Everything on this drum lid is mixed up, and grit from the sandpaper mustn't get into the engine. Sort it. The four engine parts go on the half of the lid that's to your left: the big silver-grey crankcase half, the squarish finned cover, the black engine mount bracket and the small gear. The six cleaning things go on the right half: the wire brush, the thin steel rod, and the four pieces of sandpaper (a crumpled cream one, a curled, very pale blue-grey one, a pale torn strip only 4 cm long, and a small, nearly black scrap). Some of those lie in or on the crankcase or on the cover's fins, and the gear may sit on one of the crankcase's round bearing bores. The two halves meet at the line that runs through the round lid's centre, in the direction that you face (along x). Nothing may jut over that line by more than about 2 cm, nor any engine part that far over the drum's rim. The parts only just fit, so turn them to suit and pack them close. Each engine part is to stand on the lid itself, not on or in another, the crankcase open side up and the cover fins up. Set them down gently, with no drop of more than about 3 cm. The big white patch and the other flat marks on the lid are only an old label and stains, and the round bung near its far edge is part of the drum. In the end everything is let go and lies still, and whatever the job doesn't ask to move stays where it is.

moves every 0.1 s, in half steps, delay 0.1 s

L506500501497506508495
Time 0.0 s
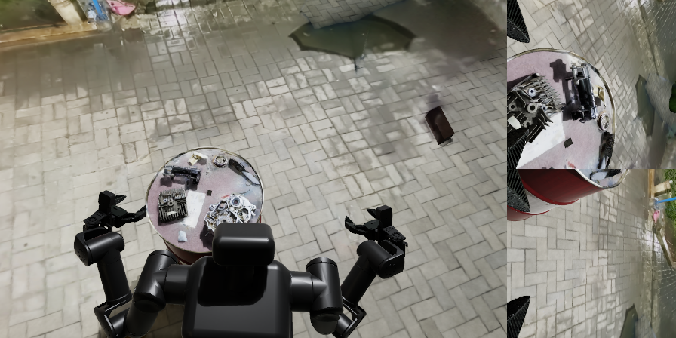C560 R612793375473559576594500534095e574783273 L388794385531559574592502460095e404777269

L514500500496514513495
L532510501489530529483
L542522501481542541485
L555554501471552550474
L557582501465554553480
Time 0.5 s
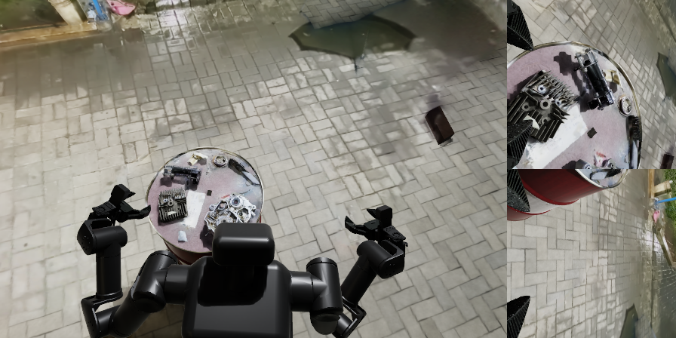C560 R612793375473559576594500534095e574783273 L395798386530576557574520435075e392768274

L559602498457552550472
L557604499453550549479
L552586503459540540474
L526552502471524528482
L523546506474522524489
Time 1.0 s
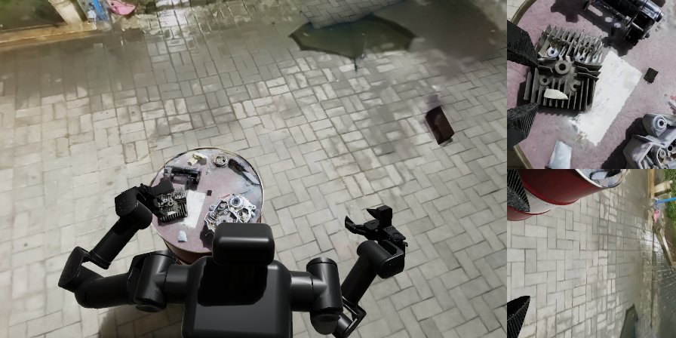C560 R612793375473559576594500534095e574783273 L407820385512598517537512408038e377752296

L517534509481516519495
L519526507484512513494
L515522509486510514495
L513516506490506509500
L510504504
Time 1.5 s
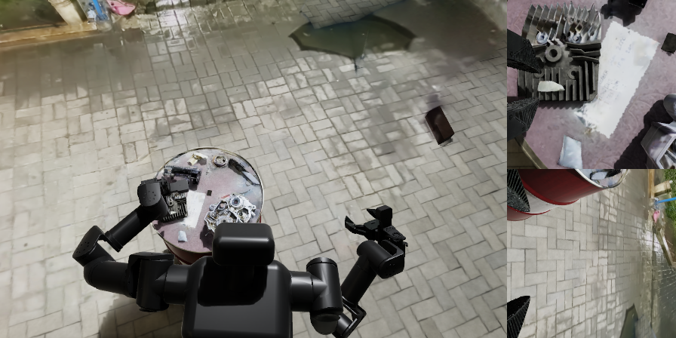C560 R612793375473559576594500534095e574783273 L411828386499600501526501403030e381753310

L499498504
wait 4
L502504498
L502510498502500500500
L500512498
L501510496
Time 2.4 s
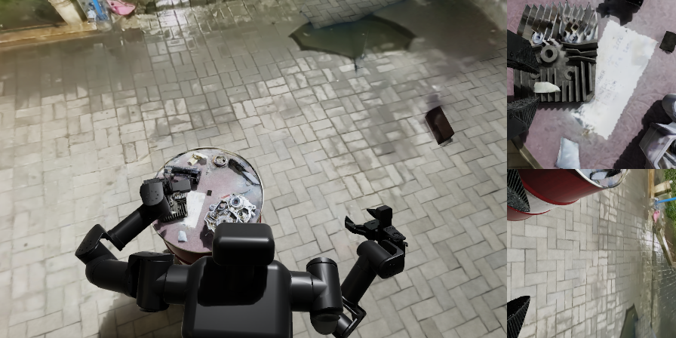C560 R612793375473559576594500534095e574783273 L411829386499600502526503404030e381753311

L502510498
L502512498
L500514498e496496499
L498510500e496494501
L496508499
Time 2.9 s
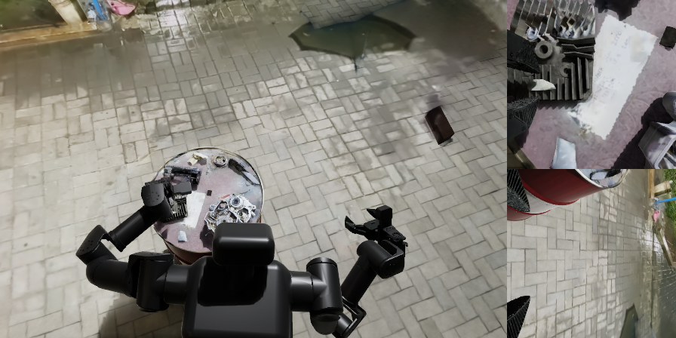C560 R612793375473559576594500534095e574783273 L412831386499600502526502403030e382754311

L496508501
L498512500
L500510498
L502512498
L500514498
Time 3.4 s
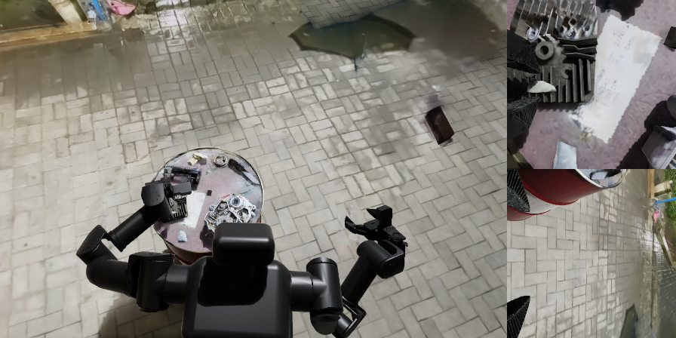C560 R612793375473559576594500534095e574783273 L411833386499600503526503404030e382754311

L501514496
L501512496
L502510498
L502510498
L500512498
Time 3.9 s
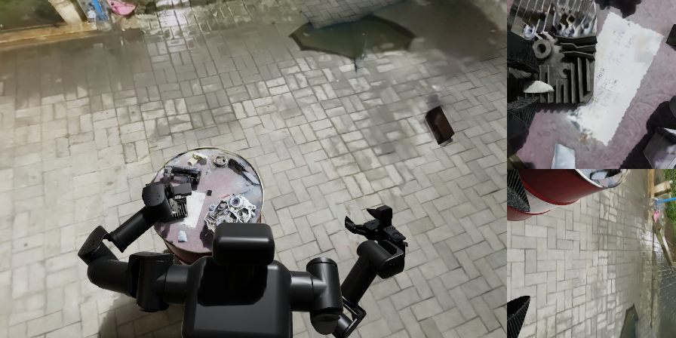C560 R612793375473559576594500534095e574783273 L411835386499600503526503404030e383755311

L500512498
L501508496
L500500500
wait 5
L500500500500500500477
L500500500500500500477
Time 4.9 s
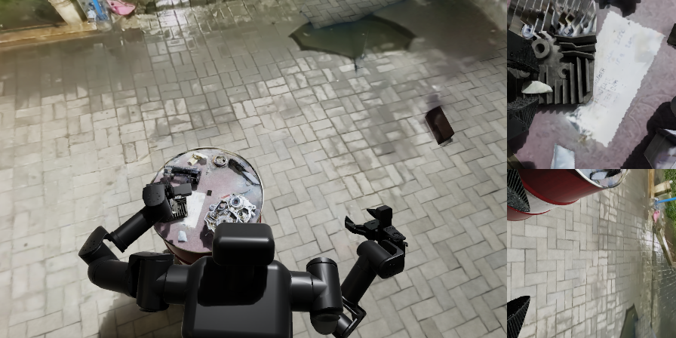C560 R612793375473559576594500534095e574783273 L411836386499600502526503404025e383755311

L500500500502500500483
L501502496500500500493
L501502496500500500493
L501502496498500500493
L501494496
L500488498
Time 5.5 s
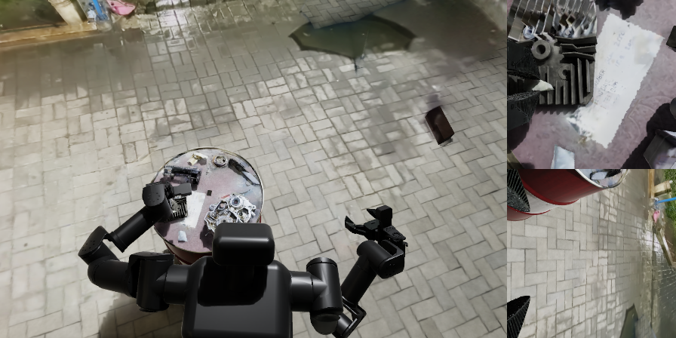C560 R612793375473559576594500534095e574783273 L411835386499600503526503404015e382755311

L500474500
L497460506
L497470508
L496486510
L499494506
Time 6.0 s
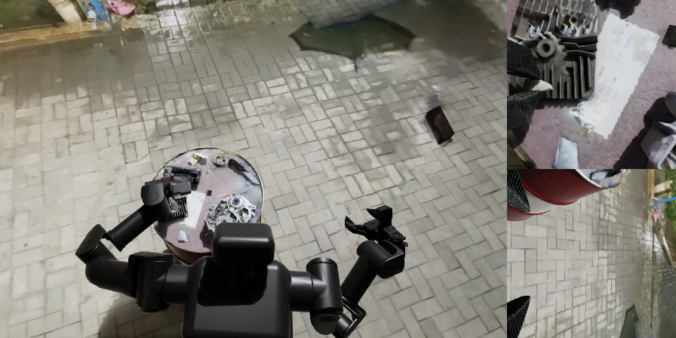C560 R612793375473559576594500534095e574783273 L411831385499600501526502404015e381753311

L499494506
L499494506
L499494506
L499496504
L499496504
L500498502
hold
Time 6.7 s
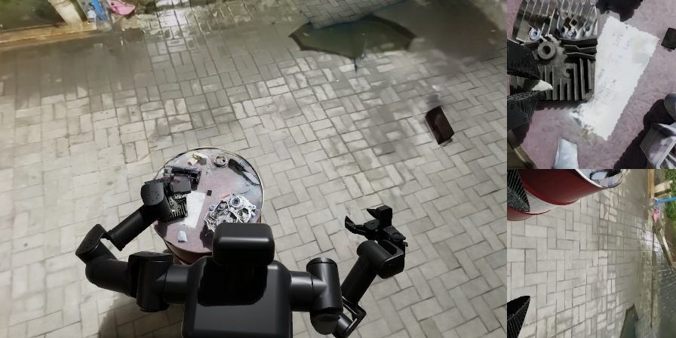C560 R612793375473559576594500534095e574783273 L411830386499600502526502404015e382753312

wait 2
L513500506500506500490
L528500515500514500490
L566502531500530500490
L592502544500542500490
L617500554498552500490
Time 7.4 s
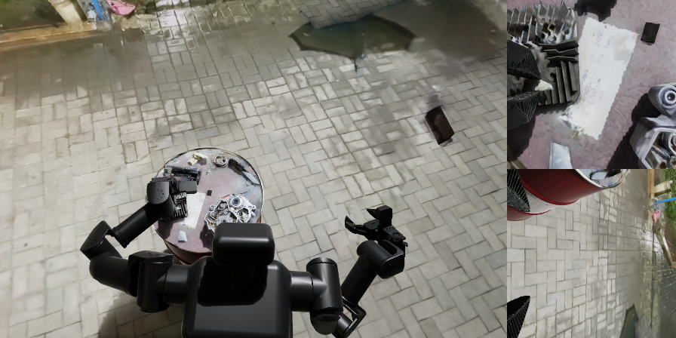C560 R612793375473559576594500534095e574783273 L422830392499600503507503400014e387755318

L620498560498556500490
L623498563498556500490
L621500565500556500490
L617522562500554500490
L610544559500550500490
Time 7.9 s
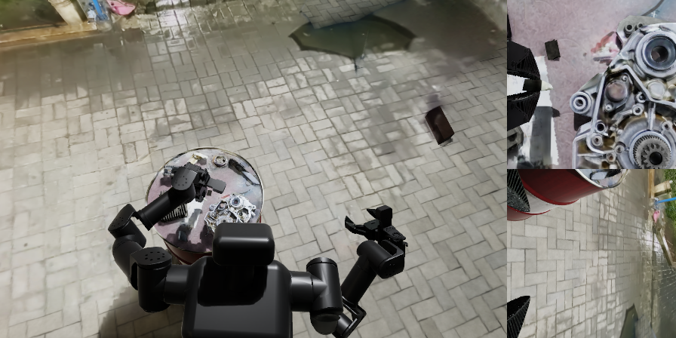C560 R612793375473559576594500534095e574783273 L453832407500600502457502410014e403758335

L581554540498536502490
L556552530498526502490e568492540
L524538514498512502490
L505524505
L500512502500500500516
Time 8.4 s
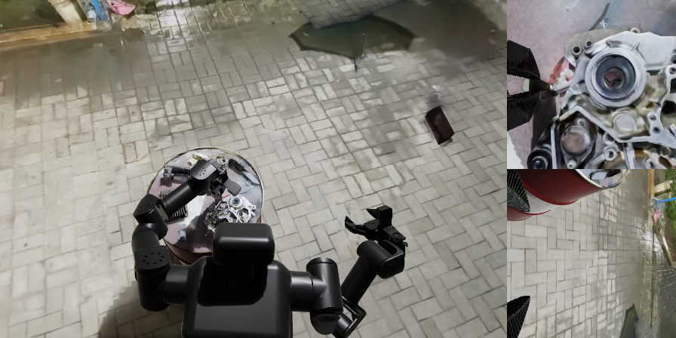C560 R612793375473559576594500534095e574783273 L466843413500600500440500420014e418757344

L502506498500502500516
L504502499500502500513
L502502498500500500505
hold
hold
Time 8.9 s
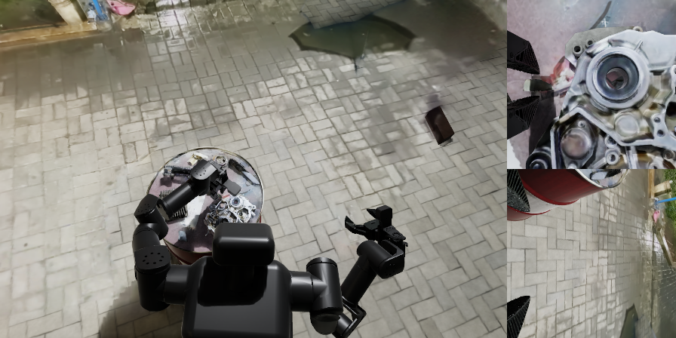C560 R612793375473559576594500534095e574783273 L466844413500600500440500420028e418757344

hold
L502486500
L502472500
L503438494500504498500
L503410492502508498500
L517396468506526499500
L532398444510542500500
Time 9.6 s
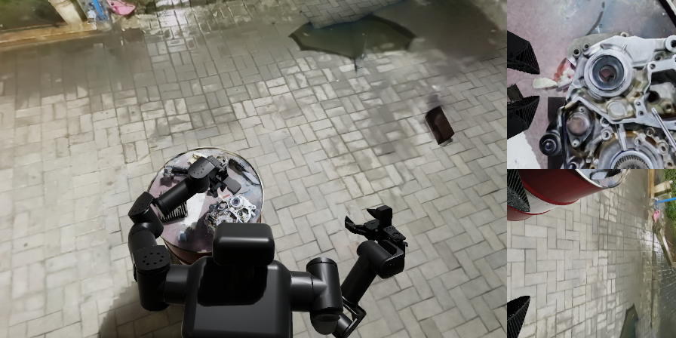C560 R612793375473559576594500534095e574783273 L468828409500600501433501426028e412755343

L547428414512560500500
L553454397514572502500
L553482385513576506500
L553498385513574506500e479488494
L550510393513568508500e490490500
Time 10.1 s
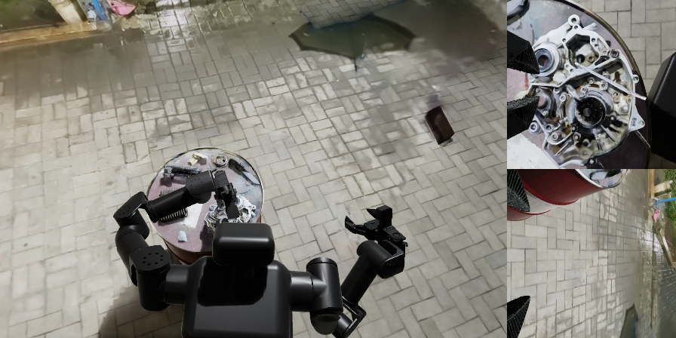C560 R612793375473559576594500534095e574783273 L482817384502599513402505479028e404752340

L544512406513564508500
L532514432507544505496
L521514457503526505500
L509508481504512503500
L503502492
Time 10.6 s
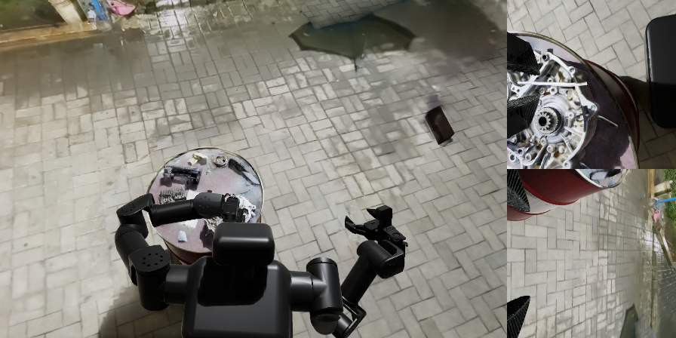C560 R612793375473559576594500534095e574783273 L489820369503598519401500514025e404752340

hold
hold
hold
L496508499
L496518499498500502500
L496528497
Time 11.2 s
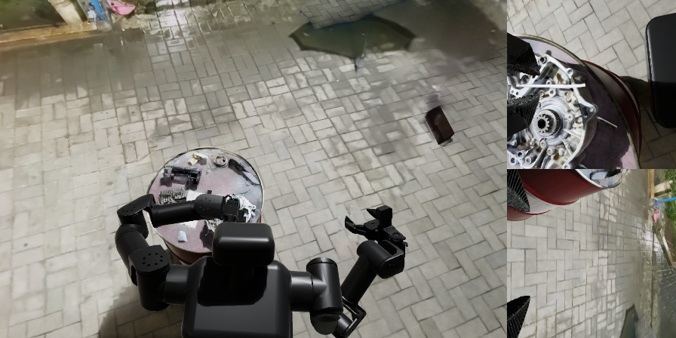C560 R612793375473559576594500534095e574783273 L489821369503598519401500514025e404752340

L498534498
L501532496
L501526496e502498502
L500518498e499494504
L500510502
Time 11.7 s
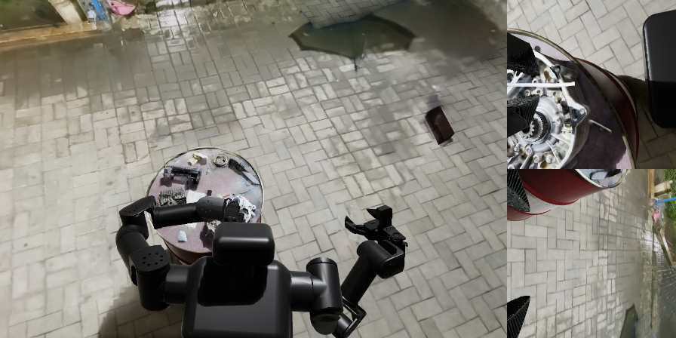C560 R612793375473559576594500534095e574783273 L489828368502598518401500514025e405753340

L499504504500498500475
L502500502500500498475
L502500500500500498484
hold
hold
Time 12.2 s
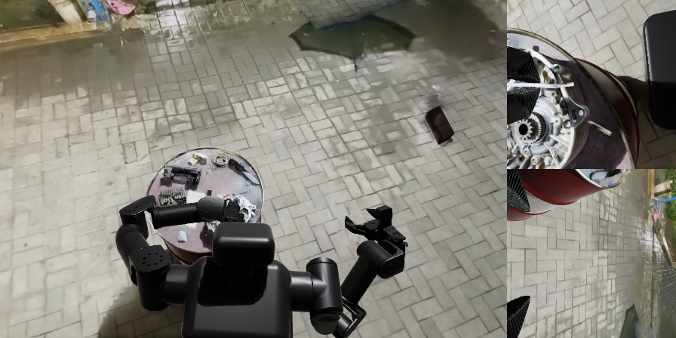C560 R612793375473559576594500534095e574783273 L489829369503598519401500514004e404753340

hold
L498490500
L500482500
L502472502
L501466504
L499478504
L499492504
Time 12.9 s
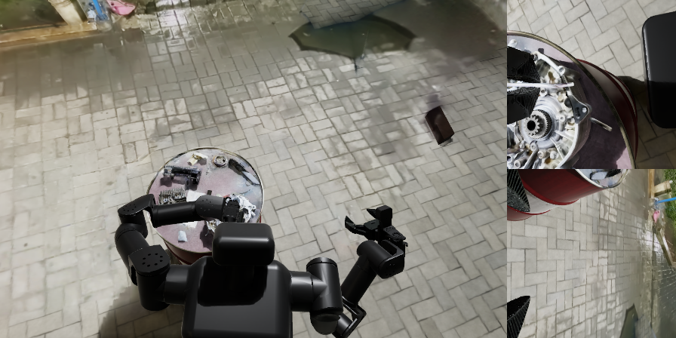C560 R612793375473559576594500534095e574783273 L489823369503598518401500514004e404751341

hold
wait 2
L499486516500506500496
L499476530500512502496
L498466573502524500497
L499462601500536500496
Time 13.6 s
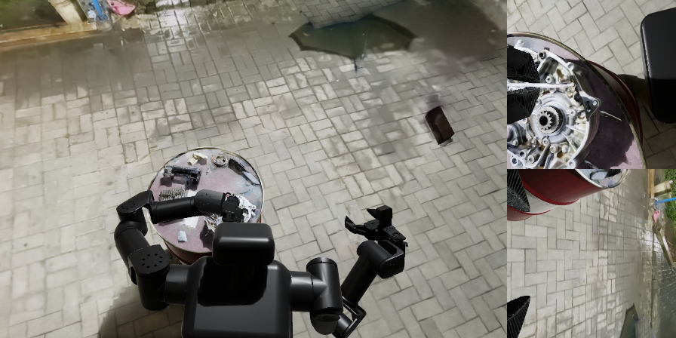C560 R612793375473559576594500534095e574783273 L489820373505599516403501525004e407746345

L490472632502542500496
L493484643504546501496
L487508642502546502497
L491524638500546502496
L490548624499542504496
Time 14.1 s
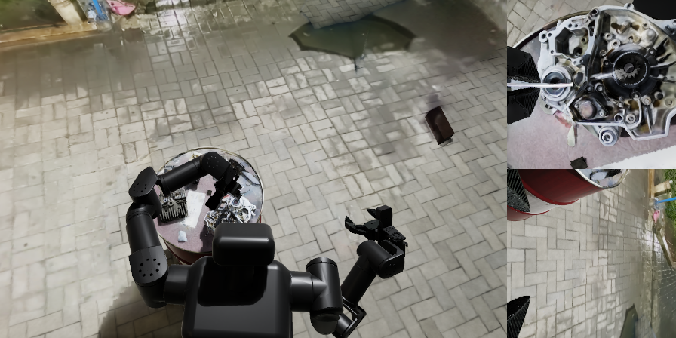C560 R612793375473559576594500534095e574783273 L487820406512598514422501562004e421734356

L495566619500544502496e617460529
L488584595497538504496e611482516
L482592582499534506496e610506506
L479584553501522508496e588522496
L482572521501510508496e559532489
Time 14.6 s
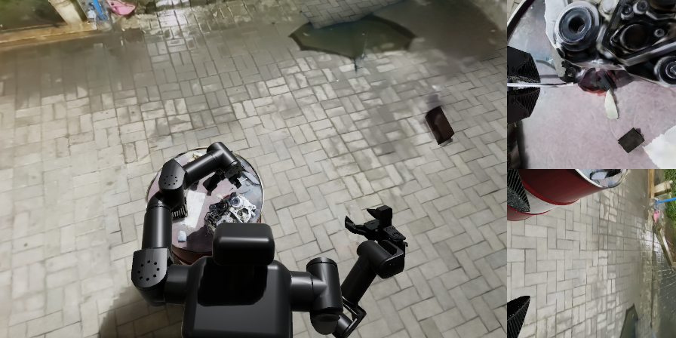C560 R612793375473559576594500534095e574783273 L487836425515598511438500579004e440732360

L492548499
L499530492
L501514496498500500517
L501508496498500500517
L502504498500500500514
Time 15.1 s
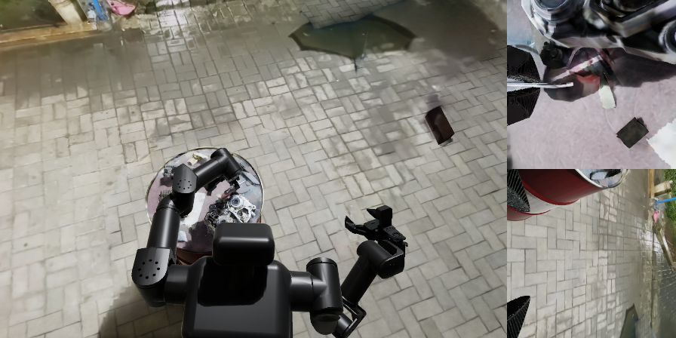C560 R612793375473559576594500534095e574783273 L485843425513599511439500579015e446736359

L503504496500500500506
L503502496
hold
hold
hold
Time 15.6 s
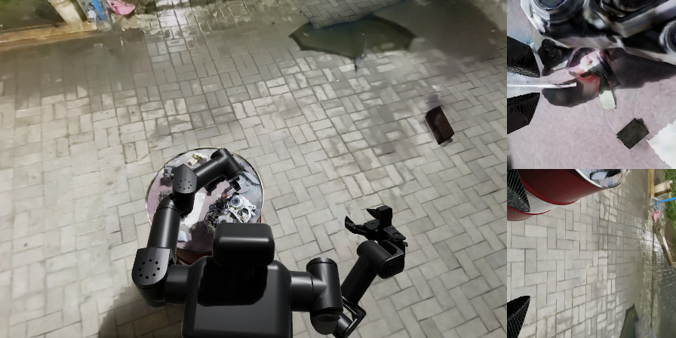C560 R612793375473559576594500534095e574783273 L486843425513599511439500579020e445735359

L500488500
L500474500
L495440491500504502500
L491412480502508502500
L490404452501516506509
L484408422500522510509
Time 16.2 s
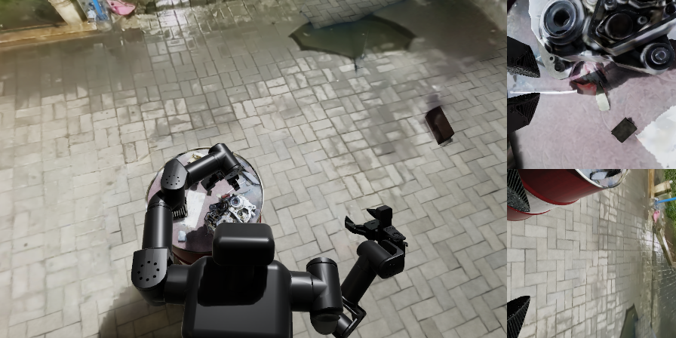C560 R612793375473559576594500534095e574783273 L484830418510599508443499582022e436729360

L482438398498526512515
L478464387498530514511
L478486379496532513515
L478494377494530513511e468480495
L476502387494526513514e482474499
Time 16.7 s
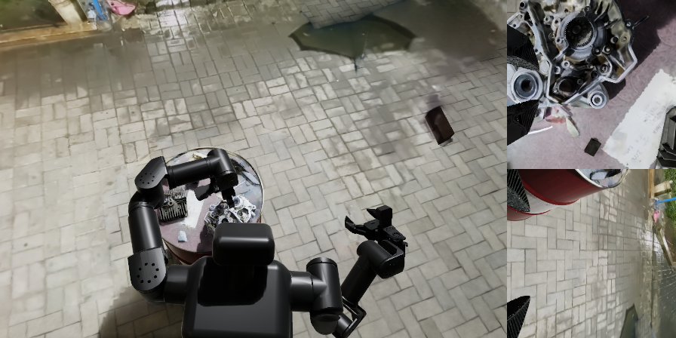C560 R612793375473559576594500534095e574783273 L479821387500600503466498594042e422724359

L473504408498524514509
L480506438498516510508
L486506459497512506505
L493504483497506504500e504478503
L497502493e505476505
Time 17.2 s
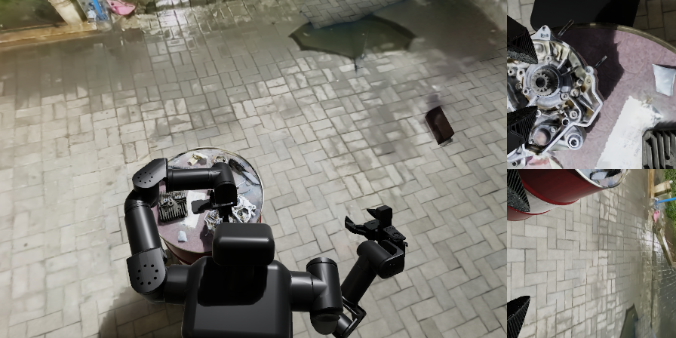C560 R612793375473559576594500534095e574783273 L475822372494600501478498598053e420722359

L497498506
L499498504
hold
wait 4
L500508500
L500514502498500502500
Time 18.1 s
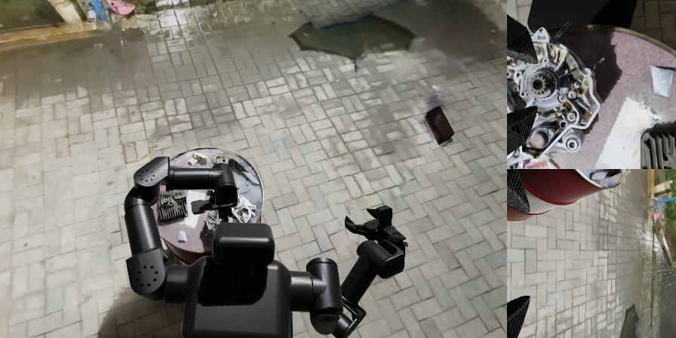C560 R612793375473559576594500534095e574783273 L475822372493600501479498598054e421719360

L498524500e515488505
L498530498e515486505
L491524503
L495520503
L500514500
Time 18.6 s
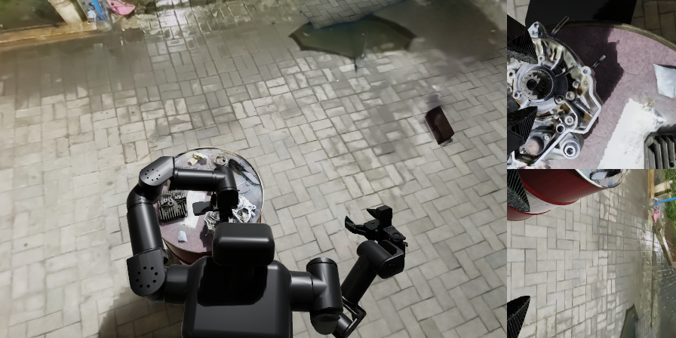C560 R612793375473559576594500534095e574783273 L475828373492600500479498598054e424718361

L499510496e508488503
L498506498500498500473e508482503
L495500503500500502473
L497500504500500500479
L500500502500500500488
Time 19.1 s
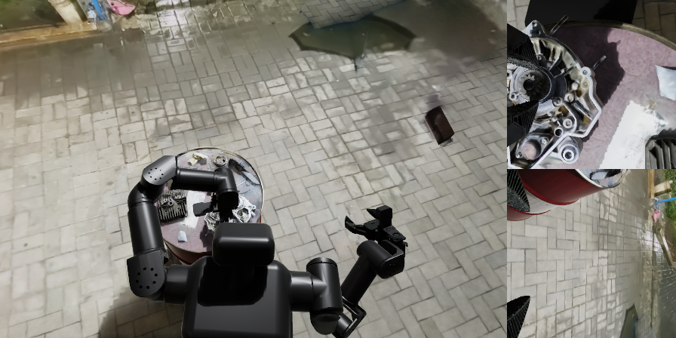C560 R612793375473559576594500534095e574783273 L475830372492600499479499598040e425716361

L498492502500500500488
L498484500500500500488
L500474500
L502466502e500466500
L501478504e502472500
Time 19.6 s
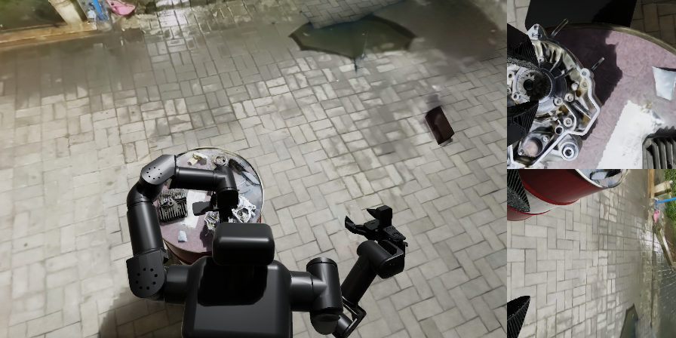C560 R612793375473559576594500534095e574783273 L475825372492600498478500598040e424714361

L499492506
hold
hold
hold
hold
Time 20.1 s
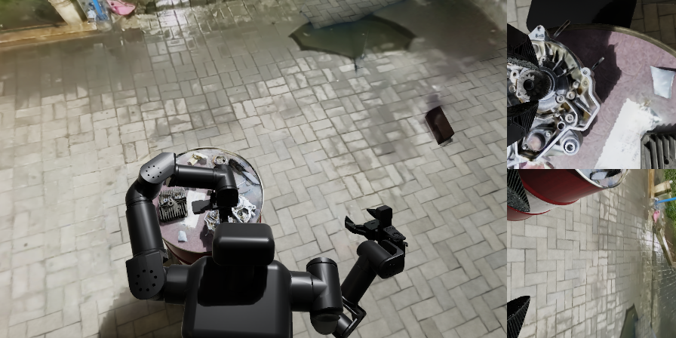C560 R612793375473559576594500534095e574783273 L475824372492600499478499598040e423711361

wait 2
L487486508500502500490
L475474516500504498490
L441466539501508496490
L416462553501514496490
L395488562501514496490
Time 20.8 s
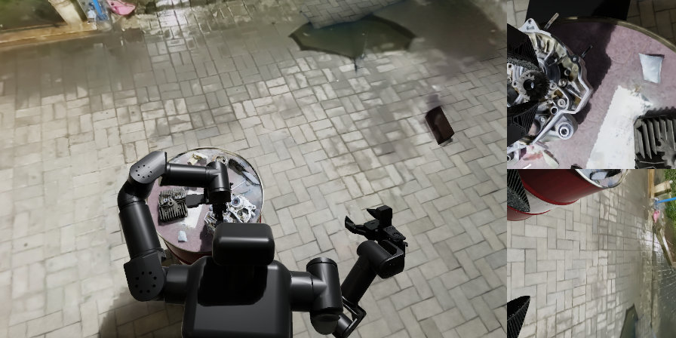C560 R612793375473559576594500534095e574783273 L467819377494600499485500599040e417708358

L388518567501516494490
L385554558499514496490
L390572553499512496490
L419582535498508498490
L440584518498502500490
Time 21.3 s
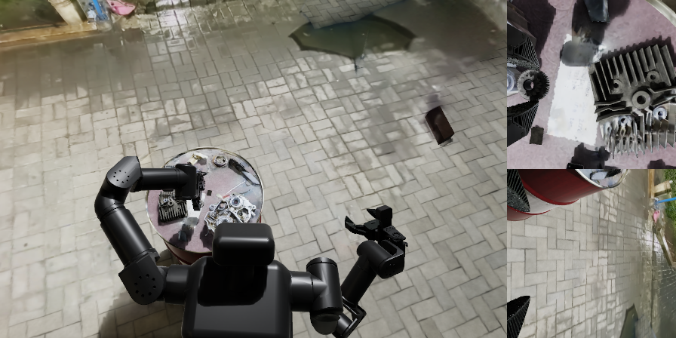C560 R612793375473559576594500534095e574783273 L440830395499600501500499600040e402707351

L475574502
L488564498
L498544498
L498528498
L500512502500500500515
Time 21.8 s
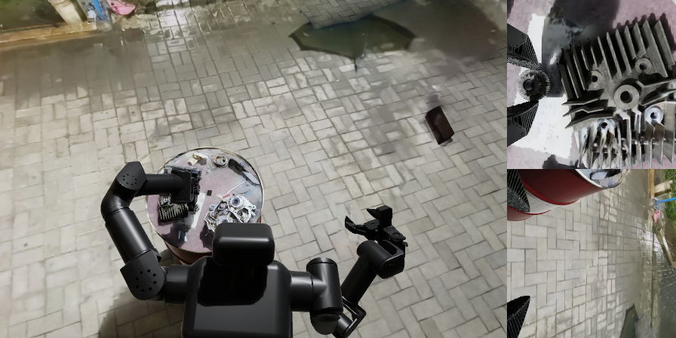C560 R612793375473559576594500534095e574783273 L437843395500600500501500600040e402715352

L500506500500500500515
L500502500500500500512
L498502500500500500506
hold
hold
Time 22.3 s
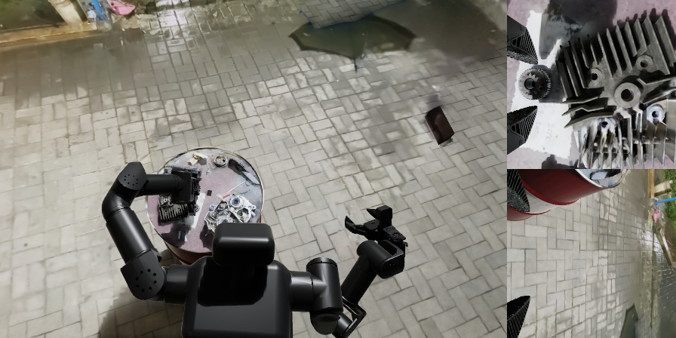C560 R612793375473559576594500534095e574783273 L438844396500600500501500600053e402715352

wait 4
L500488500
L500476500
L496448489
L491426478501498496500
L484428453501494492500
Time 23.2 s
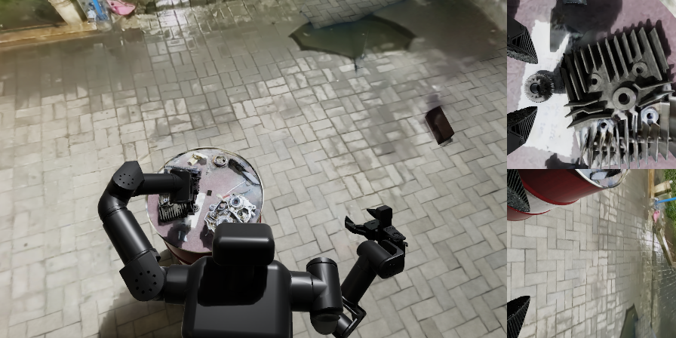C560 R612793375473559576594500534095e574783273 L437835393501600499501501600054e397711348

L473438429502492490500
L466474401502492486500
L463502393503490484500
L463532391498490486506
L471548404498492486506
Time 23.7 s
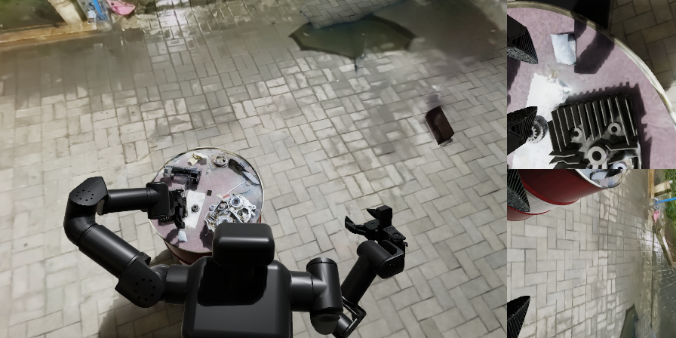C560 R612793375473559576594500534095e574783273 L428832370512599502493499600055e379708330

L481540432500494490505e460534435
L487526453497494493500
L497510479
L499504492
hold
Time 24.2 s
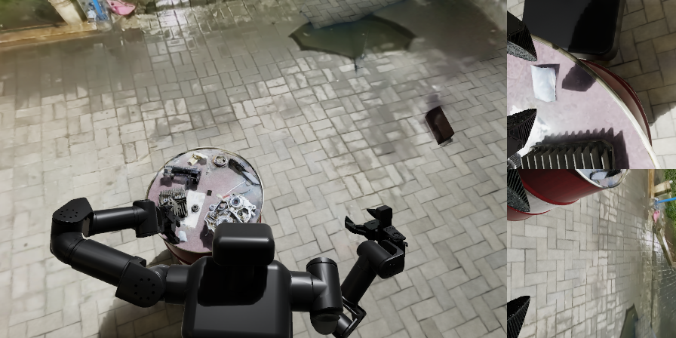C560 R612793375473559576594500534095e574783273 L425837361517598502490500599059e372713319

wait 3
L504508499500502500500
L506514499
L502522500
L500528500
L498526500
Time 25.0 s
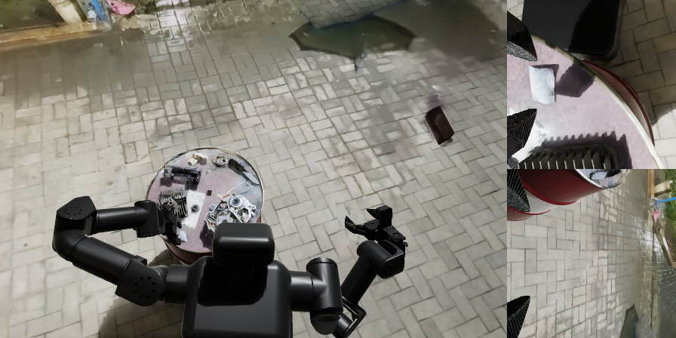C560 R612793375473559576594500534095e574783273 L426841360518598502490500600059e373714322

L498522498
L500516500
L500510500
L500504502502502500476
L499500504502500500476
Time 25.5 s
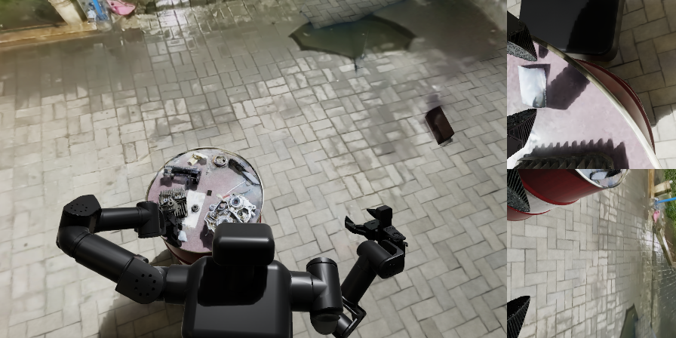C560 R612793375473559576594500534095e574783273 L426845360517598502491500600055e375715324

L500500502500500500482
L500500500500500500489
L500500500500500500489
L500500500500500500489
L500492500
L500482500
L500472502
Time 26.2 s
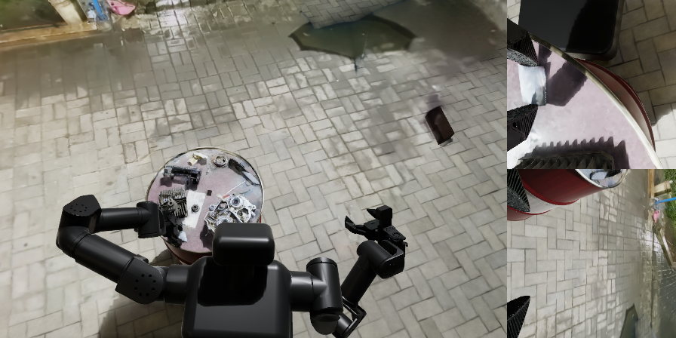C560 R612793375473559576594500534095e574783273 L426844360517598501491500600048e374715323

L499466504
L499478504
L501490504
hold
hold
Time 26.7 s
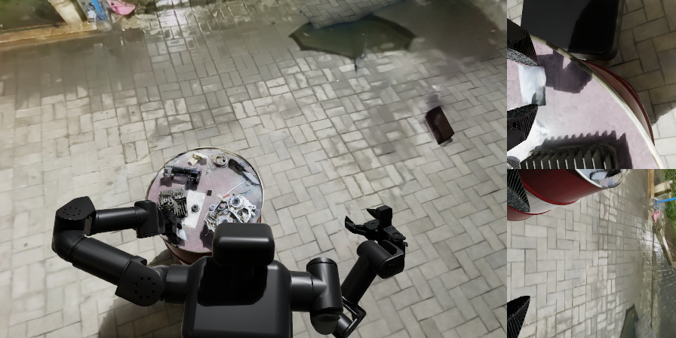C560 R612793375473559576594500534095e574783273 L426839360517598502491500600048e373712322

hold
L506486511500498500490
L513472522500496500490
L533440556502490500490
L547416581502486500490
L561418611504484501490
L561432622504480501490
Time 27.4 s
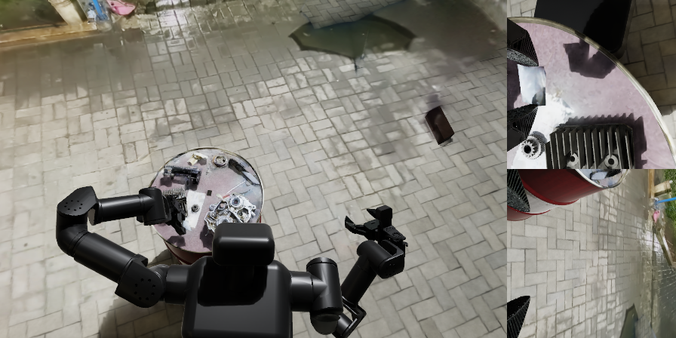C560 R612793375473559576594500534095e574783273 L434825373517599501479502598048e379709330

L565462622506482501490
L564486616504480501490
L563512610500480500490
L565526612500480500490
L565550610500478500490e602560568
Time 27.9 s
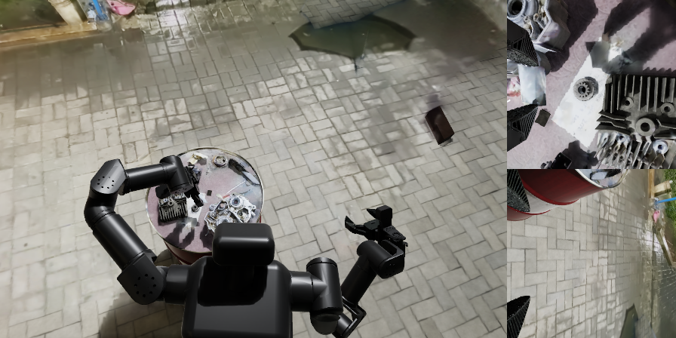C560 R612793375473559576594500534095e574783273 L450822402516599506462501592048e400709349

L565568610502478500490e614578559
L562580593500480500490
L557582584498480500490
L540568561498486500490
L526558539500490500490
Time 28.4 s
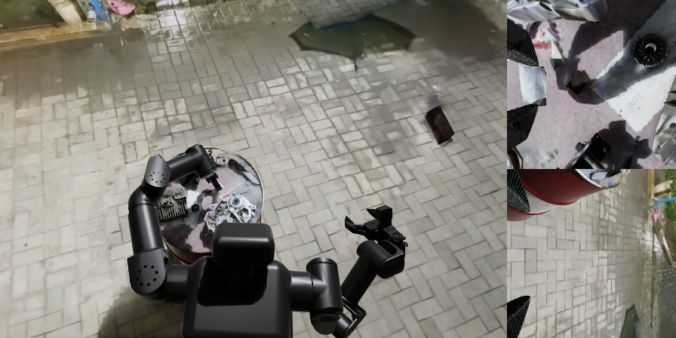C560 R612793375473559576594500534095e574783273 L465839426515598509447501585048e425724360

L510540516
L502528502
L498514500500500502514
L500506498500502502513
L502504498500502500510
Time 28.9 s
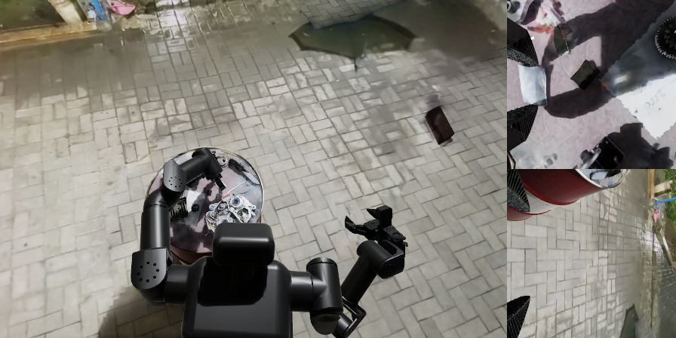C560 R612793375473559576594500534095e574783273 L466844429514599510445500584055e435731360

hold
hold
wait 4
L500484500
L500468500
L479428494500494500500
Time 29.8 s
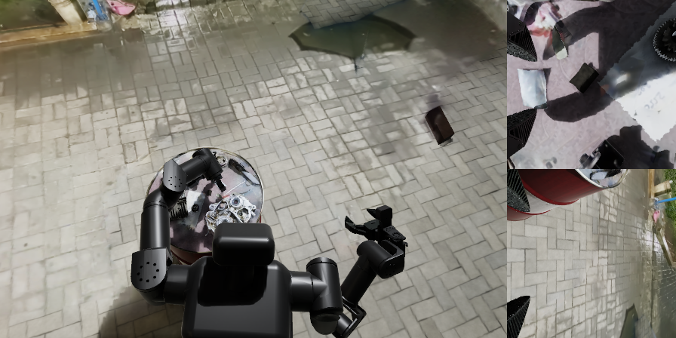C560 R612793375473559576594500534095e574783273 L466843427514599509446500584059e431728360

L462396486498488502500
L425398473495482503500
L403414460495476503500
L379452448495470505495
L377476445493470505495
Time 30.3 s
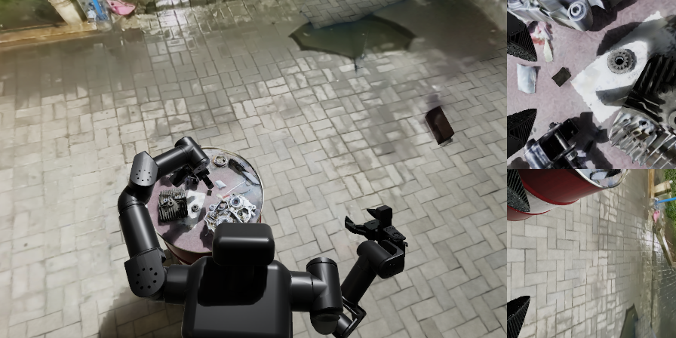C560 R612793375473559576594500534095e574783273 L445824418509599506431502572058e412716356

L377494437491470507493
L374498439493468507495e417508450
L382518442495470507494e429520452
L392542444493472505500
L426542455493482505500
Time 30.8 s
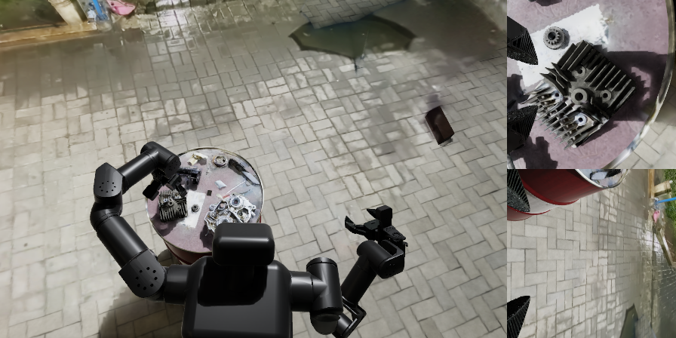C560 R612793375473559576594500534095e574783273 L415827403502600501414501551050e394717346

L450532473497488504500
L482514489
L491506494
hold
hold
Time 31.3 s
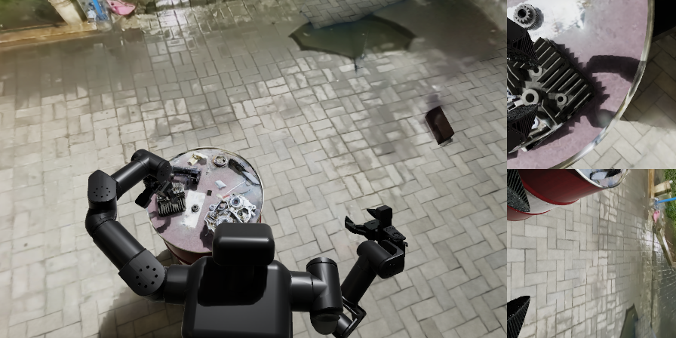C560 R612793375473559576594500534095e574783273 L408831400500600500412500547049e390719343

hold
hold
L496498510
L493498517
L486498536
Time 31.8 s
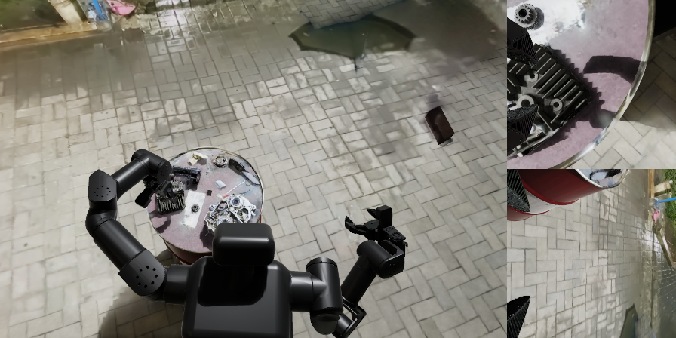C560 R612793375473559576594500534095e574783273 L408831401501600500412501547049e391719344

L481498552
L483498544
L487498530
L491498515
L497498508
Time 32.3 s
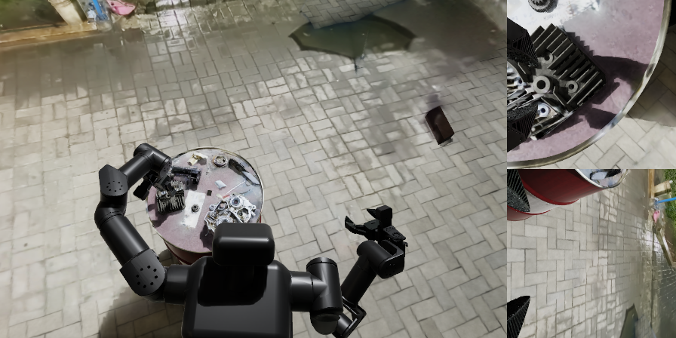C560 R612793375473559576594500534095e574783273 L404831409501600500411501547049e397720348

hold
hold
hold
L499506504
L499512504500498502500
L500522500
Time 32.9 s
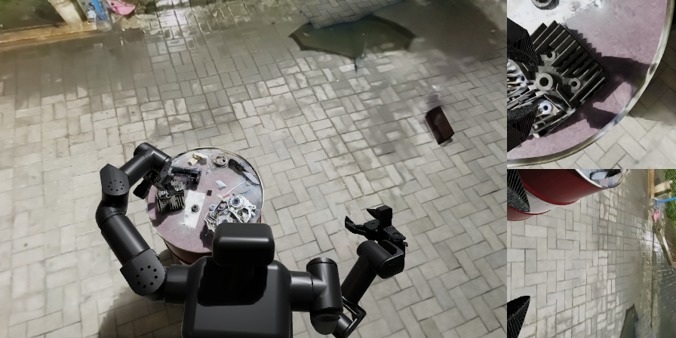C560 R612793375473559576594500534095e574783273 L404832410500600500411500546049e398720349

L500530498
L498528498
L499522496
L500514498
L500510498
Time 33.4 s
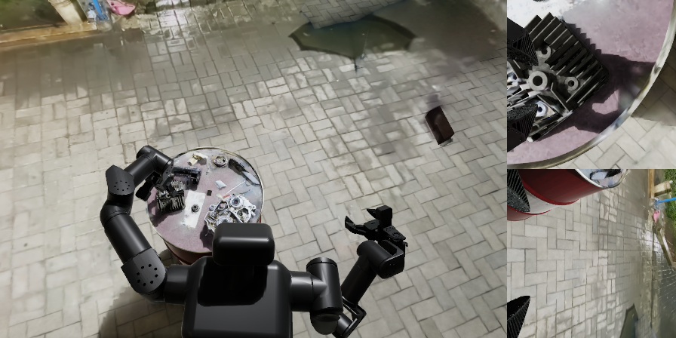C560 R612793375473559576594500534095e574783273 L404837410500600500411500546049e400723350

L500506498500500500460
L498504498500500500460
L498502498500500500460
L498502498500500500466
L498498498500500500466
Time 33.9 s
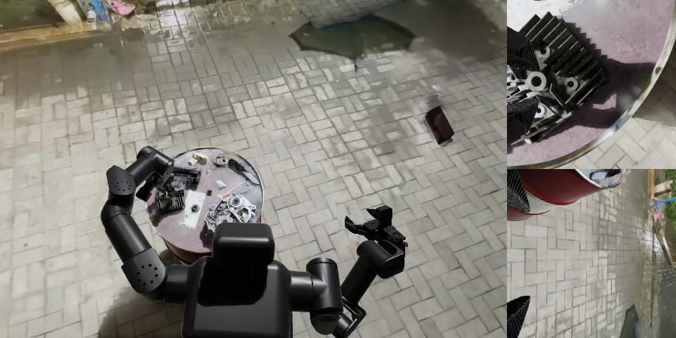C560 R612793375473559576594500534095e574783273 L404838410500600500411500546035e399723350

L498492498500500500466
L500480488
L501468480
L505470483
L508476489
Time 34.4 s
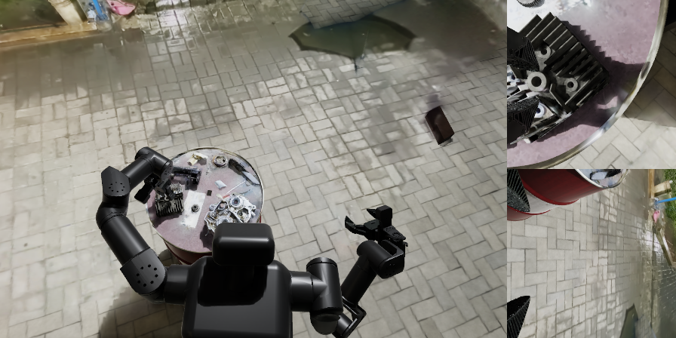C560 R612793375473559576594500534095e574783273 L404835405499600499411500546034e396722348

L507484495
L504488503
L502490511
L502490511
L503492509
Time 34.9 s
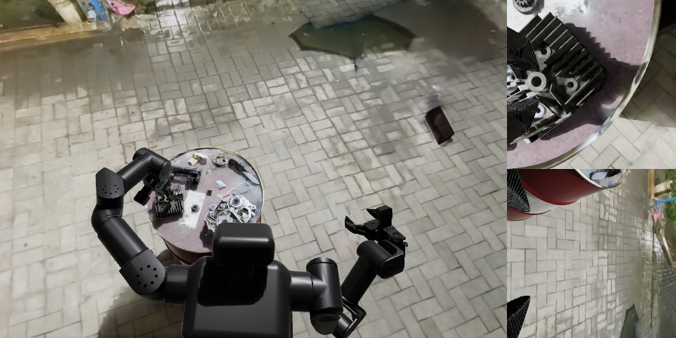C560 R612793375473559576594500534095e574783273 L405834404500600499411500546034e394720346

L501494506
L500496502
hold
hold
hold
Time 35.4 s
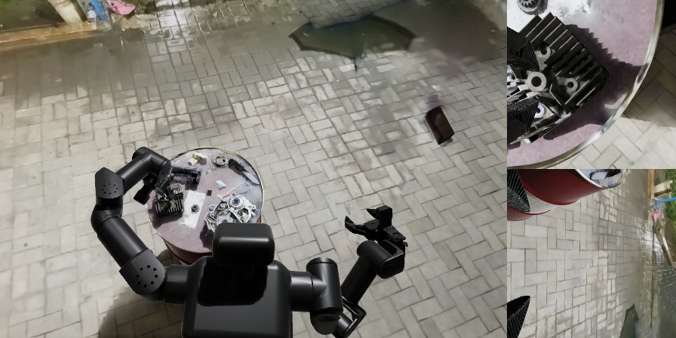C560 R612793375473559576594500534095e574783273 L405833404500600500411500546034e393720345

hold
L505494493500496500490
L509486483500490500490
L520484463498478500490
L527486448500466500490
L539496425500458498490
L524504443498472498490
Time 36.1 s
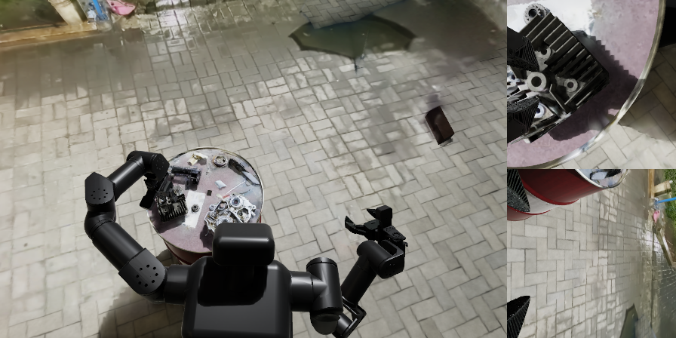C560 R612793375473559576594500534095e574783273 L411829395499600501403499522034e386721338

L528506432496466497490
L539506423500452500490
L547512398496450497490
L537526413496462499490
L530536432498472498490
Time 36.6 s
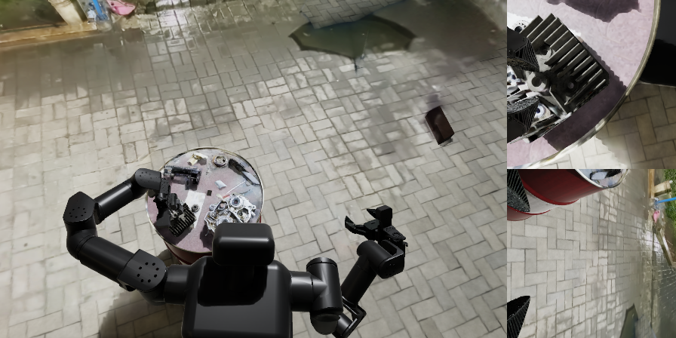C560 R612793375473559576594500534095e574783273 L419831378500600500401500485034e376723325

L519538459498484500490
L509534471496494499490
L504524487
L503516492e502514498
L503510494498500500514e500512498
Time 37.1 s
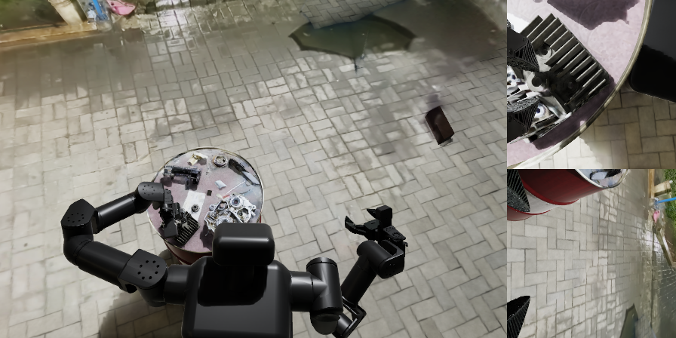C560 R612793375473559576594500534095e574783273 L421837372500600500403500478034e374725321

L505506495498500500510
L503504494500500500508
L502508490
L500508490
L500508490
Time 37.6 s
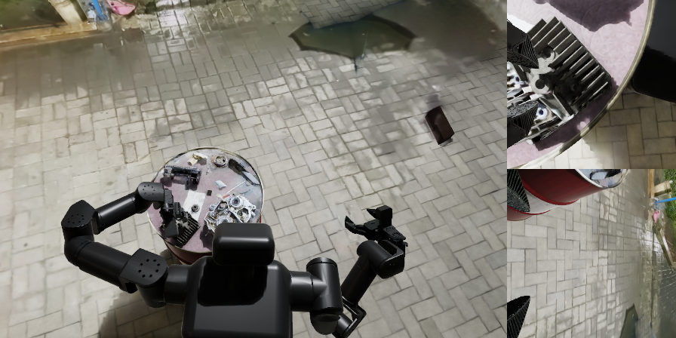C560 R612793375473559576594500534095e574783273 L421837373500600501403500478042e374726321

L499508492
L499506494
L501502496
hold
hold
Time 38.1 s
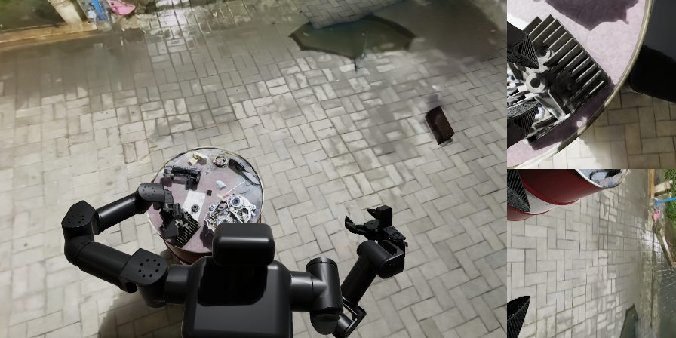C560 R612793375473559576594500534095e574783273 L421837372500600500403500477042e374726321

L500486500
L500472500
L499440516500494500500
L501414533502486498500
L502420573509470497500
L501440602511456498500
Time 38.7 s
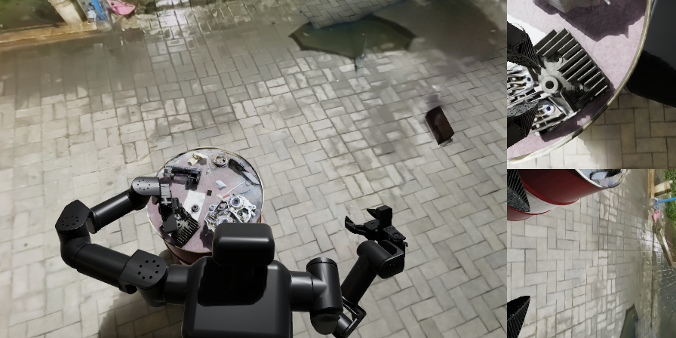C560 R612793375473559576594500534095e574783273 L422824378501600500406501466042e374724322

L504468622511446498500
L504486634511440498500
L504496634509438495500e543534556
L504498634509438493500e551542557
L507502631508436491500
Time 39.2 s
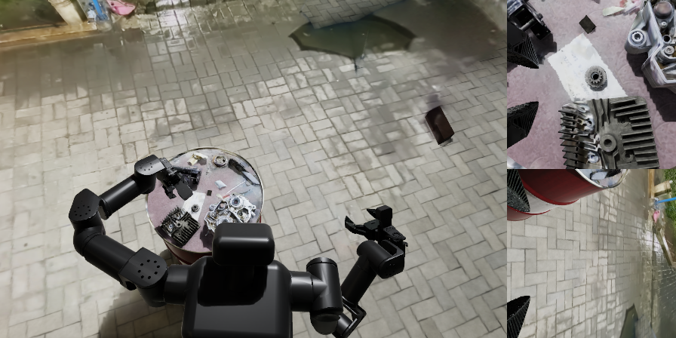C560 R612793375473559576594500534095e574783273 L422820411502599510437509423042e383727333

L507502629508438491500
L506506621508444491500
L506512612508448491500
L503514578503462492500
L502512547503476494500
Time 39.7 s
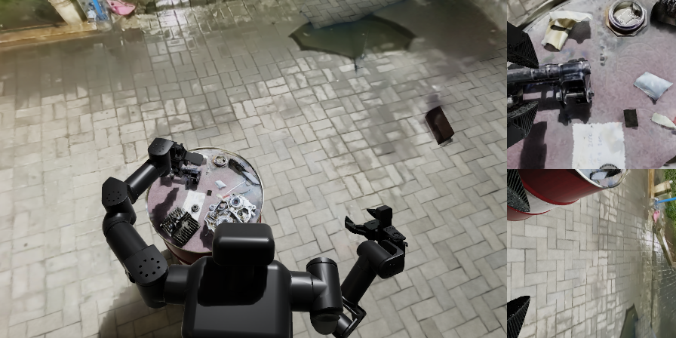C560 R612793375473559576594500534095e574783273 L424822439503599516479517404042e399734347

L496508522502490498500e525516510
L499502506e510512502
hold
hold
hold
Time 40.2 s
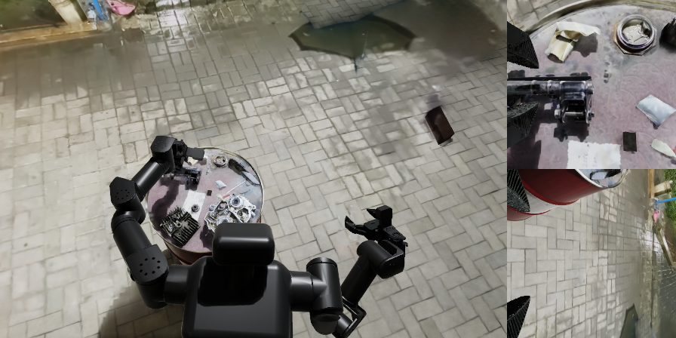C560 R612793375473559576594500534095e574783273 L423823442503598518484518403042e404736349

L500506500
L500514500
L500522500
L500528500
L500526498
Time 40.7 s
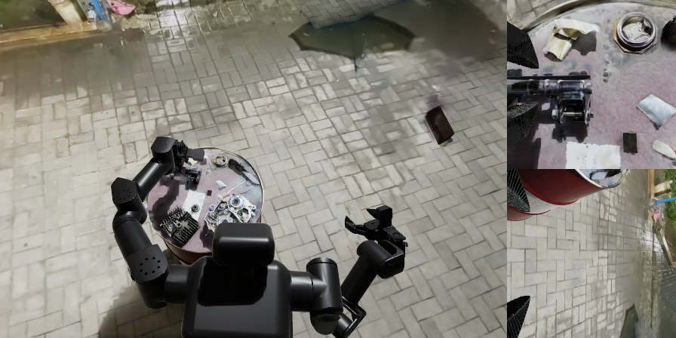C560 R612793375473559576594500534095e574783273 L423826442503598518484518403042e405737349

L498522498
L498514500
L498510500
L500506500500498500460
L500504500500498500460
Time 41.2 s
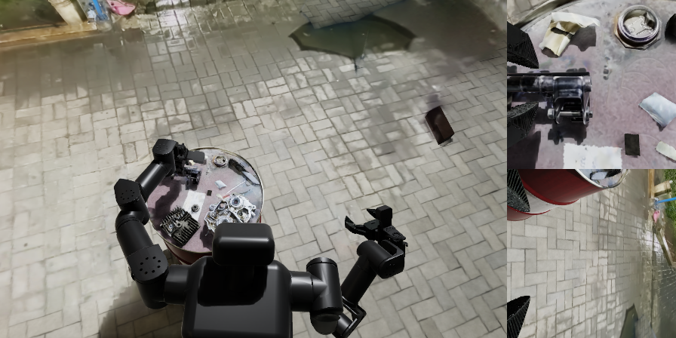C560 R612793375473559576594500534095e574783273 L423830442503598517484518403033e407739350

L500502500500500500467
L500502500498500500482
L500498500498500500481
L498494498500500500481
L500484498
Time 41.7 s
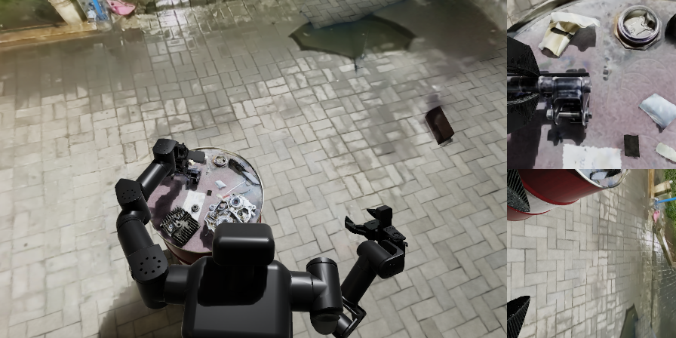C560 R612793375473559576594500534095e574783273 L423830442503598517484517403020e407739350

L500474500
L499468506
L498464512
L500470514
L500478514
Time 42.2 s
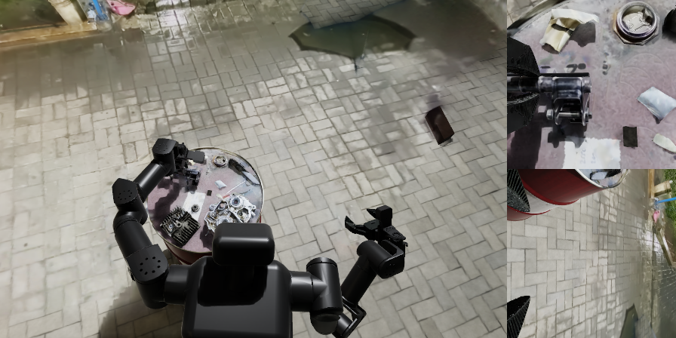C560 R612793375473559576594500534095e574783273 L423827440502599515484515402020e405738349

L502482514
L502482512
L500482512
L502482512
L500486510
L499492506
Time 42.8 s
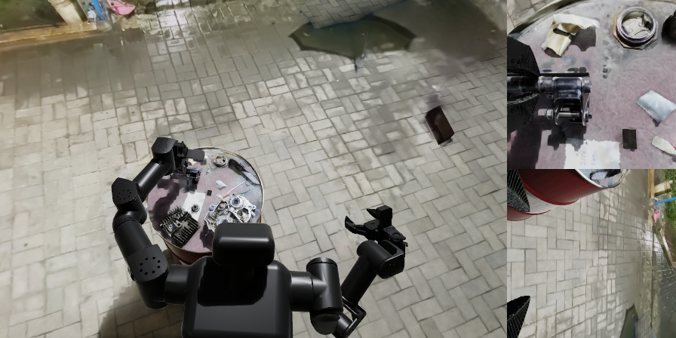C560 R612793375473559576594500534095e574783273 L423825441503599516484517403020e404737349

L500498502
L500498502
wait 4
L497486495500504500490
L493474491500508500490
L483452481500520500490
L474436471500528500490
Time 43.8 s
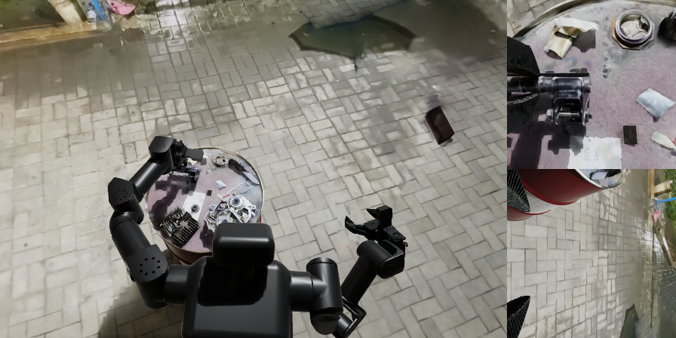C560 R612793375473559576594500534095e574783273 L423820439505599516477517404020e400735347

L462450461502538500490
L457472454502544500490
L454494446500546502490
L455500444500548502490
L454502446498548500490
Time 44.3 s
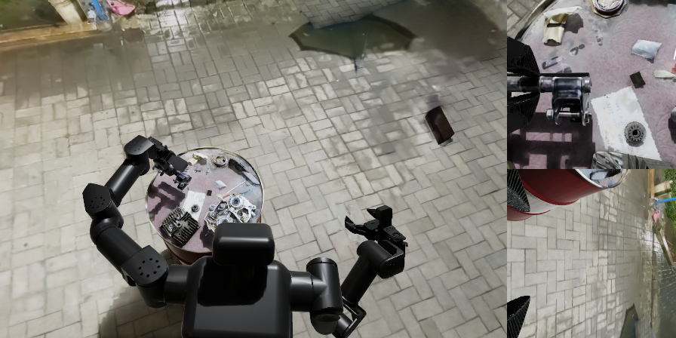C560 R612793375473559576594500534095e574783273 L413813427511598514441518422020e388729339

L452502445498548500490
L450502447500546500490
L452500445500546500490
L456500448500544500490e502498502
L458500450498544500490e507496509
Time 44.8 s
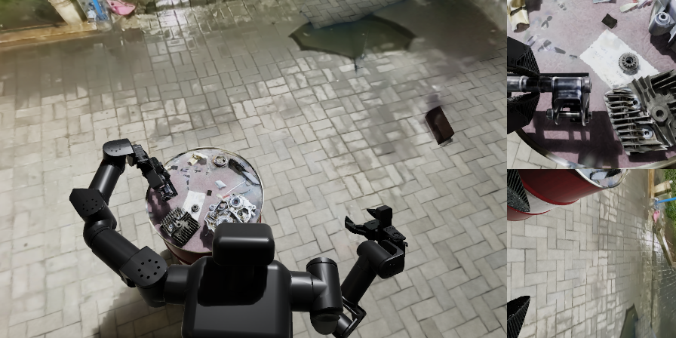C560 R612793375473559576594500534095e574783273 L402813413515599508412517456020e386726337

L468510458498538498490
L477520466498532498490
L491532480500520498490
L496546487500512498490
L504554490500506498490
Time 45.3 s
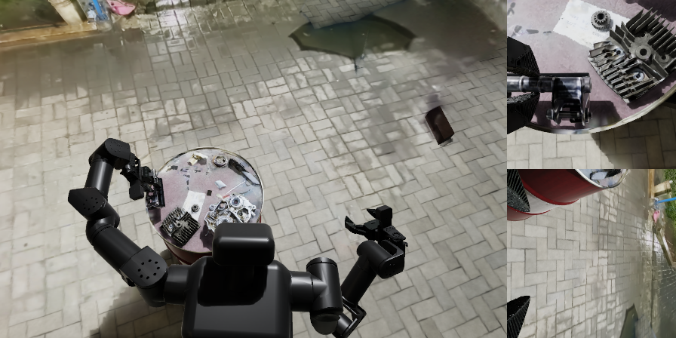C560 R612793375473559576594500534095e574783273 L395819406517598504404518479020e388726339

L504556490
L505548493
L506540491
L501528492
L501520492
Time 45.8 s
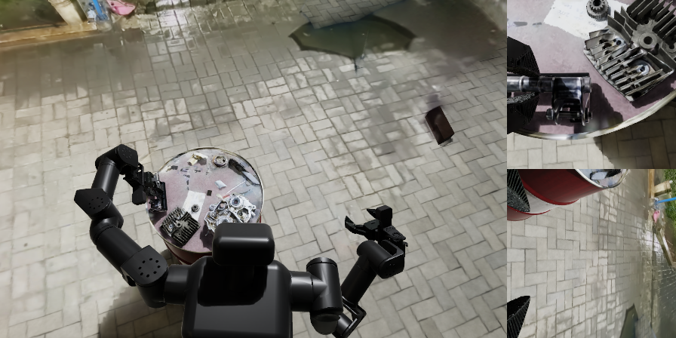C560 R612793375473559576594500534095e574783273 L395828406517598504404518480020e389729340

L501514494498500500517
L501510494498500500517e505494507
L501508494498500500514e503492505
L494510489495502503507
L494512487
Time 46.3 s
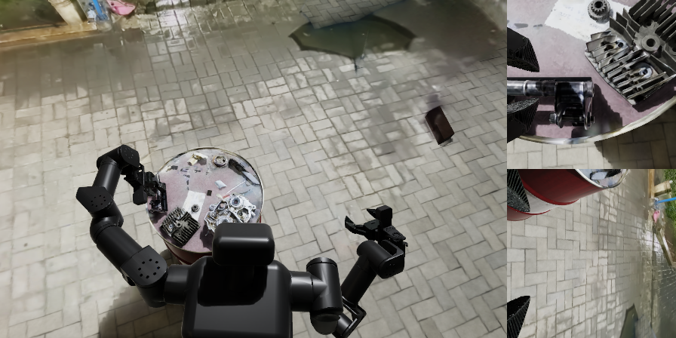C560 R612793375473559576594500534095e574783273 L396828407518598505404519480035e390728341

L498512488
L498510489
L497508493
L499504496
hold
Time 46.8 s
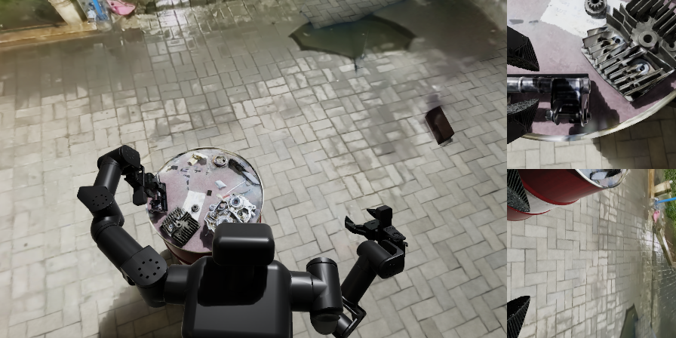C560 R612793375473559576594500534095e574783273 L396830405517598503404518480036e390728341

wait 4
L500486500
L500474500
L501444506502498500500
L504420511504496499500
L522428536513486496500
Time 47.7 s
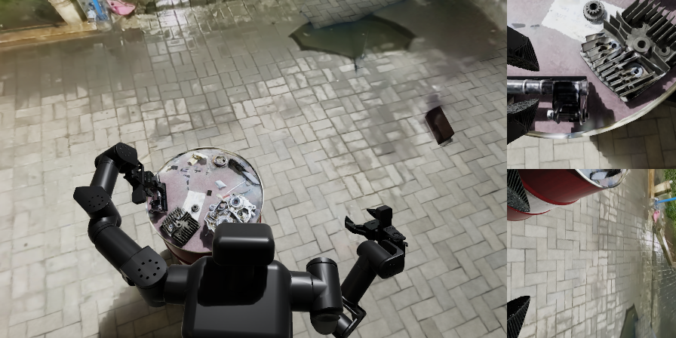C560 R612793375473559576594500534095e574783273 L397820405517598503404517479036e387727339

L535450557517476497500
L557478574521466493505
L570496589528458490505
L581504588529454486506
L585506589527456484500
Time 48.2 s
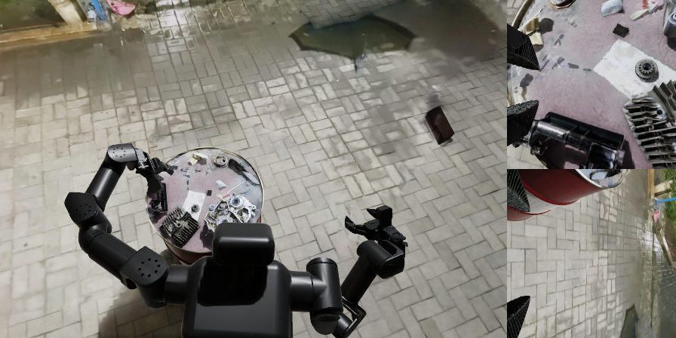C560 R612793375473559576594500534095e574783273 L411813428518593532418532453040e383729333

L584506591527456482506
L590506594528456478500
L592526592528458476506
L590544592529460474500
L582566582524464476505e588588533
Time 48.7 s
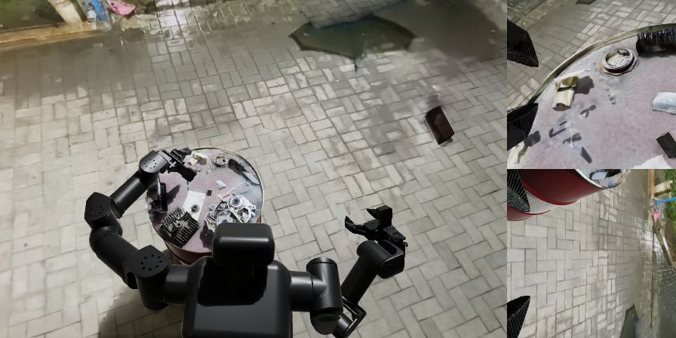C560 R612793375473559576594500534095e574783273 L431816454515576563450561438048e391740336

L569576574520468477500e604588531
L547562548513476482500
L526542529506484489500
L505516517503492494500
L499504506
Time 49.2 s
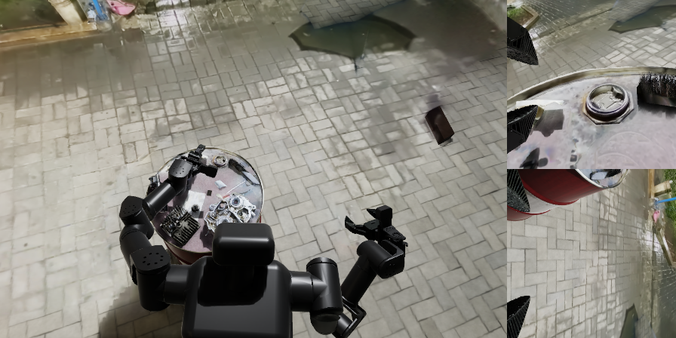C560 R612793375473559576594500534095e574783273 L442828466512567573470573439051e408754341

hold
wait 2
L502510498
L507518497
L507530495
L505536497
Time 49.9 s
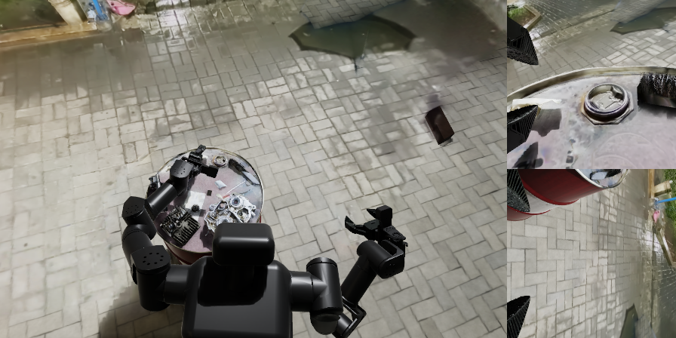C560 R612793375473559576594500534095e574783273 L443830466512566574471574439051e410755342

L500536498
L500530498
L502520498
L502514498
L502508498500502500460
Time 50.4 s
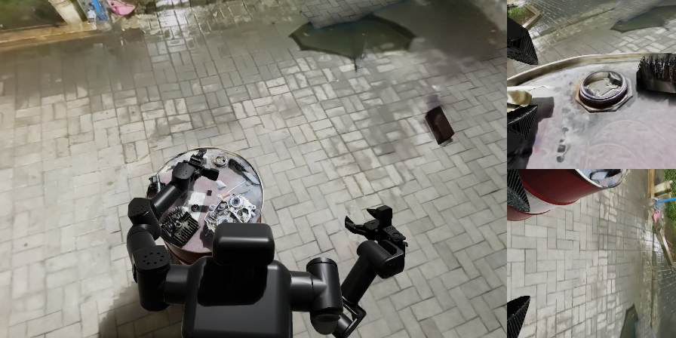C560 R612793375473559576594500534095e574783273 L443836466512567574471573439051e413756342

L502506498500502500460
L500504498500500500460
L500502498500500500476
L502502500500500500489
hold
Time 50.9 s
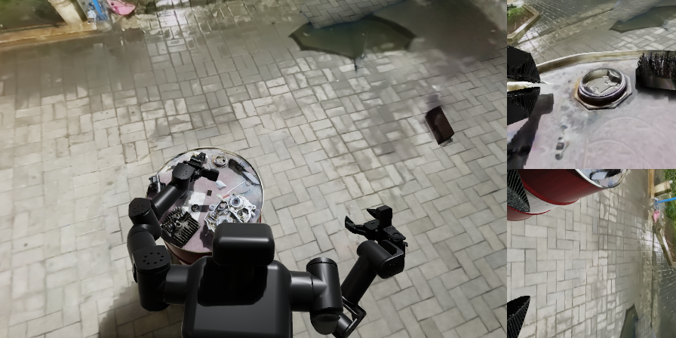C560 R612793375473559576594500534095e574783273 L443837466512566574470573439005e413757342

hold
hold
L502494498
L502484500
L500474500
L494466501
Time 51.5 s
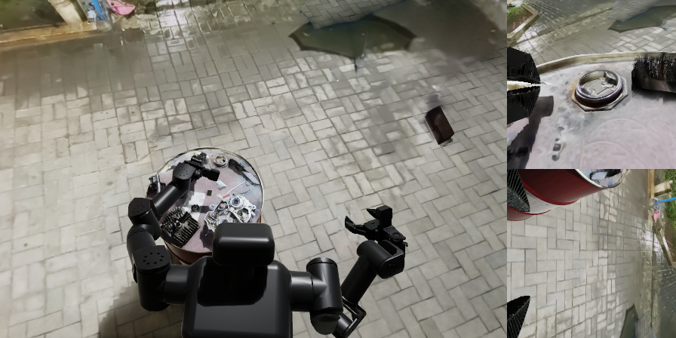C560 R612793375473559576594500534095e574783273 L444835465513567573470573438004e413756342

L495474503
L497486506
L497494504
L497494504
L497494504
L497494504
L497496504
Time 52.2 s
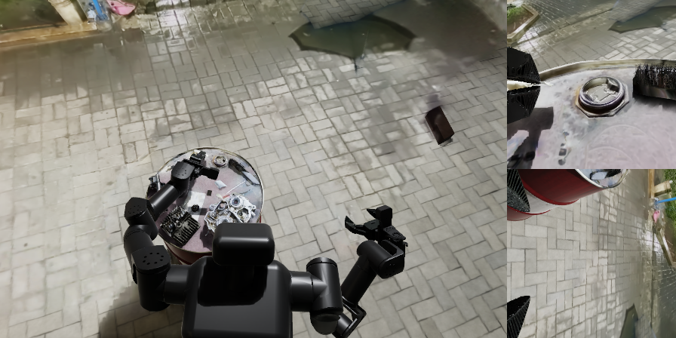C560 R612793375473559576594500534095e574783273 L443832466513567573470573439003e410755342

L498498502
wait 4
L511488494500502500498
L523476486500504500498
L558462467500510500498
L583458451500514500498
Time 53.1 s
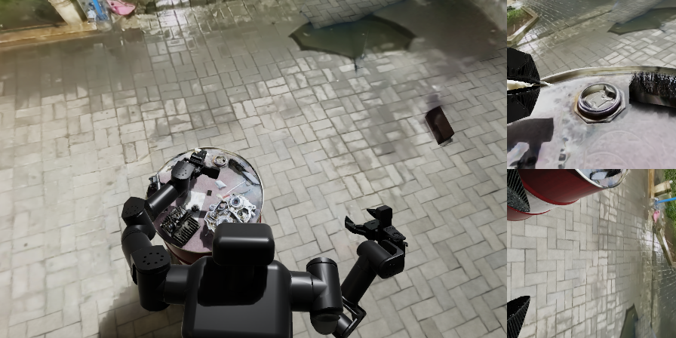C560 R612793375473559576594500534095e574783273 L447827463514567573468573439003e408755340

L609474439500518498498
L615494430498520498498
L618510426498520500498
L615512428498520500498
L604534436498518500498
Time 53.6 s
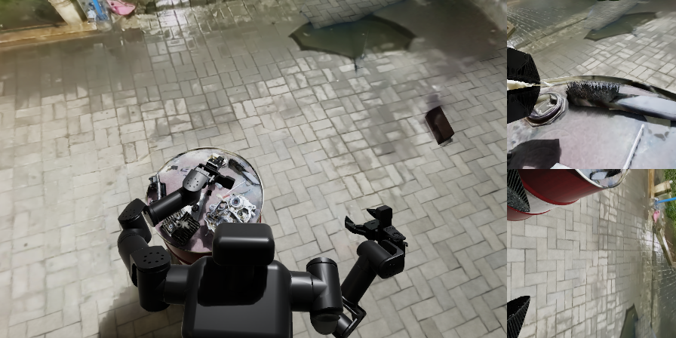C560 R612793375473559576594500534095e574783273 L474823448525566571460573445003e406758337

L590550446498516500498e535538486
L553560462498508500498e531536485
L528560476
L508544489
L505530493
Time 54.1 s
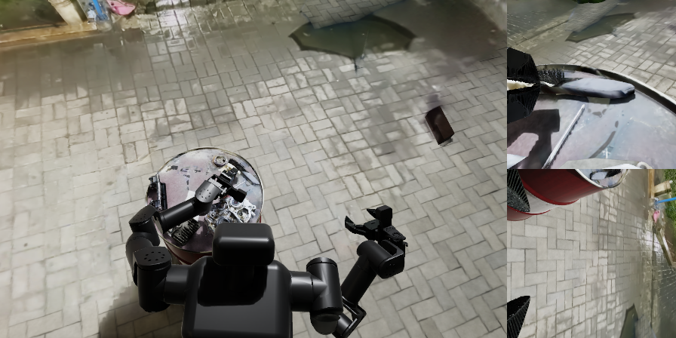C560 R612793375473559576594500534095e574783273 L486834441530566569456574448003e412763336

L505516495498502500540
L505510495498502500540
L507504495498502500540
L507504497500502500524
L505504497500502500513
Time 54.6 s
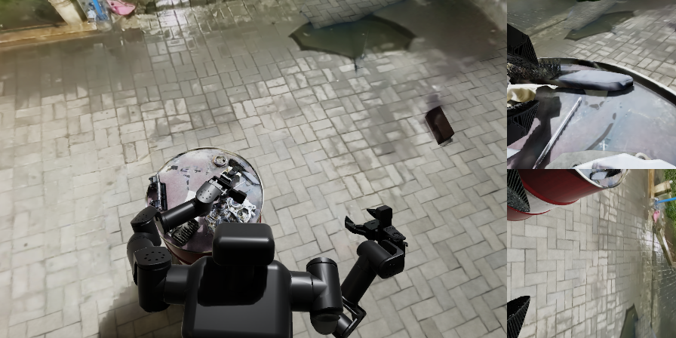C560 R612793375473559576594500534095e574783273 L486835441530567568456573448046e413764336

L505502497500500500505
L505500497
L505502497
hold
hold
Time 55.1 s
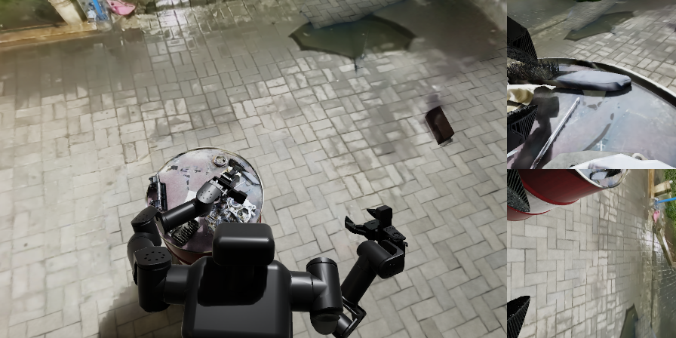C560 R612793375473559576594500534095e574783273 L487835441530567568456573448051e413764336

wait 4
L500484502
L500470502
L499434496498500500500
L493402493496500501500
L496400465485500506495
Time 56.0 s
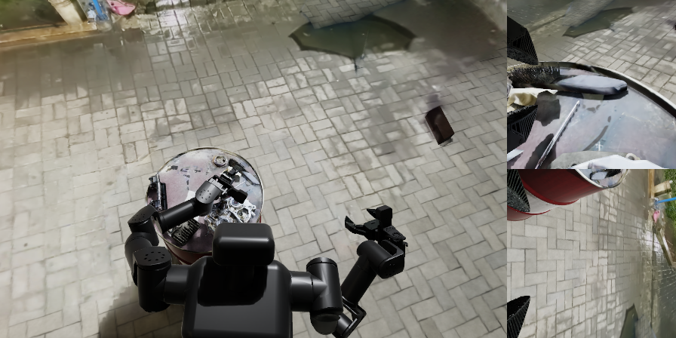C560 R612793375473559576594500534095e574783273 L487826438529569566455571445051e410761336

L495414434472498510495
L498444400459500514488
L495468382453500516490
L493484373450498520485e510494512
L493492371450498522489e522498516
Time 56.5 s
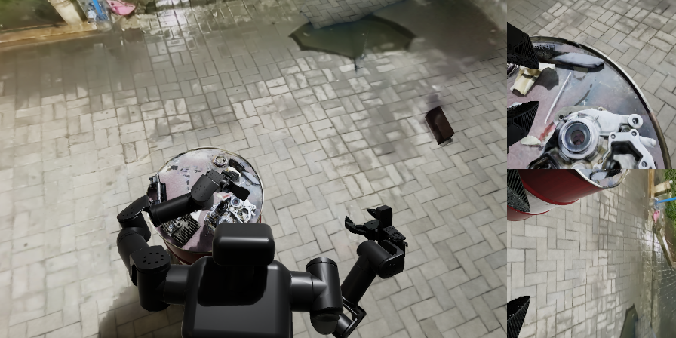C560 R612793375473559576594500534095e574783273 L483816410515593533448536422037e406755339

L502514381454500519486
L500534392458502519490
L497534422469500515491
L497524455482500509495
L497510481491500503500e502488511
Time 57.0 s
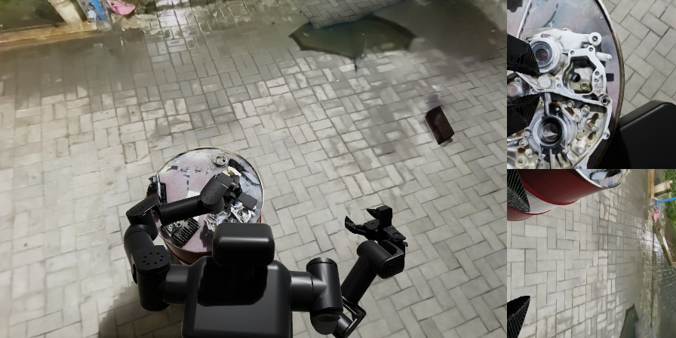C560 R612793375473559576594500534095e574783273 L482822386501600501446501416022e411756342

L499504496e498486510
L495496507
L497496504
hold
L497498504
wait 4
L502506500
L502514500
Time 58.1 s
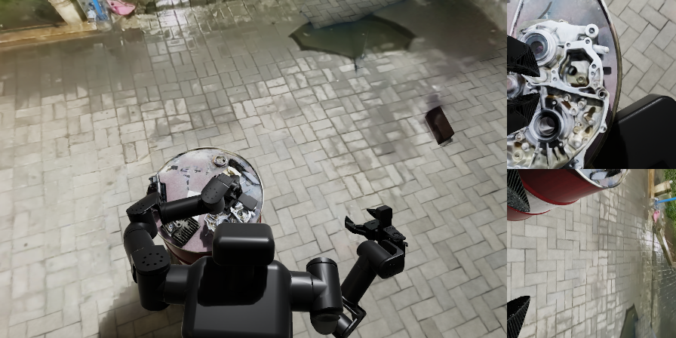C560 R612793375473559576594500534095e574783273 L482823386501600500446501416021e411754343

L500524498
L503532494e503496505
L503530494e505492509
L498520500
L498512502
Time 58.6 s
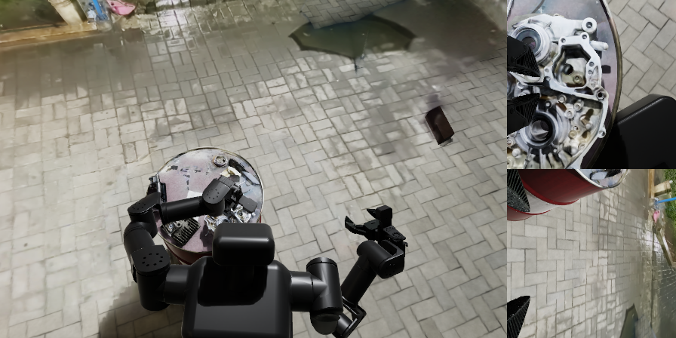C560 R612793375473559576594500534095e574783273 L482829386501600500446501416021e411754343

L500510498
L503506496500500502479
L503506496500500502479
L503504496500500500486e501490508
Le499486508
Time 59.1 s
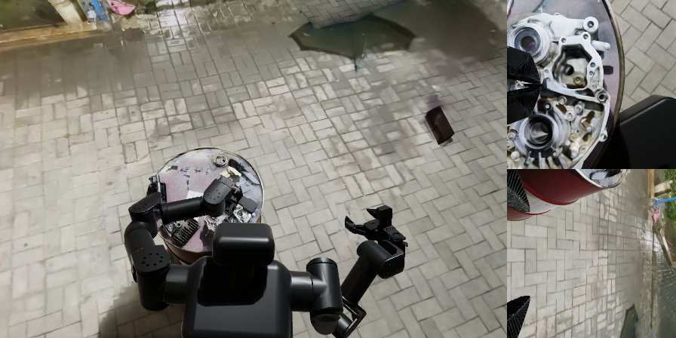C560 R612793375473559576594500534095e574783273 L482830386500600500446500416005e412754344

L500498498
L500494498
L500484498
L502476498
L504470503
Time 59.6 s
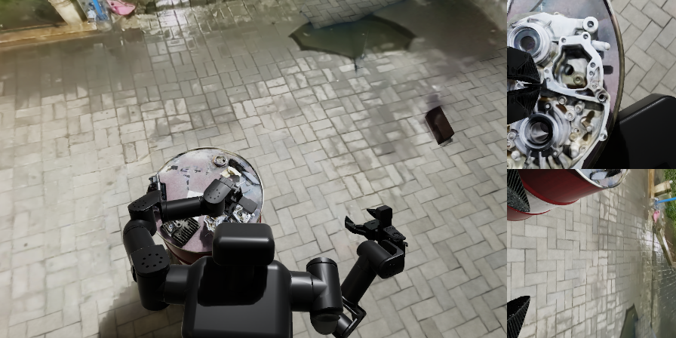C560 R612793375473559576594500534095e574783273 L481829384499600498446498416004e411752345

L509466510
L508472512e500480512
L508480512e500482512
L508482513
L508484513
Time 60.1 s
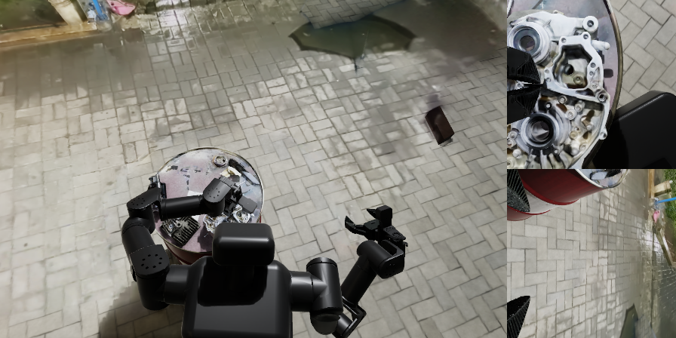C560 R612793375473559576594500534095e574783273 L481827384499600499446498416004e410750346

L508484512
L509484510
L509486510
L505490507
L503496505
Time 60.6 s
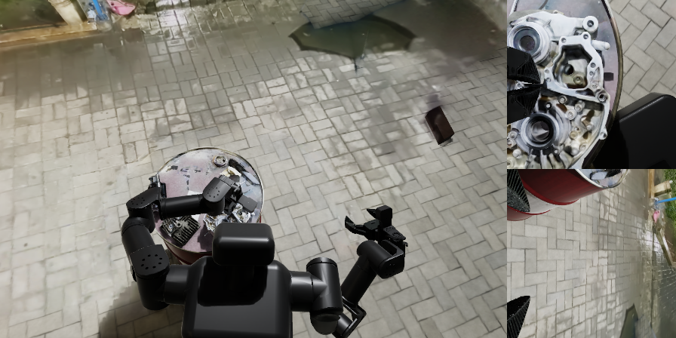C560 R612793375473559576594500534095e574783273 L482826385500600500446500416004e410749346

hold
hold
hold
hold
L498486502500502500497
L495474505500506500497
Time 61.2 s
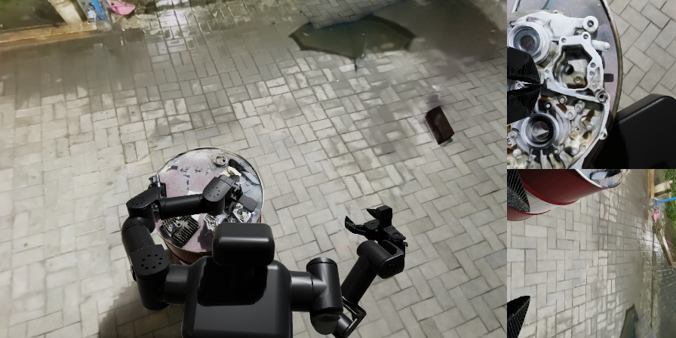C560 R612793375473559576594500534095e574783273 L482825385500600500446500416004e409748346

L486450514500516500497
L476434522500524500497
L464446535502534500497
L457466541504542499497e460448499
L448488542502544500497e466454498
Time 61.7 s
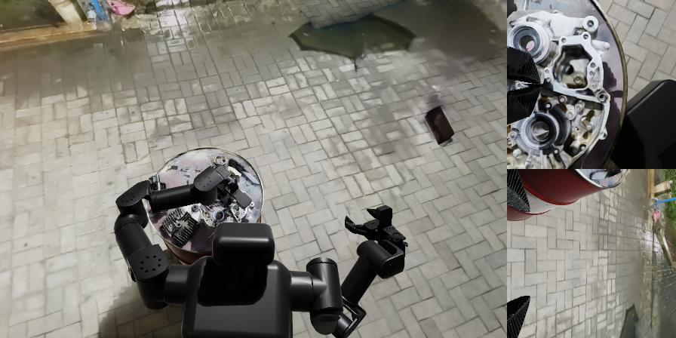C560 R612793375473559576594500534095e574783273 L478813390501600500425501434004e404740347

L442498543500546502497
L444502543500546502497
L446500542500544502497
L446500542500546500497
L448500542500546500497
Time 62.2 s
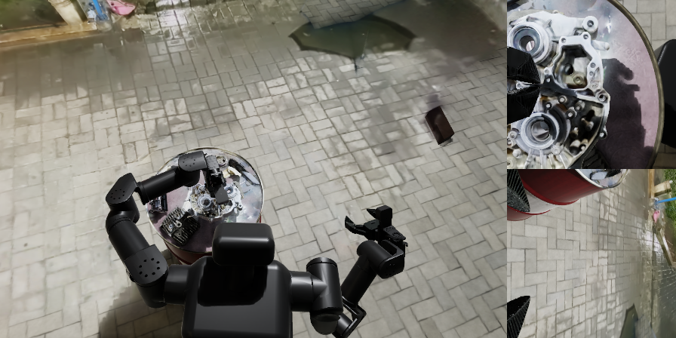C560 R612793375473559576594500534095e574783273 L465813400500600500403500475004e402732349

L448500542500544500497
L451498540498546500497
L451498540498546500497
L450496542500544502497
L453494541500544500497
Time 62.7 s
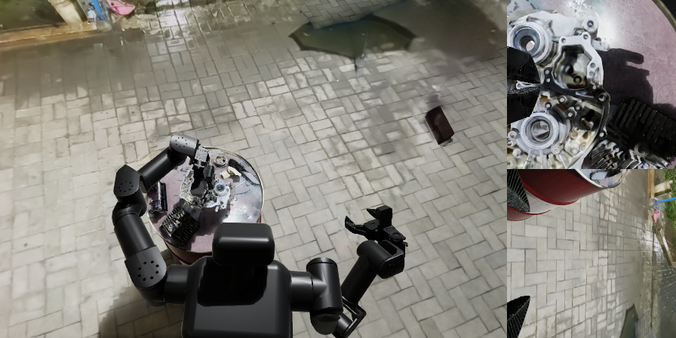C560 R612793375473559576594500534095e574783273 L453814409499600500402499521004e409727354

L455492541498544498497
L461490540498544498497
L461490540498550498497e522444514
L453490541496558499497e507432509
L436488546498568502497e497430504
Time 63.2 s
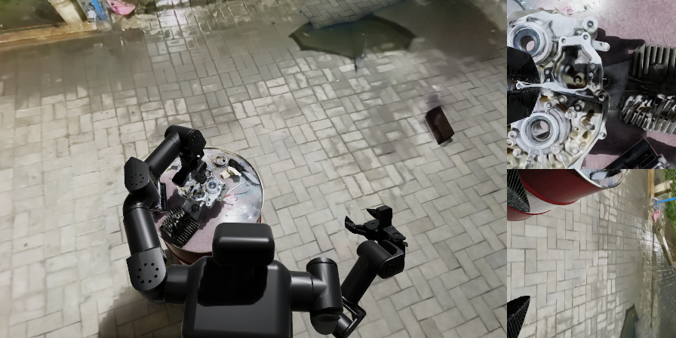C560 R612793375473559576594500534095e574783273 L446815417502600500414502551004e417721358

L417488551499574506497e488436500
L409486546497578508497e481446495
L407490537495576507497e477462492
L410494532494566509497
L422508528499542508497
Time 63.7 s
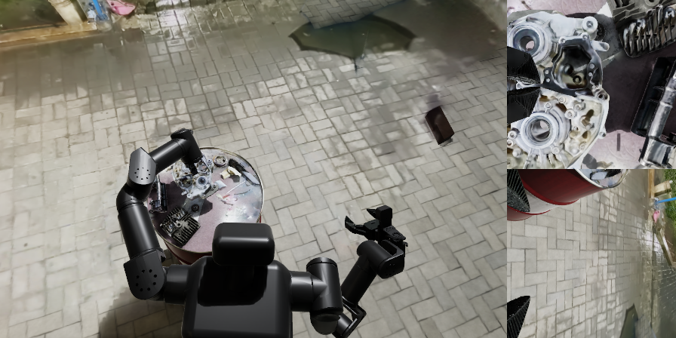C560 R612793375473559576594500534095e574783273 L433813428501600499457501590004e416713359

L445516527500532502497
L460534520500522502497
L466552509500510502497
L476558500
L482556499
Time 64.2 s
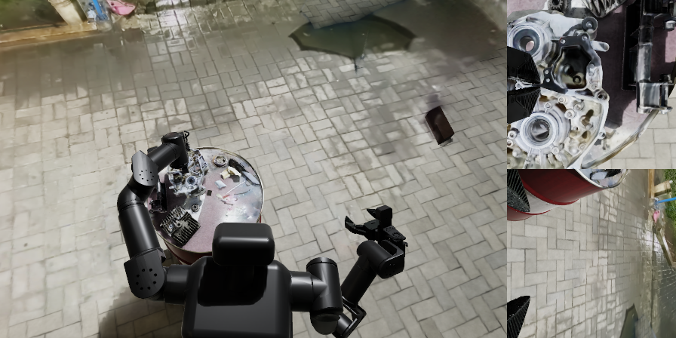C560 R612793375473559576594500534095e574783273 L427822433501600499475501597004e416717358

L486544500
L486534502
L486522502
L485514504
L484510497500498502517
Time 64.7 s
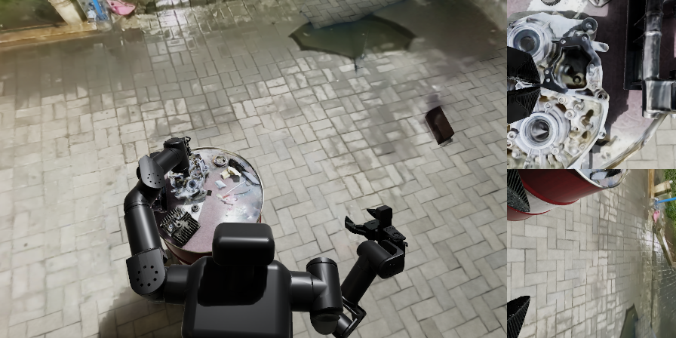C560 R612793375473559576594500534095e574783273 L427829433501600500474500597004e419723359

L485508495498498502517
L485508493497498504514
L484512489497498504506
L486514488
L484514487
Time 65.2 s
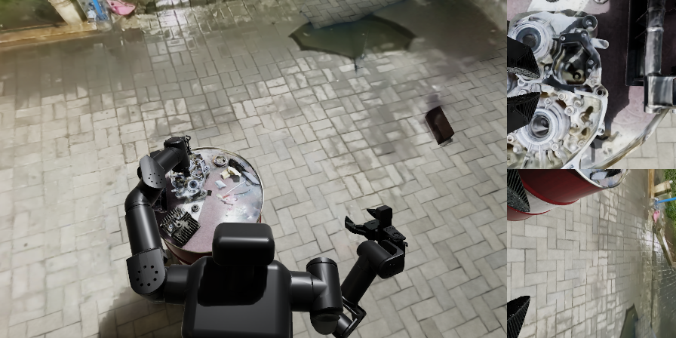C560 R612793375473559576594500534095e574783273 L427828434501600501474499597019e420723359

L486510489
L491508492
L495504495
L495504495
L494504497
L494504497
L496502497
L496502497
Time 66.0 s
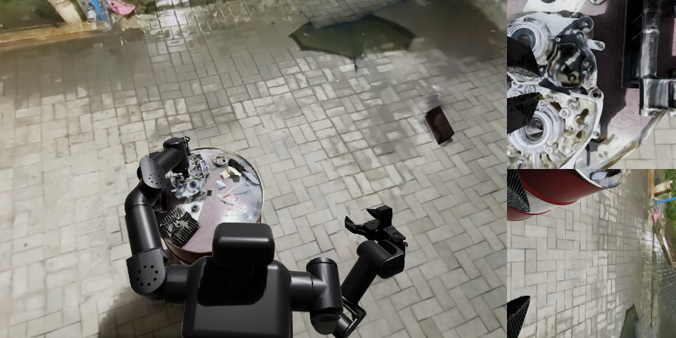C560 R612793375473559576594500534095e574783273 L426829433500600500474500597020e419723359

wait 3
L498486502
L502472502
L490436498502498500500
L479408494504496501500
L452398482508490499516
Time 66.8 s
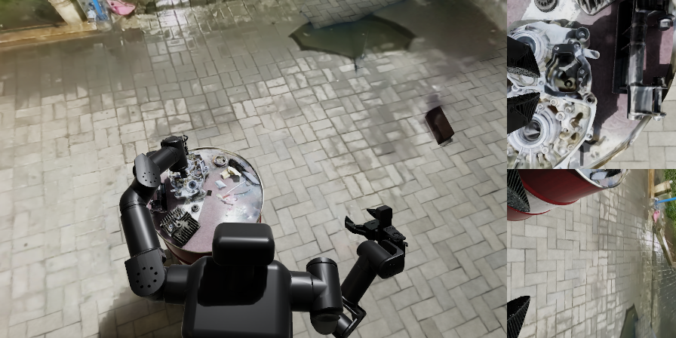C560 R612793375473559576594500534095e574783273 L421820431498600499471501596020e412717356

L435404467510488500516
L411434453512484502527
L405460450514482502519
L402482443512482500527
L400488443512482500519
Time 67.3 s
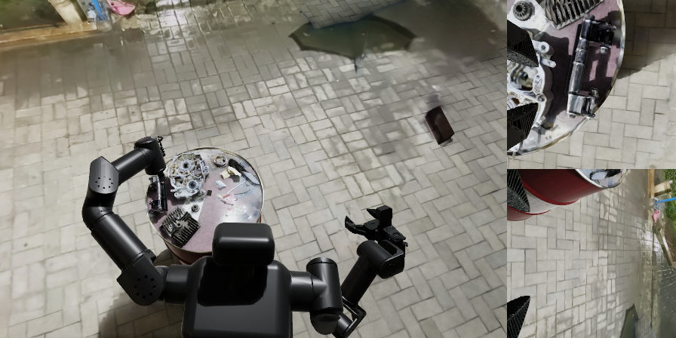C560 R612793375473559576594500534095e574783273 L396808418495600507456491589052e389705341

L400490445514482502527
L400490445514480500520
L411496451512482500524
L416504458512484500517
L447506475508492499514
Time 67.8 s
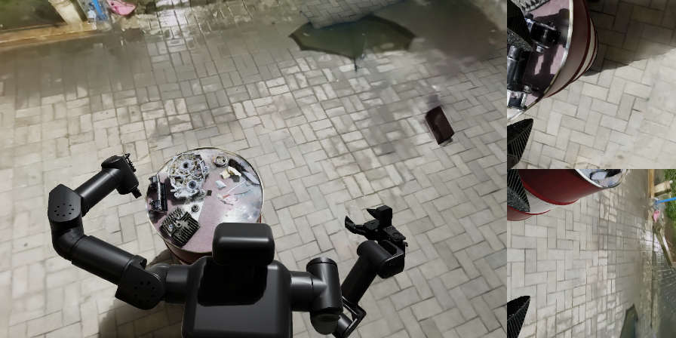C560 R612793375473559576594500534095e574783273 L369809402490598515442482579087e374707322

L470506487506494499508
L495496503
L503494509
L508490513
L506490513
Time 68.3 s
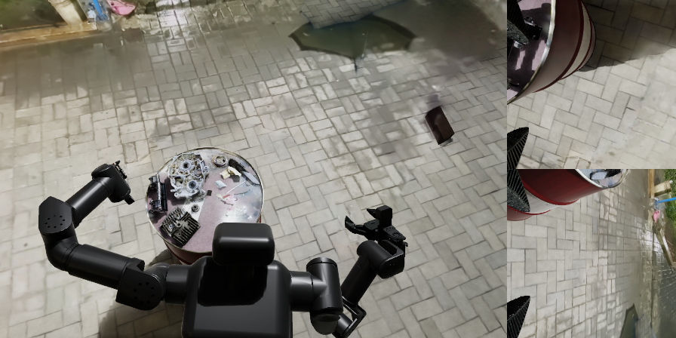C560 R612793375473559576594500534095e574783273 L365811399490598517439480577095e371709316

L506492513
L508492513
L504492511
L503494507
L502498502
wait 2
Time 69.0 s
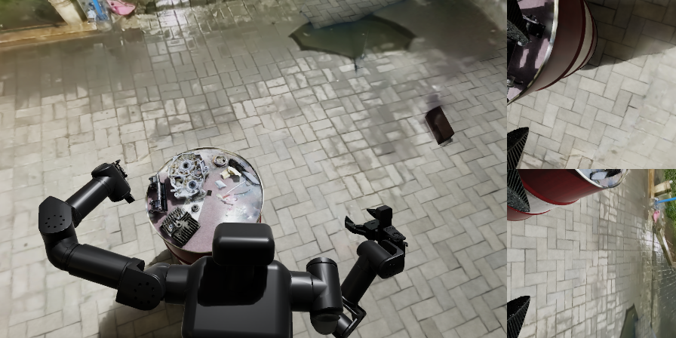C560 R612793375473559576594500534095e574783273 L365810400490598518440480577095e371709316

hold
hold
hold
hold
hold
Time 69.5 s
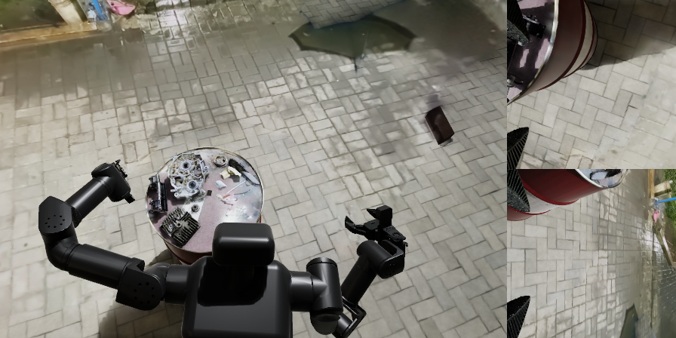C560 R612793375473559576594500534095e574783273 L365810400490598518440480577095e371709316

hold
hold
hold
hold
hold
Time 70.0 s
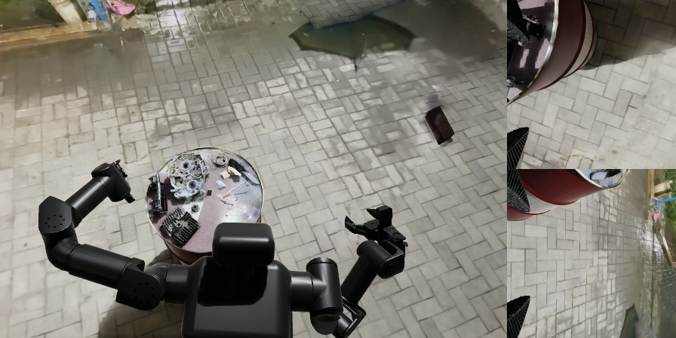C560 R612793375473559576594500534095e574783273 L365810400490598518440480577095e371709316

done
